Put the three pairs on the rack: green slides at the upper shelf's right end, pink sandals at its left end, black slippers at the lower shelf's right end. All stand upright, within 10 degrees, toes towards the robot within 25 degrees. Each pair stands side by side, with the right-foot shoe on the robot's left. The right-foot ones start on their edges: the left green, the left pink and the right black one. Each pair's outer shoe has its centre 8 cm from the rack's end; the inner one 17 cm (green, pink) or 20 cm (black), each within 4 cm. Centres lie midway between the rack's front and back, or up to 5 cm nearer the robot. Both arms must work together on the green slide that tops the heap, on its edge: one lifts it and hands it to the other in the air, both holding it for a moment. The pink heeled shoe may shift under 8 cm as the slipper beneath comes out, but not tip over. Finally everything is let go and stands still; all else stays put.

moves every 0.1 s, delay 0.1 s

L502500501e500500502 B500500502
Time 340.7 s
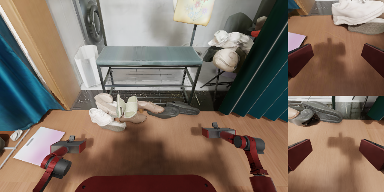C542 R603692386499568574600500501092e609655254 L387701368497566575600503502092e386657234 E500541

L509501498497500498500e498500504
L518499500495500497500e498500510
L526495502494500496500e498499516
L533493501493499495500e498498521
L538491500492499495500e498497525
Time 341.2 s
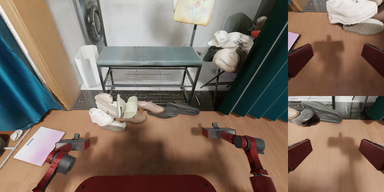C542 R603692386499568574600500501092e609655254 L396699370500571571600498503092e386657240 E500541

L540489497491499497500e498496529
L539486494490498498500e498495533
L537483490489498499500e499493535
L533481487489497501500e499491536
L527480484490496503500e499489536
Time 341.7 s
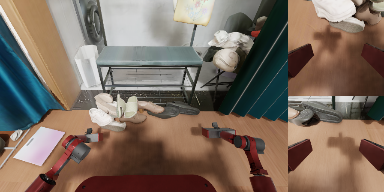C542 R603692386499568574600500501092e609655254 L418691368501582558599492508092e386654257 E500541

L521478481492495505500e499488534
L514477479493495507500e500487533
L508477478494495508500e500486532
L502477479495494509500e501486530
L497478480497494510500e501486527
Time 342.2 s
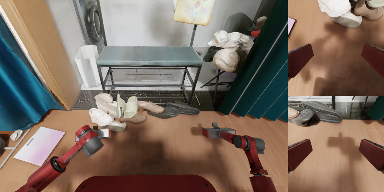C542 R603692386499568574600500501092e609655254 L427678360487588546598504519092e387647276 E500541

L494479482498494510500e500487523
L492481484499494509500e500488519
L492484487500495507500e499491515
L492489489500497506500e499494509
L494495492500499504500e498497504
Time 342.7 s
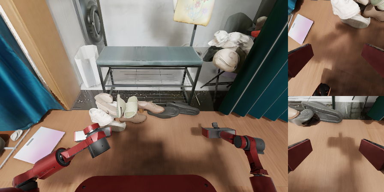C542 R603692386499568574600500501092e609655254 L425667352469585543593519530092e388641287 E500541

L496500495e498499501
L497502496
L498503496
L498503496
L497503496
L497503496
L499502497
L499501498
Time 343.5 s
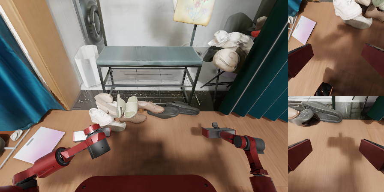C542 R603692386499568574600500501092e609655254 L424666352468584543593520530092e388640289 E500541

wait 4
B504498500
B509495499
B513493499
B516491499
B517491499
B517491499
B517491499
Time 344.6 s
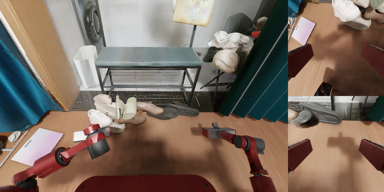C541 R610691387500568574600500500092e615654256 L431665356468584543594520529092e394639293 E500541

B517491499
B517491499
B517490499
B517490499
B517490499
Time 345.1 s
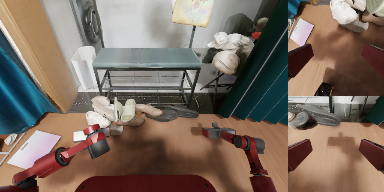C540 R610690388500568574600500500092e615653256 L431664356468584543593520529092e393638293 E500541

B517491499
B517491498
B517491498
B517491498
B517491499
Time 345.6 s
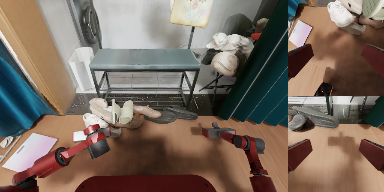C541 R609692388500568574600500500092e613654256 L429665357468584544594520529092e392640294 E500541

B517491499
B517491499
B517490499
B518490498
B518490498
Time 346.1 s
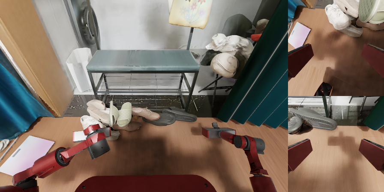C541 R606692389499568574600500501092e612655257 L427666355468584543593520530092e390640292 E500541

B518491499
B517491499
B517491499
B517491498
B517491498
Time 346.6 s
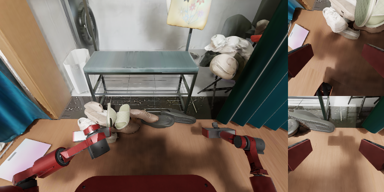C541 R606694388499568574600500501092e612656256 L427668354468584543593520530092e391642291 E500541

B517491499
B517490499
B517490499
B517490499
B517491499
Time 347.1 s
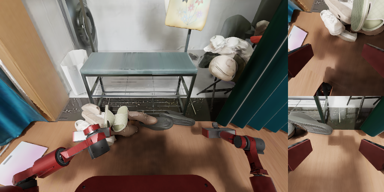C541 R607692387500568574600500500092e611654256 L427666356468584544594520529092e390640294 E500541

B517491498
B517491498
B517491498
B517491498
B517491499
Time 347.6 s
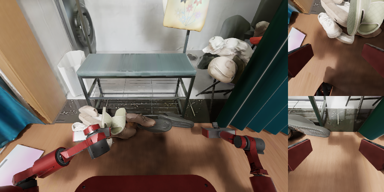C541 R607698382501568574600500499092e611660250 L428671351469584544594520528092e390646289 E500541

B518491499
B518490499
B518490499
B517490499
B517491499
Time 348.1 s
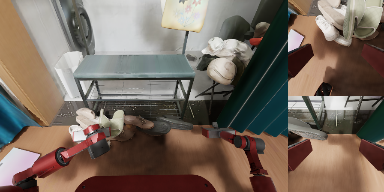C542 R608695390499568574600500501092e614657258 L429668356468584543593520530092e393643293 E500541

B517491498
B517491498
B517491498
B517491499
B517491499
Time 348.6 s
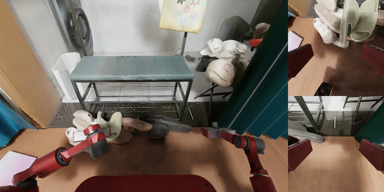C542 R606694387500568574600500500092e611656255 L427668355468584543593520529092e390642292 E500541

B517491499
B517490499
B517490499
B513493499
B509495499
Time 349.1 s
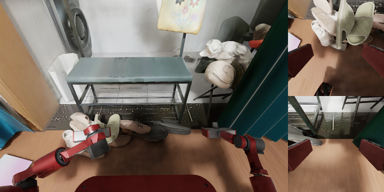C541 R608689389500568574600500501092e613651256 L429662356468584543593520530092e391637292 E500541

B505498499
hold
hold
hold
hold
L500500500500500500463
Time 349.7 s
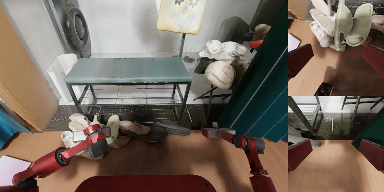C541 R607689388500568574600500501092e613651256 L428662355468584543593520530092e391637292 E500541

L500500500500500500463
L500500500500500500486
hold
hold
hold
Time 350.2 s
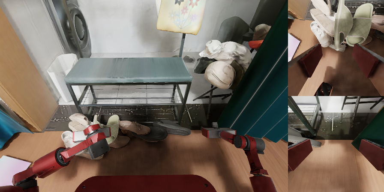C541 R607689388500568574600500501092e613651256 L428662355468584543593520530057e390637291 E500541

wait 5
L497511505e497501498
L488534515498500501500e489504492
L479551520497500501500e483506487
L480543514e485505489
L490520505e493502495
L498504501
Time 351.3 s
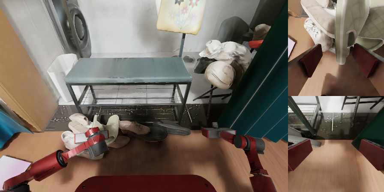C541 R607689388500568574600500501092e613651256 L420679362466585541593522530057e385639288 E500541

hold
hold
hold
R500500500500500500460 L499500500500500500460
R500500500500500500460 L500500500500500500460
R500500500500500500481 L500500500500500501468
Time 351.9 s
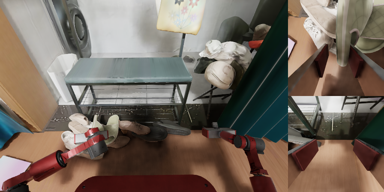C541 R607689388500568574600500501056e613651256 L420679362467585541593522530021e385639287 E500541

R500500500500500500494 L500500500500500500480
L500500500500500500489
L500500500500500500490
L500500500500500500490
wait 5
L502489500e501496506
L507464497500499499491e502487520
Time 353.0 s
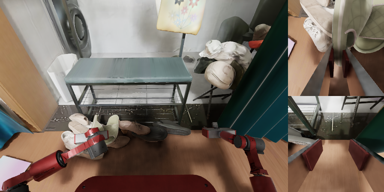C541 R607689388500568574600500501051e613651256 L420679361467585541593522529011e385637289 E500541

L510438492e502477533
L507425489e503470539
L501431487e502470535
L499454490501501501491e501479523
L499481497e501491509
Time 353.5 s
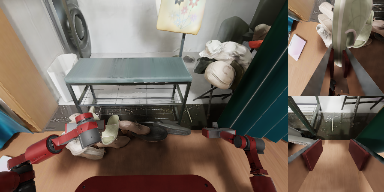C541 R607689388500568574600500501051e613651256 L423649355467585540593522530010e385627302 E500541

L500497500
hold
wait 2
L503500502501500498491e500500500
L513501506502499493491e501499501
L526502512504497487491e502499501
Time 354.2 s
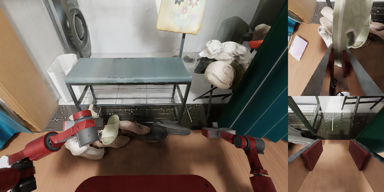C541 R607689388500568574600500501051e613651256 L425647356470586542593518531010e386625304 E500541

L537501517506495481491e502499502
L547498520507494475491e502499501
L556493521507494471491e502499501
L561487520506493468491e503498502
L563480519504492466491e504498502
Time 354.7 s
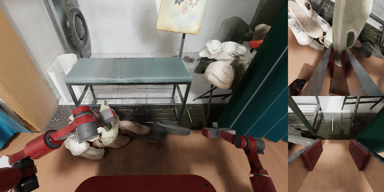C541 R607689388500568574600500501051e613651256 L448646365502587550588475540010e386625305 E500541

L562474517502492466491e504498502
L558468514500493466491e504498502
L552465511499494468491e502499502
L544465509498495471491e502499501
L535468507498497476491e502499501
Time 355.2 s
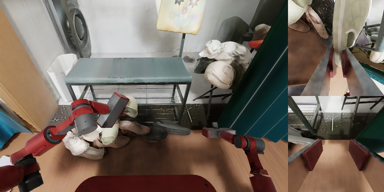C541 R607689388500568574600500501051e613651256 L481629373548568555545427551010e388624306 E500541

L524475504498498482491e501499501
L514485502499499490491e501499501
L505494501500500497491e501500501
hold
hold
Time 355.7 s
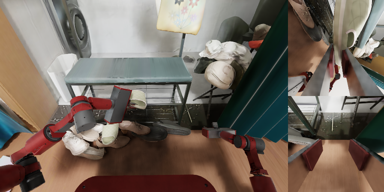C541 R607689388500568574600500501051e613651256 L488622375558560555532421553010e389624306 E500541

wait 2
R492493504502497499500e500500502
R471474514507489495500e501499506
R442450522513480489500e502498513
R416429523519472485500e503496518
R395417515524466482500e504495522
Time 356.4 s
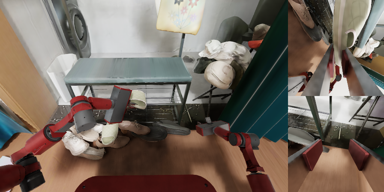C541 R584671395487555582595483527051e613650261 L488622375558560555532421553010e389624306 E500541

R382414498527464481500e505494524
R377418478528463480500e505493525
R383428459528464481500e506492525
R397442447527468484500e507491522
R417457444523473487500e506492519
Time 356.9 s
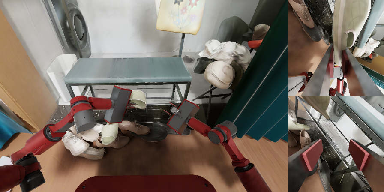C541 R527633384447525581554437555051e615647271 L488622375558560555532421553010e389624306 E500541

R440472452517480490500e505493516
R466485469510488494500e503495510
R488495488504495498500e501498503
R498500498
hold
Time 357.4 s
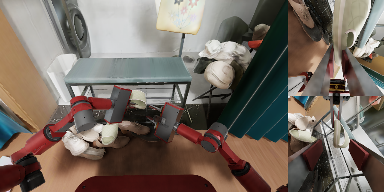C541 R505622366430516569532420550050e617645278 L488622375558560555532421553010e389624306 E500541

hold
hold
R490502510499501500500e491497510
R471508527497501500500e477490529
R466507529498501499500e474487532
R482502514e486493517
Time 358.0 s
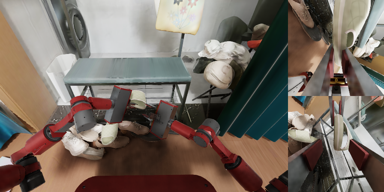C541 R497625375431519570532421552050e612643283 L488622375558560555532421553010e389624306 E500541

R496500503
hold
hold
hold
hold
R500500500500500500460
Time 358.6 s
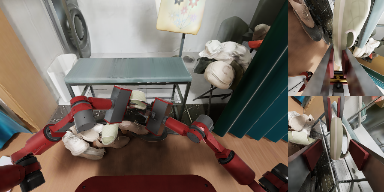C541 R495623375431518570532420551050e609641287 L488622375558560555532421553010e389624306 E500541

R500500500500500500460
R500500500500500500473
R500500500500500500485
R500500500500500500488
R500500500500500500488
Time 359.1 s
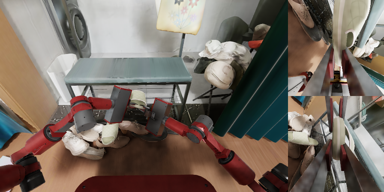C541 R495624375431518570532421552011e609641287 L488622375558560555532421553010e389624306 E500541

R500500500500500500489
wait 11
L499499499500500500540
L498498498500500500540
L498498498500500500539e506505496
L499499499500500500517e506505496
L501499500
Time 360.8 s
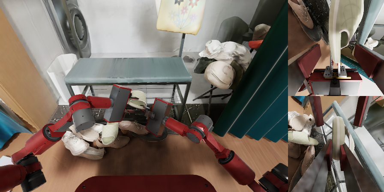C541 R495624375431519570532421552011e609641287 L488619375558559556531420552067e390624306 E500541

hold
hold
R500503504e501498502
R502512516501502498490e501495508
R507523532502504494490e502491515
R513530546504505491490e502486521
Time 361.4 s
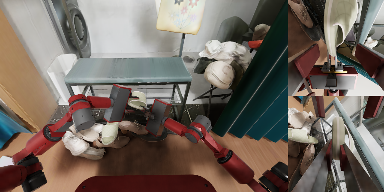C541 R496631381434521572529419551011e610639291 L488619375558559556531420552067e390624306 E500541

R519534556506506490490e503483525
R527536562507507488490e503480527
R536533565508507486490e503478528
R542527564509507486490e503477526
R545520559509506486490e503477524
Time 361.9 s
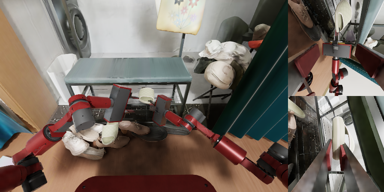C541 R512649414449524583515408536011e611629303 L488619375558559556531420552067e390624306 E500541

R543512550508505487490e503480520
R535506539506503491490e502484515
R522502523504502494490e501490509
R509500509e501496503
hold
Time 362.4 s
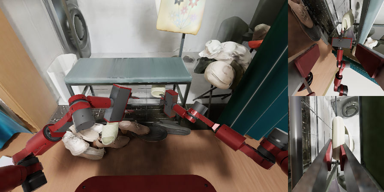C541 R528653432458523588503404527011e612622310 L488619375558559556531420552067e390624306 E500541

hold
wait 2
R499507500e498501500
R497520500500500499490e491503499
R496523499500499497490e490504499
R497512499e495502499
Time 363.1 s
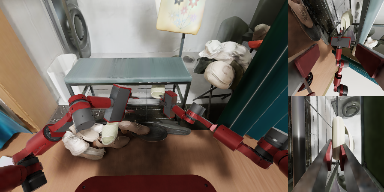C541 R527658432457523588501403526011e611622310 L488619375558559556531420552067e390624306 E500541

R500503500
hold
hold
hold
R500496500500500500518
R500493500500500500518
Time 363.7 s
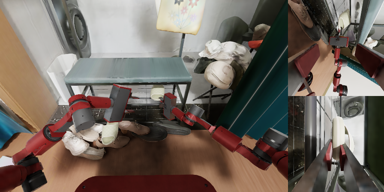C541 R526660431457524587500404526021e610623310 L488619375558559556531420552067e390624306 E500541

R500495500500500500506
hold
hold
hold
R502500495e505503496
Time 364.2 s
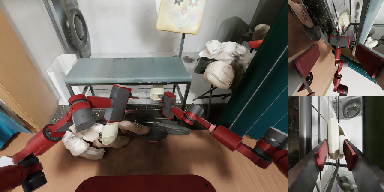C541 R525658431456523587501403526028e611623310 L488619375558559556531420552067e390624306 E500541

R507499482499500501500e516510487
R513495469e529516477
R519492462e535518471
R521489464501499500500e533516471
R516492476e523510479
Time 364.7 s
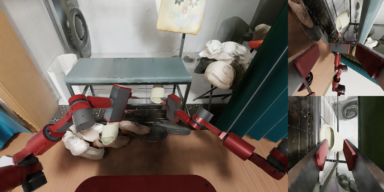C541 R532652417455522587500403525028e621628302 L488619375558559556531420552067e390624306 E500541

R508498490e509504491
R503500498
hold
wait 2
L494510505499498503500e499499500
L476534516497494512500e496497502
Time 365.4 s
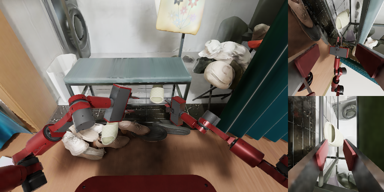C541 R535653414456523587500403525028e626630297 L487621376557560556532421552067e389624306 E500541

L451561527495489522500e491493505
L424577533493484531500e487490507
L399579533492481537500e486488508
L382568528492480539500e485487508
L377551519493480538500e485487507
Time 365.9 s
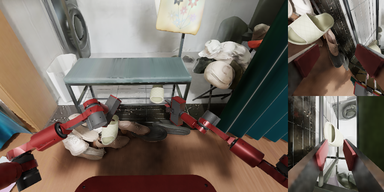C541 R535653414456523587500403525028e626630297 L450656389505584554549450572067e385621308 E500541

L385531510494482534500e486488506
L408515503496486526500e489491505
L445505500498491516500e493494503
L480501500499496506500e498497502
L497499500
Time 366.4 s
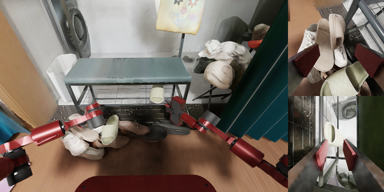C541 R535653414456523587500403525028e626630297 L404669392453578541545481587067e379616310 E500541

hold
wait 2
L495508506499501501500e501500500
L484526519497502503500e505501501
L476539525496503504500e508501502
L479532518497503503500e506500501
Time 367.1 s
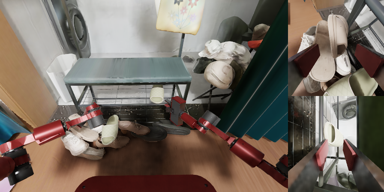C541 R535653414456523587500403525028e626630297 L396679398450577539547486587067e380616311 E500541

L490513507e503500501
L498502502
hold
hold
hold
L501500500500500500460
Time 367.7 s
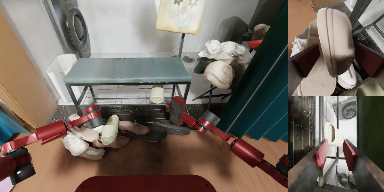C541 R535653414456523587500403525028e626630297 L394682399450577539548488587067e381616311 E500541

L500500500500500500460
L500500500500500500460
L500500500500500500460
L500500500500500500460
hold
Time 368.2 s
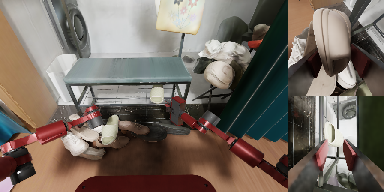C541 R535653414456523587500403525028e626630297 L394682399450577539548488587045e381616311 E500541

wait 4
L504493496e501499501
L515476487e499496503
L524459477500499500490e498494505
L526451470e498492505
L520455468e497493505
L511470477499500501490e498495503
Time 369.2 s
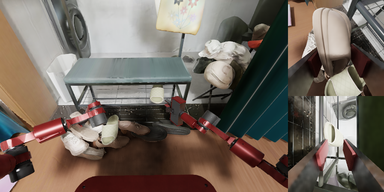C541 R535653414456523587500403525028e626630297 L406662387451578539548487587044e381614313 E500541

L504489491e500498502
L501498499
hold
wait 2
L506502499501502498490e499504497
L524506496503507495490e501513491
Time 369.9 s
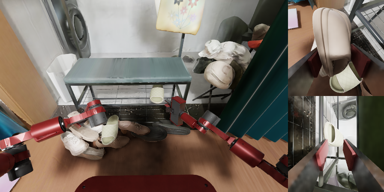C541 R535653414456523587500403525028e626630297 L408659385451578539549487586044e381615311 E500541

L545510491506512490490e503524482
L563509485509517484490e504533473
L574502477511519480490e505539465
L577491470512518477490e507541460
L572477466513516475490e507539456
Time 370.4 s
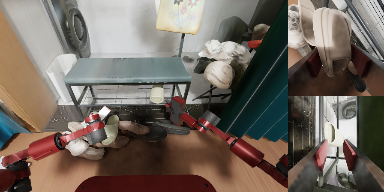C541 R535653414456523587500403525028e626630297 L441659377490577563563456564044e382629298 E500541

L559465464514513475490e506536453
L544458466513510476490e506531454
L528458471511506479490e505525459
L515464479509503484490e504518468
L506478488505502491490e503510481
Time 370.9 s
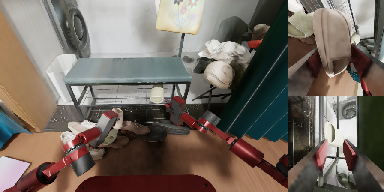C541 R535653414456523587500403525028e626630297 L462638362529556578547421540044e385643279 E500541

L502493495502501497490e501504492
hold
hold
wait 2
L500500502e500499501
L499501509501499499490e499499502
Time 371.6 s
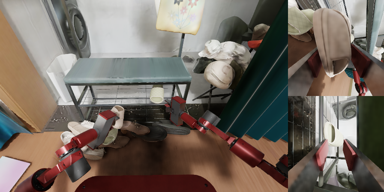C541 R535653414456523587500403525028e626630297 L463636361531554578545419538044e386645276 E500541

L499502519502498499490e498498503
L498504529503498498490e497497505
L495505537504498497490e494496505
L491506543505497497490e494496506
L487507549505496496490e494495507
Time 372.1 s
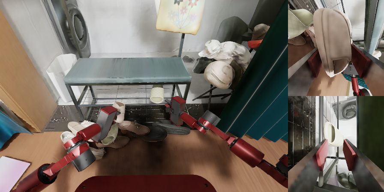C541 R535653414456523587500403525028e626630297 L462639377530548582539415535044e384644277 E500541

L481509553505496495490e493494507
L474509555505496495490e492494507
L468510555504495494490e492494507
L463509554504495492490e492493507
L458508552505495492490e492494507
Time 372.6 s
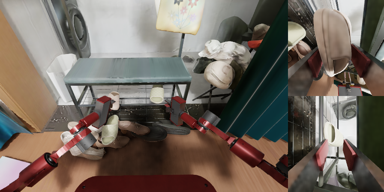C541 R535653414456523587500403525028e626630297 L449645403528539588528409531044e381642280 E500541

L453507548505495492490e493494506
L451506543504495491490e493494506
L450505537504495491490e493494506
L451504531504496491490e494495505
L454503525504496492490e495495504
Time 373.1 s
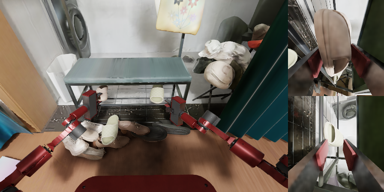C541 R535653414456523587500403525028e626630297 L421649427525526593508403525044e377638283 E500541

L459501520504496493490e496496504
L466500515503497494490e497496503
L475501509502498495490e498497502
L486499505501499497490e498499501
L495500502e499499501
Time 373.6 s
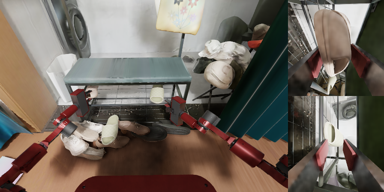C541 R535653414456523587500403525028e626630297 L406650433523520595498402521044e375637284 E500541

hold
hold
hold
hold
L499505501501499500490e507503499
L497516503500498500490e518506499
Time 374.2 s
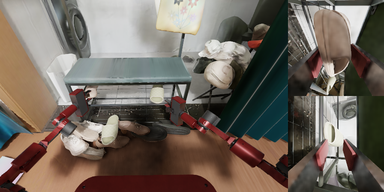C541 R535653414456523587500403525028e626630297 L403651434522519596498402520044e376637285 E500541

L498519502500498499490e519506499
L501509501e510503499
hold
hold
hold
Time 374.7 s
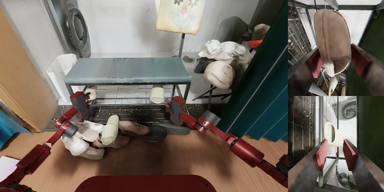C541 R535653414456523587500403525028e626630297 L403656434520519596496402520044e380638284 E500541

hold
L500496500500500500515
L500493500500500500515
L500495500500500500510
hold
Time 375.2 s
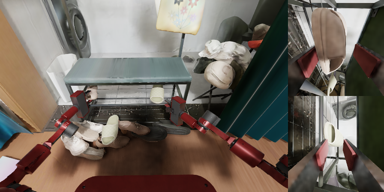C541 R535653414456523587500403525028e626630297 L404653435521518596496402519061e380638284 E500541

hold
hold
L498500495e496502495
L494499483e490507483
L490497469e485512470
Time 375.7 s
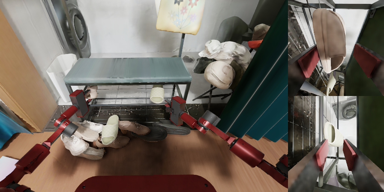C541 R535653414456523587500403525028e626630297 L404651434521517596496402518061e378639282 E500541

L488496458500500500500e481514460
L490494455e480512458
L492495460e482509463
L496497474500500500500e489505476
L498500489e496502490
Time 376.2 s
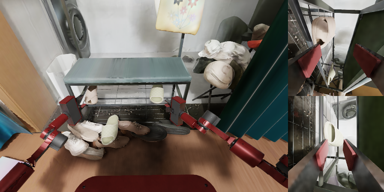C541 R535653414456523587500403525028e626630297 L399647413521516596495402518060e370644266 E500541

L499501498
hold
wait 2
L497502499501501501500e495498499
L490507499502504505500e480492499
L480514497503508510500e462483500
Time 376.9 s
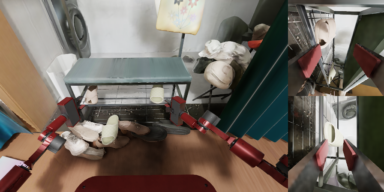C541 R535653414456523587500403525028e626630297 L398648413522516596498401517060e366643263 E500541

L469518494503511513500e449475499
L460521489502513515500e444467499
L455521484501513516500e446463498
L455518482500512514500e452462498
L460513483499509509500e463467498
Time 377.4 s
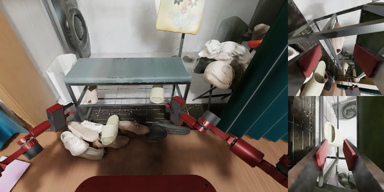C541 R535653414456523587500403525028e626630297 L380658407538520590525404511060e343630262 E500541

L474507489499506506500e478479499
L490502496499502503500e492492500
L498500499
hold
hold
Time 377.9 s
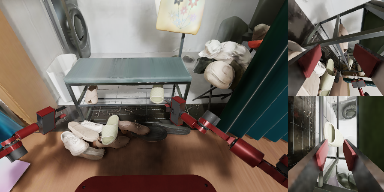C541 R535653414456523587500403525028e626630297 L370661403542524587533406510060e332620262 E500541

hold
L501517492496503498500e496495503
L497550470487509495500e486482507
L485568450479512493500e479473509
L479551456483508495500e483476507
L487520481493503499500e492489503
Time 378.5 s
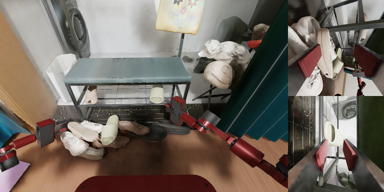C541 R535653414456523587500403525028e626630297 L366684386555539574527408529060e328615263 E500541

L497503496
hold
hold
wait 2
L504505508e507504508
L514515527500499500500e521511528
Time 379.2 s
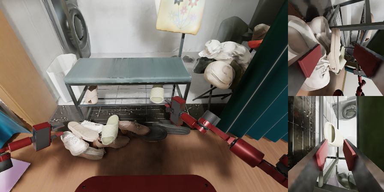C541 R535653414456523587500403525028e626630297 L365685385555541573528409530060e327613266 E500541

L526518541e533513543
L526509536e528508537
L514501518e513502517
L503499505
hold
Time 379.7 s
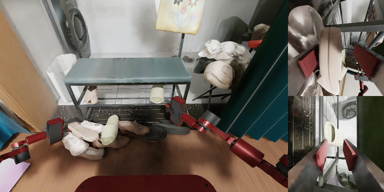C541 R535653414456523587500403525028e626630297 L375691399556540573527408530060e337617279 E500541

hold
hold
R500500500500500500538 L500500500499500500460
R500500500500500500538 L500500500499500500460
R499500500500500500515 L500500500500500500464
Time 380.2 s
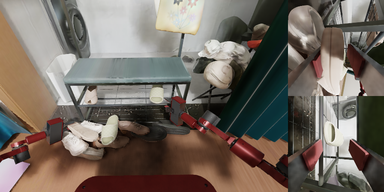C541 R535653414456523587500403525066e626630297 L375691399556540573527409530024e337617279 E500541

L500500500500500500476
L500500500500500500481
L500500500500500500482
L501500499500500500483
L500500500500500500483
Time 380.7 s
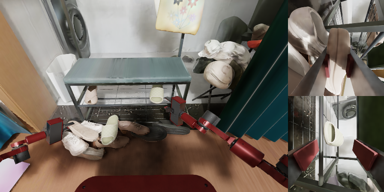C541 R535653414456523587500403525066e626630297 L375691399555541573528409530018e337616279 E500541

hold
hold
hold
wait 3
L501495499e496498497
L502483495e486492490
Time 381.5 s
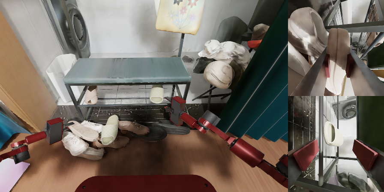C541 R535653414456523587500403525066e626630297 L375690399556541573528409530018e335615277 E500541

L503468491500501499490e476485482
L505457487e472480478
L508452485500502500490e472478477
L509457485e477479482
L506472490501501500490e485485489
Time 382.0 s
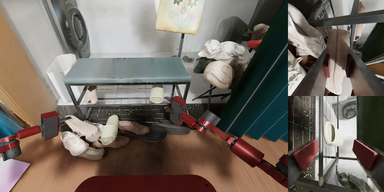C541 R535653414456523587500403525066e626630297 L380667393558539571527408528017e325608270 E500541

L501491495e494494496
hold
hold
hold
hold
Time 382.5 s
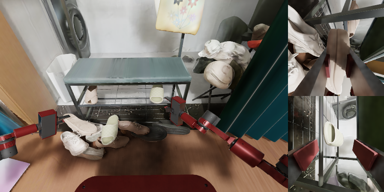C541 R535653414456523587500403525066e626630297 L380665392558539572527408528017e322605268 E500541

hold
L502500501e500500501
L507500504500499500490e503502503
L513500509499497499490e506506505
L520500513499495498490e510510507
L527500515499494497490e513513510
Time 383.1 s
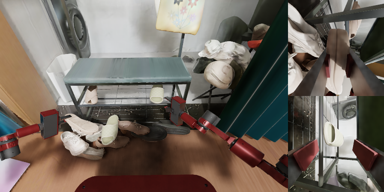C541 R535653414456523587500403525066e626630297 L383666395555540574525408531017e325607270 E500541

L533500516497493496490e516514512
L538499517496493496490e519515515
L543497516496493496490e522516517
L548497514495493496490e524516518
L552496511494493497490e527516520
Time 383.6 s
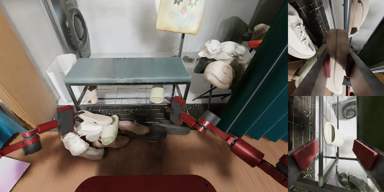C541 R535653414456523587500403525066e626630297 L404666403547541578514409539017e335615277 E500541

L555494507492493496490e530516520
L558493502492495496490e531514521
L560491497491496497490e532511522
L560489492491497499490e533509523
L559488487491499500490e533507522
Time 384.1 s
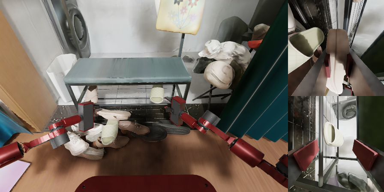C541 R535653414456523587500403525066e626630297 L431664404542550576505415553017e349621287 E500541

L556487483491500500490e533505521
L553485479491501500490e532503520
L548485477492501501490e531502518
L542485477493502502490e529500517
L536486477494503502490e526499515
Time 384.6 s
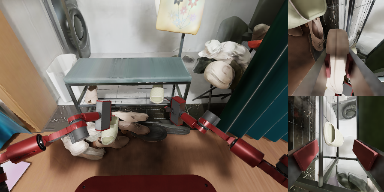C541 R535653414456523587500403525066e626630297 L458657394541563566507426566017e365623298 E500541

L530487479495503502490e522498512
L524490483496502502490e519498510
L517492487497502502490e514498508
L509495492e508499504
L504497498e503500502
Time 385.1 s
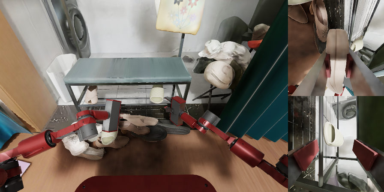C541 R535653414456523587500403525066e626630297 L470652385541569559512432572017e374623303 E500541

hold
hold
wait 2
R501498500502500498500e501501499
R501492499507497494500e504500498
R501484498514494487500e508499497
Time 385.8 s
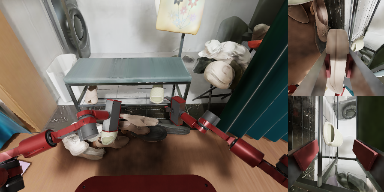C541 R534651414455520587496402521066e628630297 L470653385540570559512432572017e375623303 E500541

R501477496521491481500e512498497
R500473491527489475500e516497495
R498472484531487471500e519496494
R494473477534485467500e521496493
R492478470537485464500e522495492
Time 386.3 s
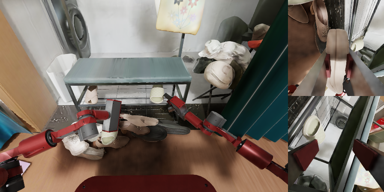C541 R533637409443502582457414472066e634629295 L470653385540570559512432572017e375623303 E500541

R490485463539484464500e522495491
R490495458539483462500e523494490
R492505455538483463500e523492491
R494512454538483464500e521493490
R498519456534483467500e520494490
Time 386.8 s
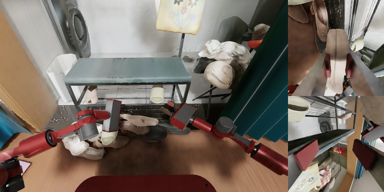C541 R528635384417499556444508417066e646626290 L470653385541570559512432572017e375623303 E500541

R502524459531484470500e518494490
R505525465527486474500e515495491
R506522472521489479500e513495493
R506517480515492484500e509496495
R504511489509495491500e505498497
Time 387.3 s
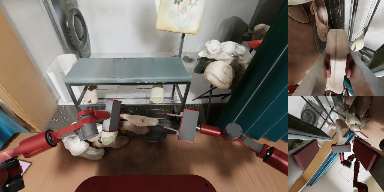C541 R529647367409516538480563425066e653623286 L470653385541570559512432572017e375623303 E500541

R502504496503498497500e502499499
hold
hold
hold
hold
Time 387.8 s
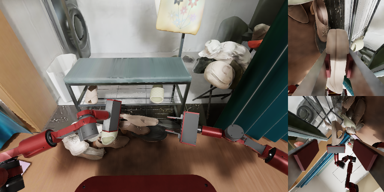C541 R530647366409518537483566427066e651624288 L470653385541570559512432572017e375623303 E500541

R488505507e489504507
R461514519498500501500e463510523
R439519524497499502500e444513533
R447515517e452509526
R474506506e477504511
R494501501
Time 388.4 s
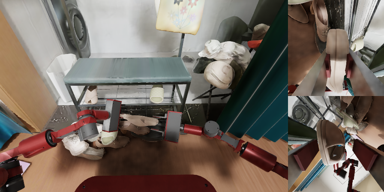C541 R510655373408518535484563424066e636627296 L470653385540570559512432572017e375623303 E500541

hold
hold
hold
R500499500499500500460
R500500500499500500460
R500500500500500500460
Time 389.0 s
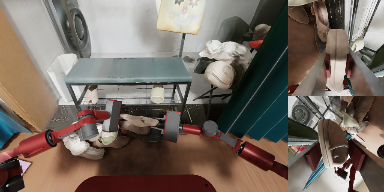C541 R509654374408518535483563424044e635627296 L470653384541570559513432572017e375623303 E500541

R500500500500500500460
R500500500500500500460
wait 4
L499499499500500500540
L498497497500500500540
L499498498500500501534e507510493
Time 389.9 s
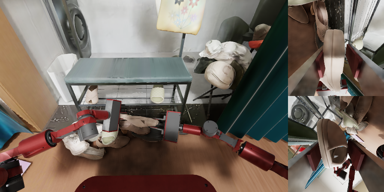C541 R510655373408518535484563424043e636627296 L471651384541569559512431572057e375623303 E500541

L499500500500500501510e508510493
L501502499
hold
hold
hold
L496494496e494498500
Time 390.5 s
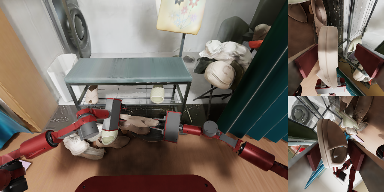C541 R510655373408518535484563424043e636627296 L471650385541569560511431572066e376624302 E500541

L488479487501501499500e481491501
L480463476501502498500e467484502
L473455466501502498500e460478502
L471455462501502499500e459475500
L474463464500502500500e465477499
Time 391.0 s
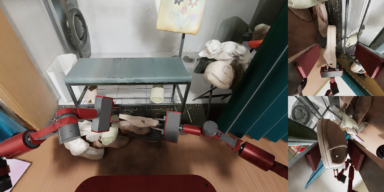C541 R510655373408518535484563424043e636627296 L462632370546567559511430571066e364618302 E500541

L482477476e477485499
L492491491e490494498
L499499498
hold
hold
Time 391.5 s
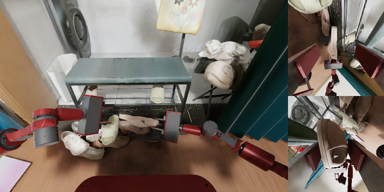C541 R510655373408518535484563424043e636627295 L457626363546567558512430571066e356613302 E500541

hold
R501498499498501502490e502501498
R505494496492504508490e504506489
R511489491484508515490e508514476
R520486488476512522490e511520463
R531483489471515528490e514522452
R544484490467518533490e516522443
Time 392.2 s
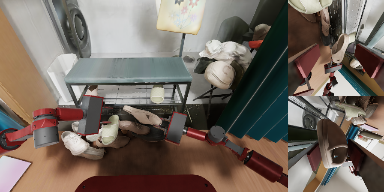C541 R516648371411505545459532415043e640633284 L457626363546567558512430571066e356613302 E500541

R558486490464520536490e519519435
R571490488463520538490e521513429
R580495485464520538490e522506426
R585499481464520538490e522498426
R585502477467519537490e522491428
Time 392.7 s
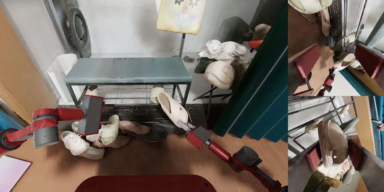C541 R556641365440493579445432452043e651639247 L457626363546567558512430571066e356613302 E500541

R581503473471518534490e520485432
R574504470474517532490e519480438
R563503470477515528490e517477447
R551501472481512523490e516476457
R538500476485509519490e513478467
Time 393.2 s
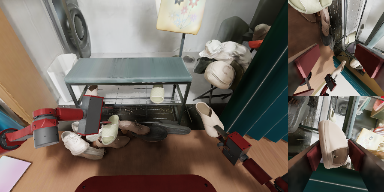C541 R594642351467508594488401504043e661631218 L457626363546567558512430571066e356613302 E500541

R526500481490507513490e510483477
R514500489494504508490e506489487
R505500496e502496495
hold
hold
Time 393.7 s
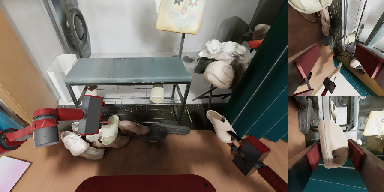C541 R601643345472514595502401516043e664625209 L457626363546567558512430571066e356613302 E500541

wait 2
B501504505
B501509510
B501514514
B501517516
B501519518
B502519518
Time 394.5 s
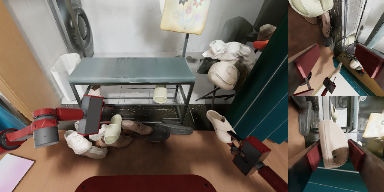C541 R601646347472514595502401516043e664628210 L458629366546567558513430571066e356616305 E500541

B502519518
B502519518
B502519518
B502519518
B502519519
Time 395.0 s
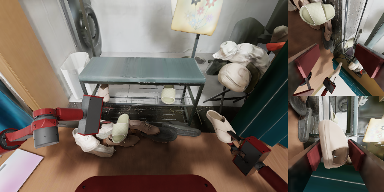C541 R600647347471514595502401516043e665628211 L456630363545567559512430571066e356616301 E500541

B502519519
B502519518
B502519518
B502519518
B502519518
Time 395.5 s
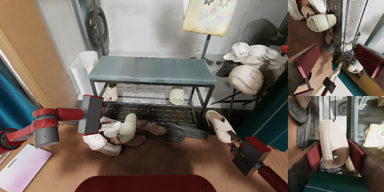C541 R601647344471514595502401516043e664628208 L457630362546567558512430571066e356616300 E500541

B501519519
B501519519
B501519519
B501519518
B501519518
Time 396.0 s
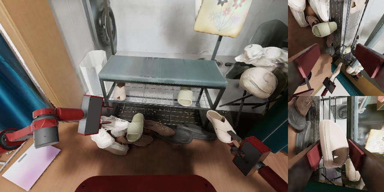C541 R599648346472514595502401516043e662629209 L455631364546567558512430571066e354617303 E500541

B500519518
B500519518
B500519518
B500519518
B500519519
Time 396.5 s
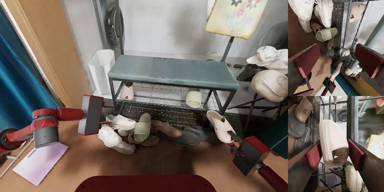C541 R600645351471514595502401516043e664627215 L456629368545567558512430571066e355615306 E500541

B499519518
B499519519
B499519519
B500519519
B500519518
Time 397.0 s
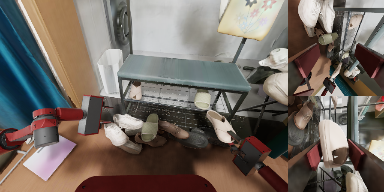C541 R599647351472514595502401516043e661628214 L455630369546567558513430571066e353616308 E500541

B500519518
B500519518
B500519518
B500519518
B499519518
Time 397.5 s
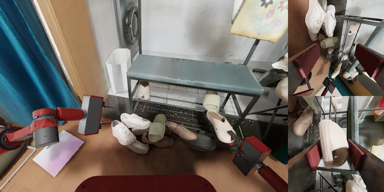C541 R601650346472514595502401516043e665632209 L458633364546567558512430571066e356620302 E500541

B499519518
B499519518
B500520519
B500520519
B500520519
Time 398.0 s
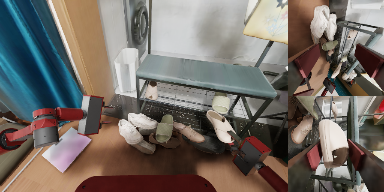C541 R599645346470514594501401516043e664627210 L455628362545567559511430571066e354615299 E500541

B500519518
B500519518
B500519518
B500519518
B500519518
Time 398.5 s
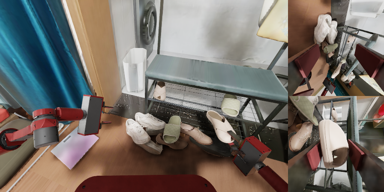C541 R600647344472514595502401516043e664629208 L456630362546567558512430571066e355617301 E500541

B499519518
B499519519
B499520519
B500520519
B500520518
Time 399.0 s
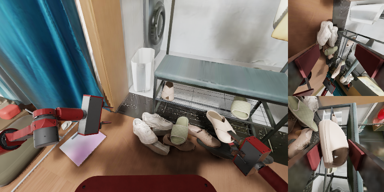C540 R599646346472514595502401516043e662628210 L455629364546567558512430571066e354616303 E500541

B500519518
B500519518
B500519518
B500519518
B500520518
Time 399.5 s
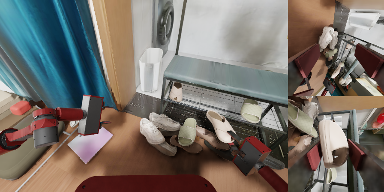C541 R600649345471514595502401516043e664630209 L456632362546567558512430571066e355618300 E500541

B500520519
B500520519
B500519519
B500519518
B500519518
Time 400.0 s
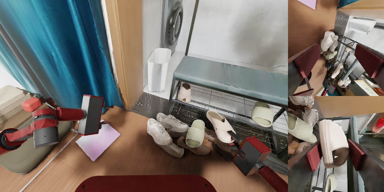C541 R600646344472514595502401516043e663627208 L456629362546567558512430571066e354615301 E500541

B500519518
B500520518
B500520519
B500520518
B500519518
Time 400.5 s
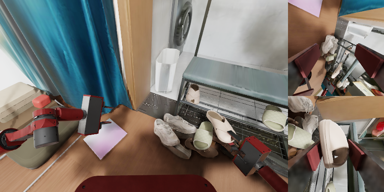C541 R600645347472514595502401516043e663627210 L456629365546567558512430571066e355615303 E500541

B500519518
B500519518
B500519519
B500520519
B500520519
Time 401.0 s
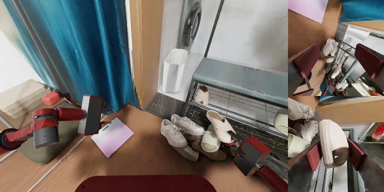C541 R597651342473514595502401516043e659633205 L453635362546567558513430571066e351621301 E500541

B500520518
B500520518
B500519518
B500519518
B500519518
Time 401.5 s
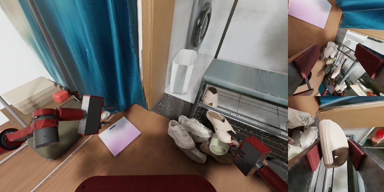C541 R599648346471514595502401516043e663630210 L455631363546567558512430571066e354618301 E500541

B500519518
B500520518
B500515514
B500510509
B499505505
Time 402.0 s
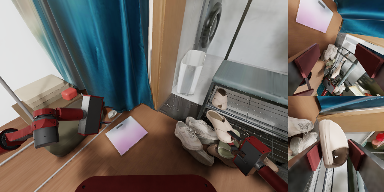C541 R602648346471514595501401516043e667629210 L458631363545567559511430571066e358617301 E500541

hold
hold
hold
hold
E314538
E314538
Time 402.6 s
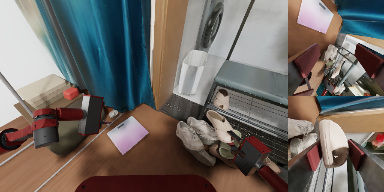C541 R600648346472514595502401516043e664630210 L456632364546567558512430571066e355618302 E496542

E357516
E427501
E481500
hold
hold
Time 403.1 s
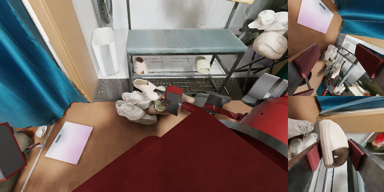C549 R515647383421514559492401513043e646629312 L388631312502567574468430564066e344617202 E463549

R502502516502502499490e497502506
R508503555505507497490e489504523
R516498596509513495490e481505541
R524487617511517495490e477502550
R527478609510516497490e478498546
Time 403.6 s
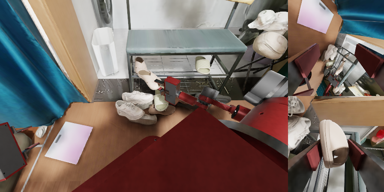C549 R520647417432512573488401505043e641630323 L388631312502567574468430564066e344617202 E463549

R521480573507511498490e486497531
R509490530503505499490e494498513
R501497505
R500500500
hold
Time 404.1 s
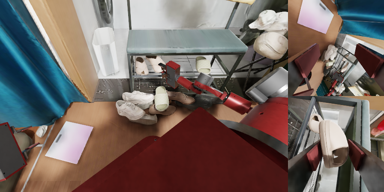C549 R526641436440508580486401499043e635630335 L388631312502567574468430564066e344617202 E463549

hold
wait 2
R499505508498502502490e494504503
R495516528494506504490e479509514
R489524548491510506490e463511528
R485523557490513508490e455508537
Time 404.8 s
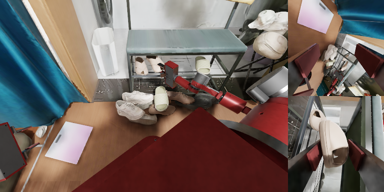C549 R525646444445510583490401506043e631631338 L388631312502567574468430564066e344617202 E463549

R484516552492512507490e457503536
R488506536495507504490e470500524
R494500515498502501490e488499510
R499499503
hold
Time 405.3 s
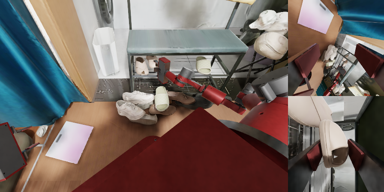C549 R520653462456516588500402518043e615634350 L388631312502567574468430564066e344617202 E463549

hold
hold
R500506500501500500490e495507494
R499518499503500499490e487517484
R499522498502500498490e486518483
R499514498e493509491
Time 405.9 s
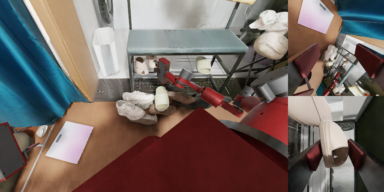C549 R520658462456515589498401516043e612637347 L388631312502567574468430564066e344617202 E463549

R500503499
hold
hold
hold
hold
R500496500500500500514
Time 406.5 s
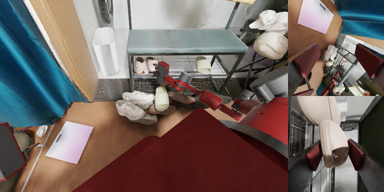C549 R519660462456515589498401516043e611639345 L388631312502567574468430564066e344617202 E463549

R500493500500500500514
R500495501500500500508
hold
hold
hold
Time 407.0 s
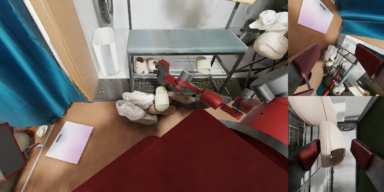C549 R519657462456515589499401516057e614638344 L388631312502567574468430564066e344617202 E463549

hold
R503500493e505502494
R510500477e516503483
R519498461e528503471
R524495454e534501465
R523492458500499500500e532498468
R515494471e522497478
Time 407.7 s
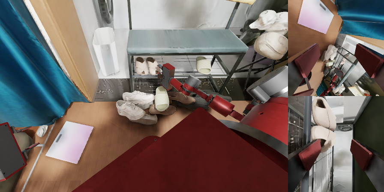C549 R526654446455514588499401515057e622639335 L388631312502567574468430564066e344617202 E463549

R506498488e509498491
R502500498
R500500500
hold
hold
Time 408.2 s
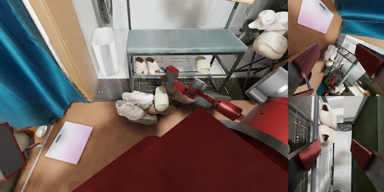C549 R530653441455515588498401516057e628638330 L388631312502567574468430564066e344617202 E463549

R501511491499499497500e505497499
R505537466496498492500e516493492
R512562436495497487500e528489484
R520570416495496485500e534484479
R526560410496494487500e535481479
R525543419497494491500e530481482
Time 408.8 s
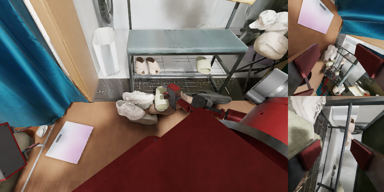C549 R535677413454528584481404521057e638633324 L388631312502567574468430564066e344617202 E463549

R518524447498496495500e519487489
R507508479e507495496
R502501497
hold
hold
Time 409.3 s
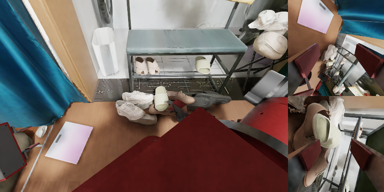C549 R542687394452534581473407523057e646629319 L388631312502567574468430564066e344617202 E463549

hold
R501507498500502500500e496504500
R503522494501504499500e489511501
R502534490504505499500e481518503
R498531487507504501500e476521505
R492520487509501502500e477518506
R491509491507499502500e483512505
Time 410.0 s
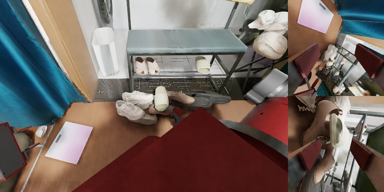C549 R543699390458528586475405518057e639634321 L388631312502567574468430564066e344617202 E463549

R495503496503499501500e493505502
hold
hold
hold
hold
R500500500500500500483
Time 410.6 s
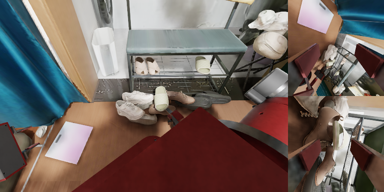C549 R541701388457524587476404514057e636637322 L388631312502567574468430564066e344617202 E463549

R500500500500500500483
R500500500500500500494
hold
hold
hold
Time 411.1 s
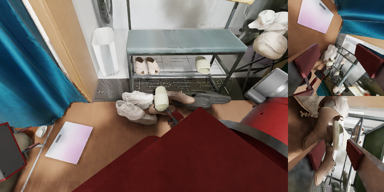C549 R541701388457524587476404514040e634638323 L388631312502567574468430564066e344617202 E463549

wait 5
R494505514e492503507
R482512541500500499500e478507521
R480511547e475507524
R489504525e487503513
R497500505
hold
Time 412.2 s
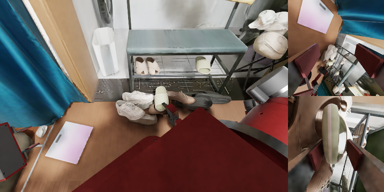C549 R535703404458522588476404512040e628639330 L388631311502567574467430564066e344617202 E463549

hold
hold
hold
R500500500500500500460
R500500500500500500460
R500501500500500500475
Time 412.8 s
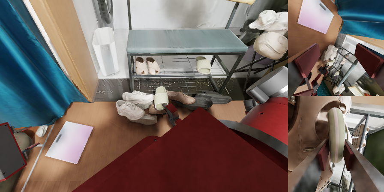C549 R535703403458523588476404513009e628639330 L388631312502567574468430564066e344617202 E463549

R500500500500500500491
R500500500500500500494
R500500500500500500494
R500500500500500500494
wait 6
R500496495e504499497
R502483485e513496487
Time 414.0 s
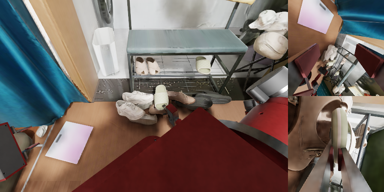C549 R535704402457523587476404514005e630639327 L388631312502567574468430564066e344617202 E463549

R504468475500500501495e523493478
R507458472e528489474
R509457477501499501495e526488476
R507470486e518491484
R504488494e507496494
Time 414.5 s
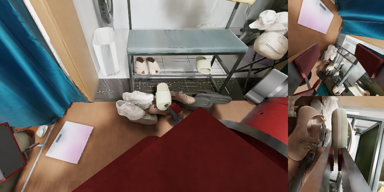C549 R537686391456522587477403513005e639635319 L388631312502567574468430564066e344617202 E463549

R501498499
hold
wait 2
R507498495e505497497
R527493480500501501495e521483492
R550484462500500502495e539464489
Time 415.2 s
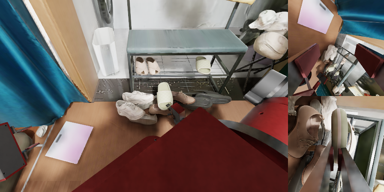C549 R542682387456521587479403512005e646628316 L388631311502567574467430564066e344617202 E463549

R564472448499499503495e552445488
R568458441497498505495e554431490
R562446439495497507495e548421496
R551440443494496509495e538420504
R538441452493497510495e526427509
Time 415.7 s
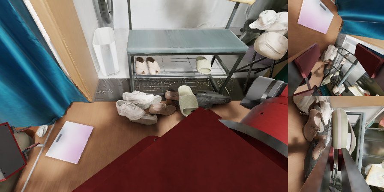C549 R571662360451520585489402517005e666602313 L388631312502567574468430564066e344617202 E463549

R526451465493497508495e515442511
R514469480495498505495e507463509
R505488493e502486504
R501499499
hold
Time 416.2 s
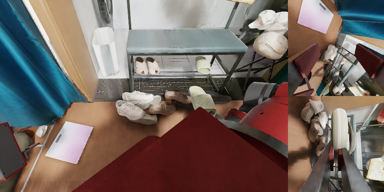C549 R581645347446523581498403526005e674579316 L388631312502567574468430564066e344617202 E463549

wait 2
B501496499
B501491499
B502486498
B502482498
B503481498
B503481498
B503481498
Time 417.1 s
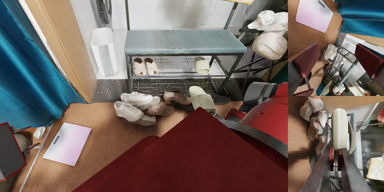C549 R581643350445523580497403526005e674576320 L389628311501567574467430564066e346614201 E463549

B503480498
B502480498
B502480498
B502480497
B503480497
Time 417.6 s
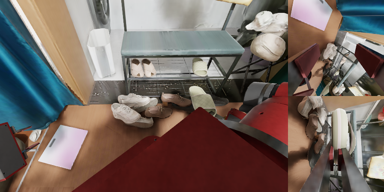C549 R583643347446523581498403526005e676577317 L391629311502567574467430564066e347615201 E463549

B503480497
B503480498
B503481498
B503481498
B503481498
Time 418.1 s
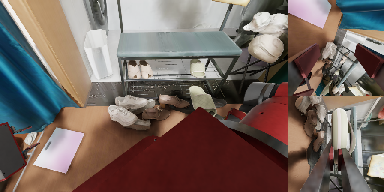C549 R583645348445523581498403526005e675579318 L390631311501567574467430564066e347617200 E463549

B503480497
B502480497
B502480498
B502480498
B503480498
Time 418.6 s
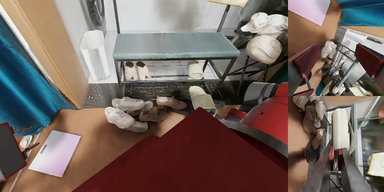C549 R581640348446523581498403526005e673574317 L388626312502567574467430564066e343612202 E463549

B503480497
B503481497
B503481497
B503481498
B503480498
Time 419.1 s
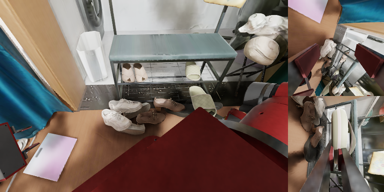C549 R582642348446523581498403526005e674575317 L389627313502567574467430564066e345613203 E463549

B503480498
B502480498
B502480498
B502480497
B503480497
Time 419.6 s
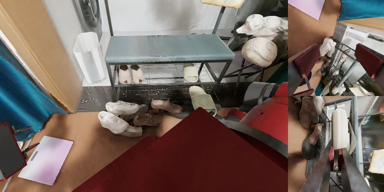C549 R583645351445523581498403526005e675579321 L390631314501567574467430564066e346617204 E463549

B503481498
B503481498
B503481498
B503480498
B503480497
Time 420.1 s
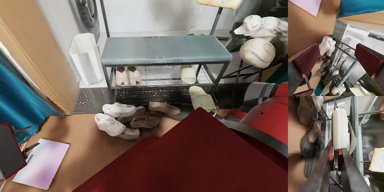C548 R586644352446523581498403526005e678577322 L393629317502567574467430564066e349615207 E463549

B503480497
B502480498
B502480498
B502480498
B503481497
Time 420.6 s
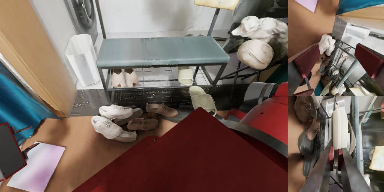C549 R582644347446523581498403526005e674577317 L389629311502567574467430564066e345615201 E463549

B503481497
B503481498
B503480498
B503480498
B503480497
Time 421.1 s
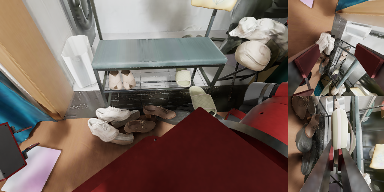C549 R583645347446523581498403526005e675579317 L390631310502567574467430564066e346617200 E463549

B503480497
B502480498
B502480498
B502481498
B503481497
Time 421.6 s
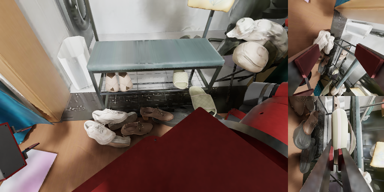C548 R579642347446523581498403526005e672575317 L387627310502567574467430564066e343613200 E463549

B503481497
B503480498
B503480498
B503480498
B503480497
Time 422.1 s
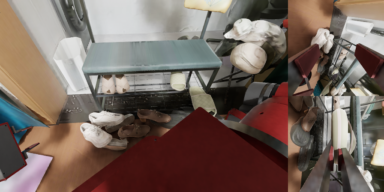C549 R581642349446523581498403526005e673576319 L388627312502567574467430564066e344614202 E463549

B503480497
B503480498
B502481498
B502481498
B502481498
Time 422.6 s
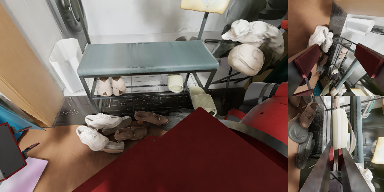C549 R582645348446523581498403526005e674578317 L389630313502567574468430564066e344616203 E463549

B503480497
B502485498
B502490499
B501495499
hold
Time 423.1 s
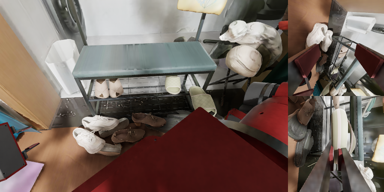C549 R584642343444523580497403526005e677576315 L392627303501567574466430563066e350613193 E463549

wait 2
R498505512501500499495e499502503
R494515544504500499495e496508510
R491518582507502499495e492513518
R490509606508504500495e490514522
R493495604507505503495e490510521
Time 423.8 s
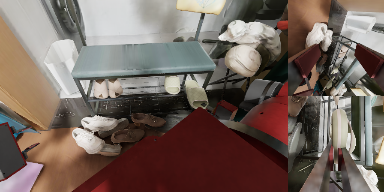C549 R580648372447518583497402519005e674580319 L392627303501567574466430563066e350613192 E463549

R496489571504504503495e493506514
R498492529502502502495e497502505
R500499506
hold
hold
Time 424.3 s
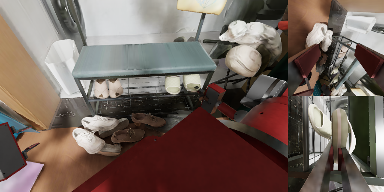C549 R578645391450512585501401515005e672582324 L392627303500567574466430563066e350613192 E463549

hold
hold
R501507510498501499495e499502503
R503520534493503499495e495507508
R503525552490505501495e492510512
R501516544493504502495e493509511
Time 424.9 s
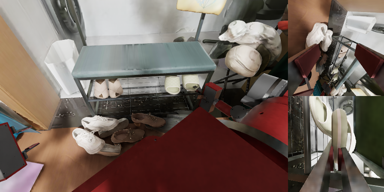C549 R579653402453520586502403524005e671584326 L392627303501567574466430563066e350613192 E463549

R500505520e497504505
R500500504
hold
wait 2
R500507500e499506499
R501520499500501500495e495517498
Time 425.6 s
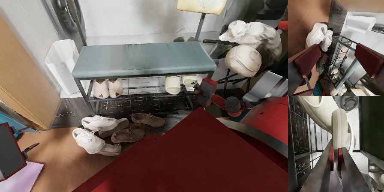C549 R580654408455521586503403525005e669587328 L392627303500567574466430563066e350613192 E463549

R501522498e494520498
R499511499e497511499
R499502500
hold
hold
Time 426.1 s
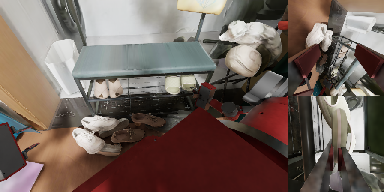C549 R579661407455523586503404527005e668591327 L392627303500567574466430563066e350613192 E463549

hold
R501497500500500501517
R500493500500500501517
R500495500500500500506
hold
hold
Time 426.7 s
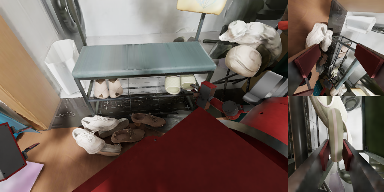C549 R579659407454521586504404526022e669589327 L392627303500567574466430563066e350613192 E463549

hold
R510498481e505491496
R526489447500501499500e514470490
R528486441e514464491
R514493470e507480496
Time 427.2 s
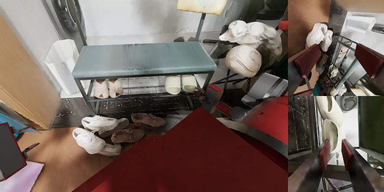C549 R588655391456522587504404526022e671583325 L392627303501567574466430563066e350613193 E463549

R503499494
hold
hold
hold
R499500502500502501500e499505499
R497503507501509503500e494525496
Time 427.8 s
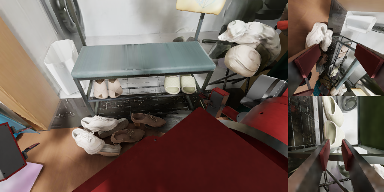C549 R588655390456522587503404526022e672582324 L392627303500567574466430563066e350613192 E463549

R493510510501518505500e486552492
R486520508497525507500e474572491
R476531500491527507500e461581492
R464539489485524505500e449582494
R452541479480518504500e441574497
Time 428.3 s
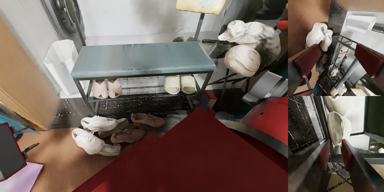C549 R582665392490527596520406528022e660610321 L392627303500567574466430563066e350613192 E463549

R445536472479511503500e441561499
R449526473482505502500e449545500
R465515481488502501500e466526501
R485505492495501501500e485511501
R497501498
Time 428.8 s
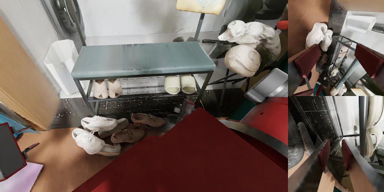C549 R561679381503554584527418551022e636635319 L392627303500567574466430563066e350613192 E463549

hold
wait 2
R500507503497502498500e492505502
R496523508488508494500e470517505
R486537506477512492500e445527509
R471540496469511493500e431528512
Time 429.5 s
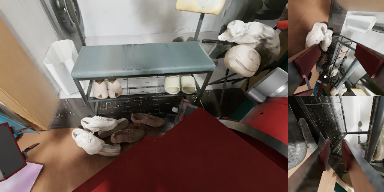C549 R559688383517567572526426562022e625640321 L392627303500567574466430563066e350613192 E463549

R461533485468506497500e434521511
R467518485477502500500e455512507
R485506493491500501500e481504503
R496501499
hold
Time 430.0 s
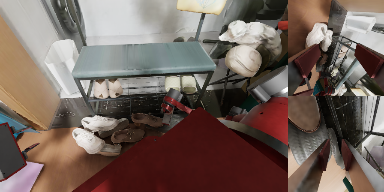C549 R547697378522586546528449581022e604647324 L392627303500567574466430563066e350613192 E463549

hold
hold
R500500500500500500520
R500500500500500500520
R500500500500500500505
hold
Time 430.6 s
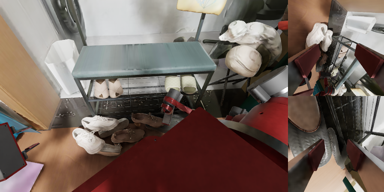C549 R547697378523586546528449581042e604647324 L392627303500567574466430563066e350613192 E463549

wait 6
R500504500498500498500e496501501
R499513499496500496500e491501503
R499515499496499496500e491501504
R499507500e496500502
hold
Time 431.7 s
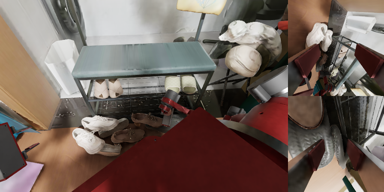C549 R548702378527586542525451584042e603647325 L392627303500567574466430563066e350613192 E463549

hold
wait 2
R503510505e503499502
R509528514e508496505
R511532514e509496506
R507516507e505497504
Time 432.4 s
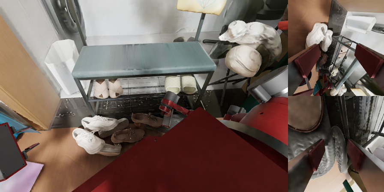C549 R550709381527587542524452584042e604647325 L392627303500567574466430563066e350613192 E463549

R501503502
hold
hold
hold
R500501500501501500460
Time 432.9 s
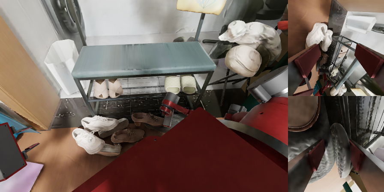C549 R551711382527587542524452584042e605646327 L392627303500567574466430563066e350613192 E463549

R500502499501501500460
R500502498500500500481
R500502499500499500489
R500502499500499500489
R500502499500500499490
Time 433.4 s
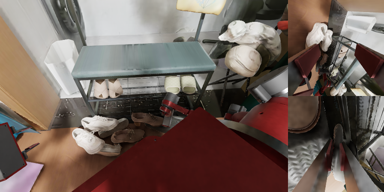C549 R550711382526587543526451583010e605646327 L392627303500567574466430563066e350613192 E463549

R500503499
R500503499
R500502499
hold
hold
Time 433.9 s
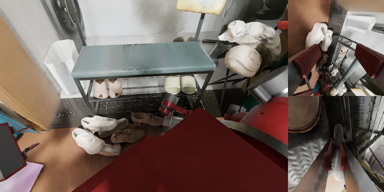C549 R550712382527586543525451583010e604647326 L392627303500567574466430563066e350613192 E463549

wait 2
R497493498e499501499
R493473494500499500490e496502496
R491452488e492505492
R495441484e489506489
R502440481e489506488
R506450482e491504490
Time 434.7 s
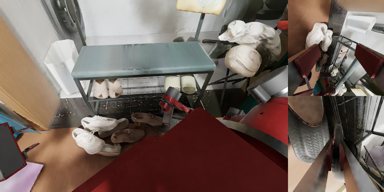C549 R548692376526586543523451584010e600648323 L392627303500567574466430563066e350613192 E463549

R506470487500501501490e495503494
R503489495e498501497
R501498499
hold
hold
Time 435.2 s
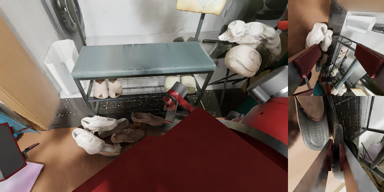C549 R549681372526586543525451584010e600649320 L392627303500567574466430563066e350613192 E463549

hold
R503499501504500499490e505500497
R510496501512498499490e520499489
R515491497521495501490e540497479
R515482490527490503490e556491472
R507472476527484507490e564485468
R497463461524480512490e567477467
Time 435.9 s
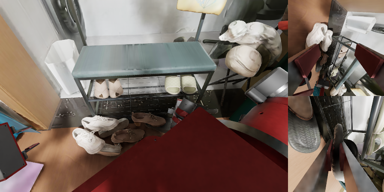C549 R554675369516568571521427565010e616647311 L392627303500567574466430563066e350613192 E463549

R490458448519478515490e564471470
R487457443513478515490e555469475
R488463450507482513490e542473482
R493476468502489509490e525482490
R498491487500496503490e510492496
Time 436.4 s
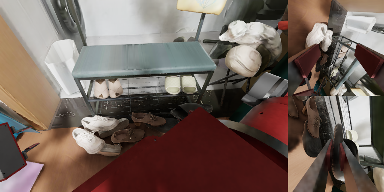C549 R550655344474547584522418552010e643635299 L392627303500567574466430563066e350613192 E463549

R500499498
R500500500
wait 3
R499501501e502499500
R497503502501498499490e503498500
R494507504502495497490e505496501
R491512507502493496490e505495501
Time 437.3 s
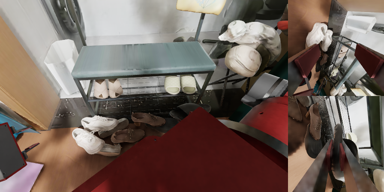C549 R548655343469545584519417552010e646632298 L392627303500567574466430563066e350613192 E463549

R489516509501492495490e506494501
R489520510501491494490e507494500
R489523512502489494490e508492500
R490526513502488494490e509491501
R491529514502488493490e509491502
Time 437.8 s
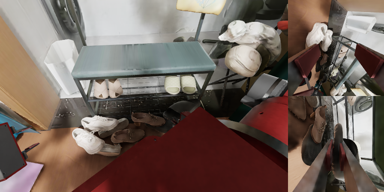C549 R541666349458546578500414551010e650629299 L392627303500567574466430563066e350613192 E463549

R493531514501487493490e509491502
R497532515501487494490e510489502
R501531516501487495490e511488502
R504530517501487495490e511488502
R508528517501488496490e510488502
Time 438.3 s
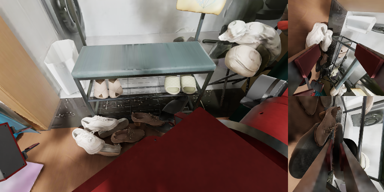C549 R539683357445549568478414545010e655623300 L392627303500567574466430563066e350613192 E463549

R511524517501488497490e510487502
R514520518501489498490e510487503
R516516519501490500490e509487503
R518512519502490500490e509488503
R520507518502491501490e508488503
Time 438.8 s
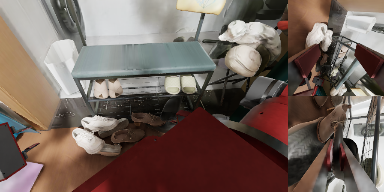C549 R546693367434549556466413536010e659617302 L392627303500567574466430563066e350613192 E463549

R520503518502493502490e508489504
R519499517503494502490e506490504
R519497516504494502490e506491503
R517495514503495502490e505492502
R515494512502497503490e504493502
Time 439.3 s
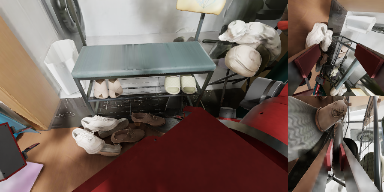C549 R556692376426544551467410529010e663612303 L392627303500567574466430563066e350613192 E463549

R512494510503497502490e503494502
R509495508502498502490e502496501
R505497504e501498501
R502499501e501499500
hold
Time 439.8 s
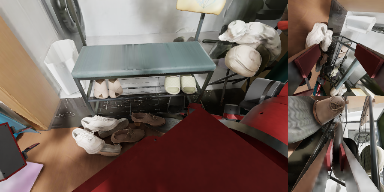C549 R560691379423540549467409524010e664610304 L392627303500567574466430563066e350613192 E463549

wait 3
R500501503e498503501
R498505510500500503490e493510503
R495509518500499507490e486519507
R491512524499498510490e479527510
R488514527499497511490e473531514
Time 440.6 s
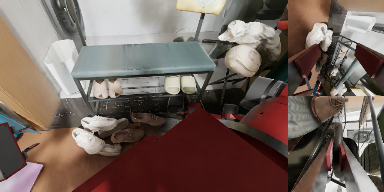C549 R559694385419534547475406525010e658617307 L392627303500567574466430563066e350613192 E463549

R485514526499496512490e468532518
R482512524497496513490e465531521
R481509521497495512490e463528522
R480506517497494511490e464524522
R482503513497495510490e468518521
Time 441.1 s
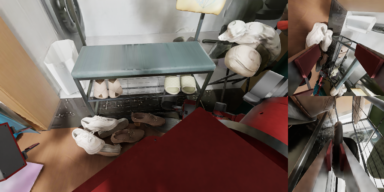C549 R551701395410520540492405529010e643630315 L392627303500567574466430563066e350613192 E463549

R485500508498496508490e475512517
R490499505499497505490e485507510
R496499502e494503504
hold
hold
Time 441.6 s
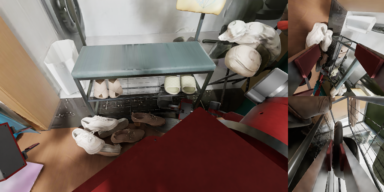C549 R546702398407513534499405531010e632636321 L392627303500567574466430563066e350613192 E463549

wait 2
R501507500499500500490e495503502
R502520501497501501490e483508507
R501521501497501502490e480509508
R499509501e489505504
hold
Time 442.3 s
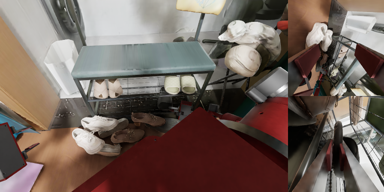C549 R547708398407512534500406534010e628638323 L392627303500567574466430563066e350613192 E463549

hold
hold
hold
R500497500499500500517
R500493500500500500517
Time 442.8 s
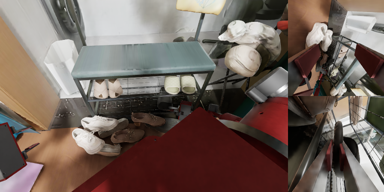C549 R546707398407512534501406535020e627638323 L392627303500567574466430563066e350613192 E463549

R500495500500500500506
hold
hold
hold
R516498489e515494492
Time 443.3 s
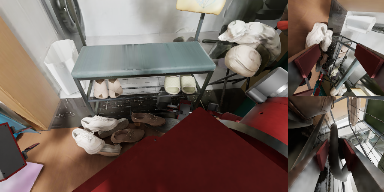C549 R545705398406511534501406534027e630637323 L392627303500567574466430563066e350613192 E463549

R544491470e538482481
R550489466e542478480
R527495482e521488490
R507500495
hold
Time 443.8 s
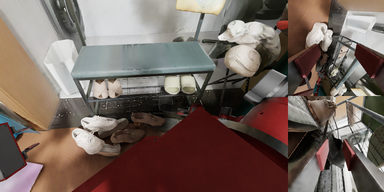C549 R562703389407512534501406535027e642631317 L392627303500567574466430563066e350613192 E463549

hold
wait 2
R506501494502499498500e503499496
R520505481507499494500e513494485
R535509467512498488500e523487473
R543509462513497485500e528481468
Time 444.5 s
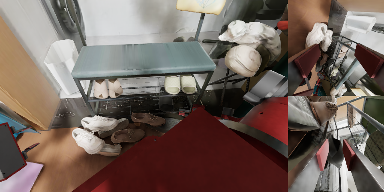C549 R567703382407515534493403524027e646628312 L392627303500567574466430563066e350613192 E463549

R542506466513497486500e525480471
R529503477509498490500e517486481
R512501490503499496500e507493492
R503500498
hold
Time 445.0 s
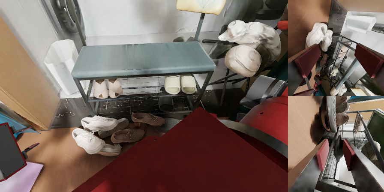C549 R581705372409524534478403511027e655623301 L392627303500567574466430563066e350613192 E463549

hold
hold
R491506481501502500500e498505482
R480514448505506499500e494509446
R483514441506508498500e493507438
R493507469502505499500e496502467
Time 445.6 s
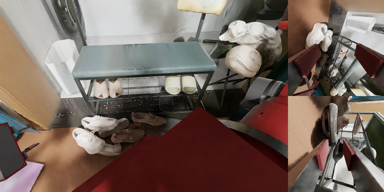C549 R576708360411523540478403506027e654624292 L392627303500567574466430563066e350613192 E463549

R499502493
hold
hold
hold
R500500500500500500513
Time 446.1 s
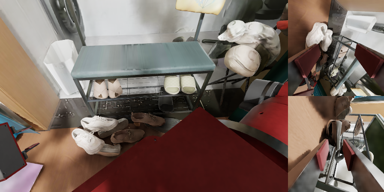C549 R576710354412523542477403506027e653625284 L392627303500567574466430563066e350613192 E463549

R500500500500500500513
hold
hold
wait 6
R496498505499499500500e502499507
R488495513497497500500e504498517
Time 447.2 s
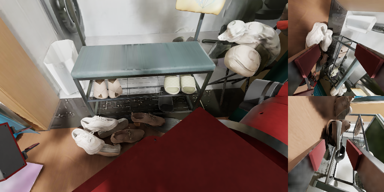C549 R575709354412524542477403506039e653625285 L392627303500567574466430563066e350613192 E463549

R487495515497497500500e504498519
R494497508e502499510
R499499502
hold
hold
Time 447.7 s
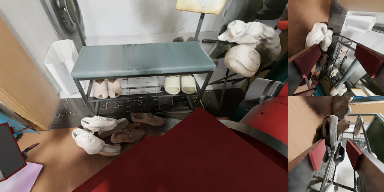C549 R571707359411524539477403507039e653625290 L392627303500567574466430563066e350613192 E463549

hold
R490503504e494506502
R472509513e484517506
R468508516e481519508
R482503508e490510504
R495501502
hold
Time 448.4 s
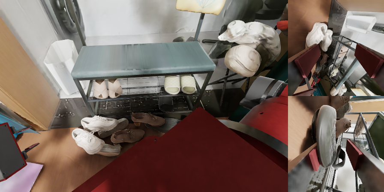C549 R561709364411523539478403507039e648630292 L392627303500567574466430563066e350613192 E463549

hold
hold
hold
R500500500500500500460
R500500500500500500460
R500500500500500500484
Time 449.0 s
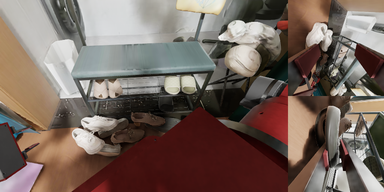C549 R561710364411524539477403508012e649629292 L392627303500567574466430563066e350613192 E463549

R500500500500500500488
R500499500500500500489
R500500500500500500489
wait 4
R513499493e508492498
R544494478499500496490e528472493
R576487464497500493490e546447491
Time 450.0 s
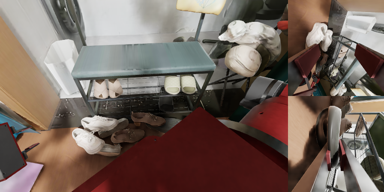C549 R566709362411525539476403508010e652626292 L392627303500567574466430563066e350613192 E463549

R588479459497500491490e550433494
R577476465497500492490e542435500
R549482477497500495490e525455503
R521493489498499497490e510480501
R504498499
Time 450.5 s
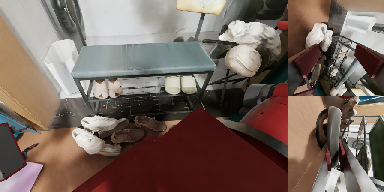C549 R601701346416539537463408512010e671600290 L392627303501567574466430563066e350613192 E463549

hold
hold
hold
R499499499498502502490e500500498
R497496496493506505490e500500495
R495493494487510509490e501498491
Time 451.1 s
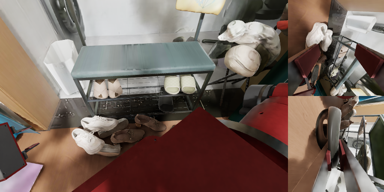C549 R601700346416538538465407515010e671599290 L392627303500567574466430563066e350613192 E463549

R493491491482513514490e500498488
R492490489478516517490e500497486
R493489489475518519490e501495485
R494488489474519520490e501494484
R495488489474518520490e501493483
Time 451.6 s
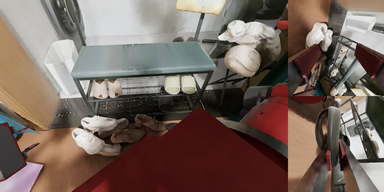C549 R597695342418531549502417556010e671598283 L392627303500567574466430563066e350613192 E463549

R497490490476517518490e501493484
R499492492480515516490e501494487
R500494494485511513490e500496491
R500496496492506507490e500498494
R500498498497502502490e500499497
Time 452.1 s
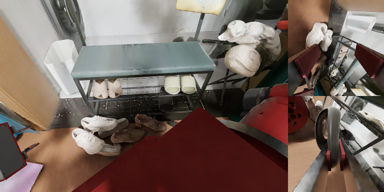C549 R596690338424529558539449576010e672595277 L392627303500567574466430563066e350613192 E463549

hold
hold
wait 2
R497499499498502503490e499502497
R491494497493507510490e496505492
R483489495487513519490e494508486
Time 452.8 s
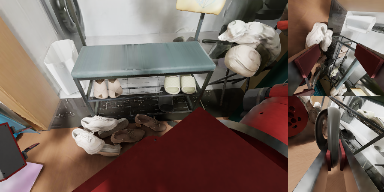C549 R595689337425527560545454577010e671595275 L392627303500567574466430563066e350613192 E463549

R478484494482518528490e491512481
R476481494478522535490e488514476
R477481494476524539490e485515473
R481482493475525542490e484515472
R484485493475525543490e483514472
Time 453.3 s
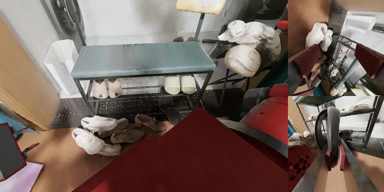C549 R584680333442514581580532551010e665601262 L392627303500567574466430563066e350613192 E463549

R487489493477524542490e482513474
R491493493479522539490e483511476
R493496493483519533490e485509480
R495498493488514524490e488507485
R497499495493508514490e493503491
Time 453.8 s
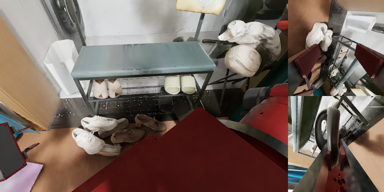C549 R580677330465516592552585505010e658606251 L392627303500567574466430563066e350613192 E463549

R498500498497503505490e497501497
R499500500
hold
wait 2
R499506509500500501490e497506503
R495521535499501505490e490522511
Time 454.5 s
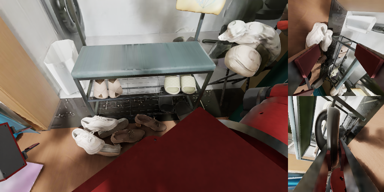C549 R579677329469518593544590497010e656609250 L392627303500567574466430563066e350613192 E463549

R493536568497502509490e479540523
R494544596496505512490e470552534
R498543613494508515490e463556544
R503536617492511517490e460551549
R507526607492512518490e461542548
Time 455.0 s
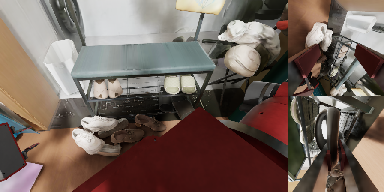C549 R577698373473521594523596485010e643629264 L392627303500567574466430563066e350613192 E463549

R506516584493510517490e467530541
R504507551495507510490e479517526
R501502519498503503490e492506510
R499500504
hold
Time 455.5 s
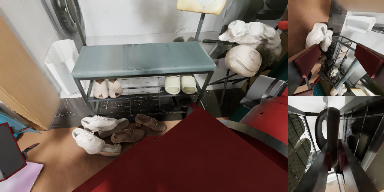C549 R577703404481525595501597475010e630642280 L392627303500567574466430563066e350613192 E463549

hold
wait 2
R501507501499501501490e497502502
R501519501498503502490e488507504
R500522500498504501490e485508503
R499511501e491505502
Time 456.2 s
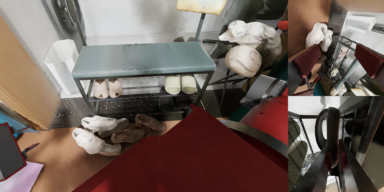C549 R578709403484527595500596473010e628643280 L392627303500567574466430563066e350613192 E463549

R499502501
hold
hold
hold
R500497500500500500517
R500493500500500500517
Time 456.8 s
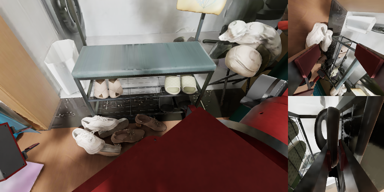C549 R578710403485527595499596473015e626644280 L392627303500567574466430563066e350613192 E463549

R500495500500500500506
hold
hold
hold
R502497483e508494489
R506487445501499500500e525480466
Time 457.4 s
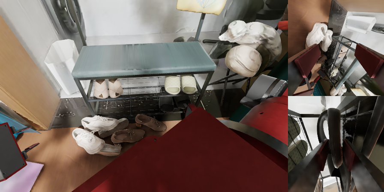C549 R578707402485526595499596473027e629642276 L392627303500567574466430563066e350613192 E463549

R510480418e536468451
R511484431499500501500e529470460
R507494468e512486482
R503500493
hold
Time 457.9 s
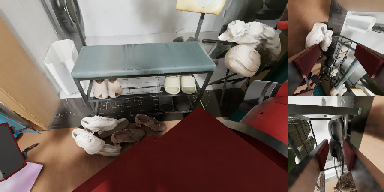C549 R582702375484527595499596472027e639633263 L392627303501567574466430563066e350613192 E463549

hold
hold
hold
hold
hold
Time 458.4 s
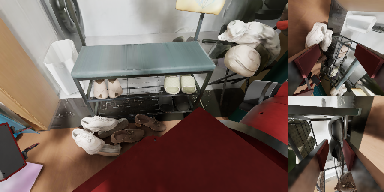C549 R582702375484527595499596472027e639633263 L392627303500567574466430563066e350613192 E463549

hold
hold
hold
hold
hold
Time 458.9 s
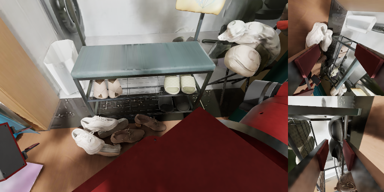C549 R582702375484527595499596472027e639633263 L392627303500567574466430563066e350613192 E463549

hold
hold
hold
hold
hold
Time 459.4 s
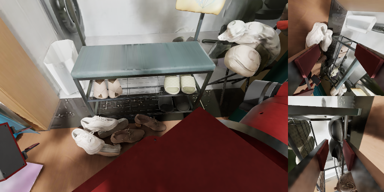C549 R582702375484527595499596472027e639633263 L392627303500567574466430563066e350613192 E463549

done
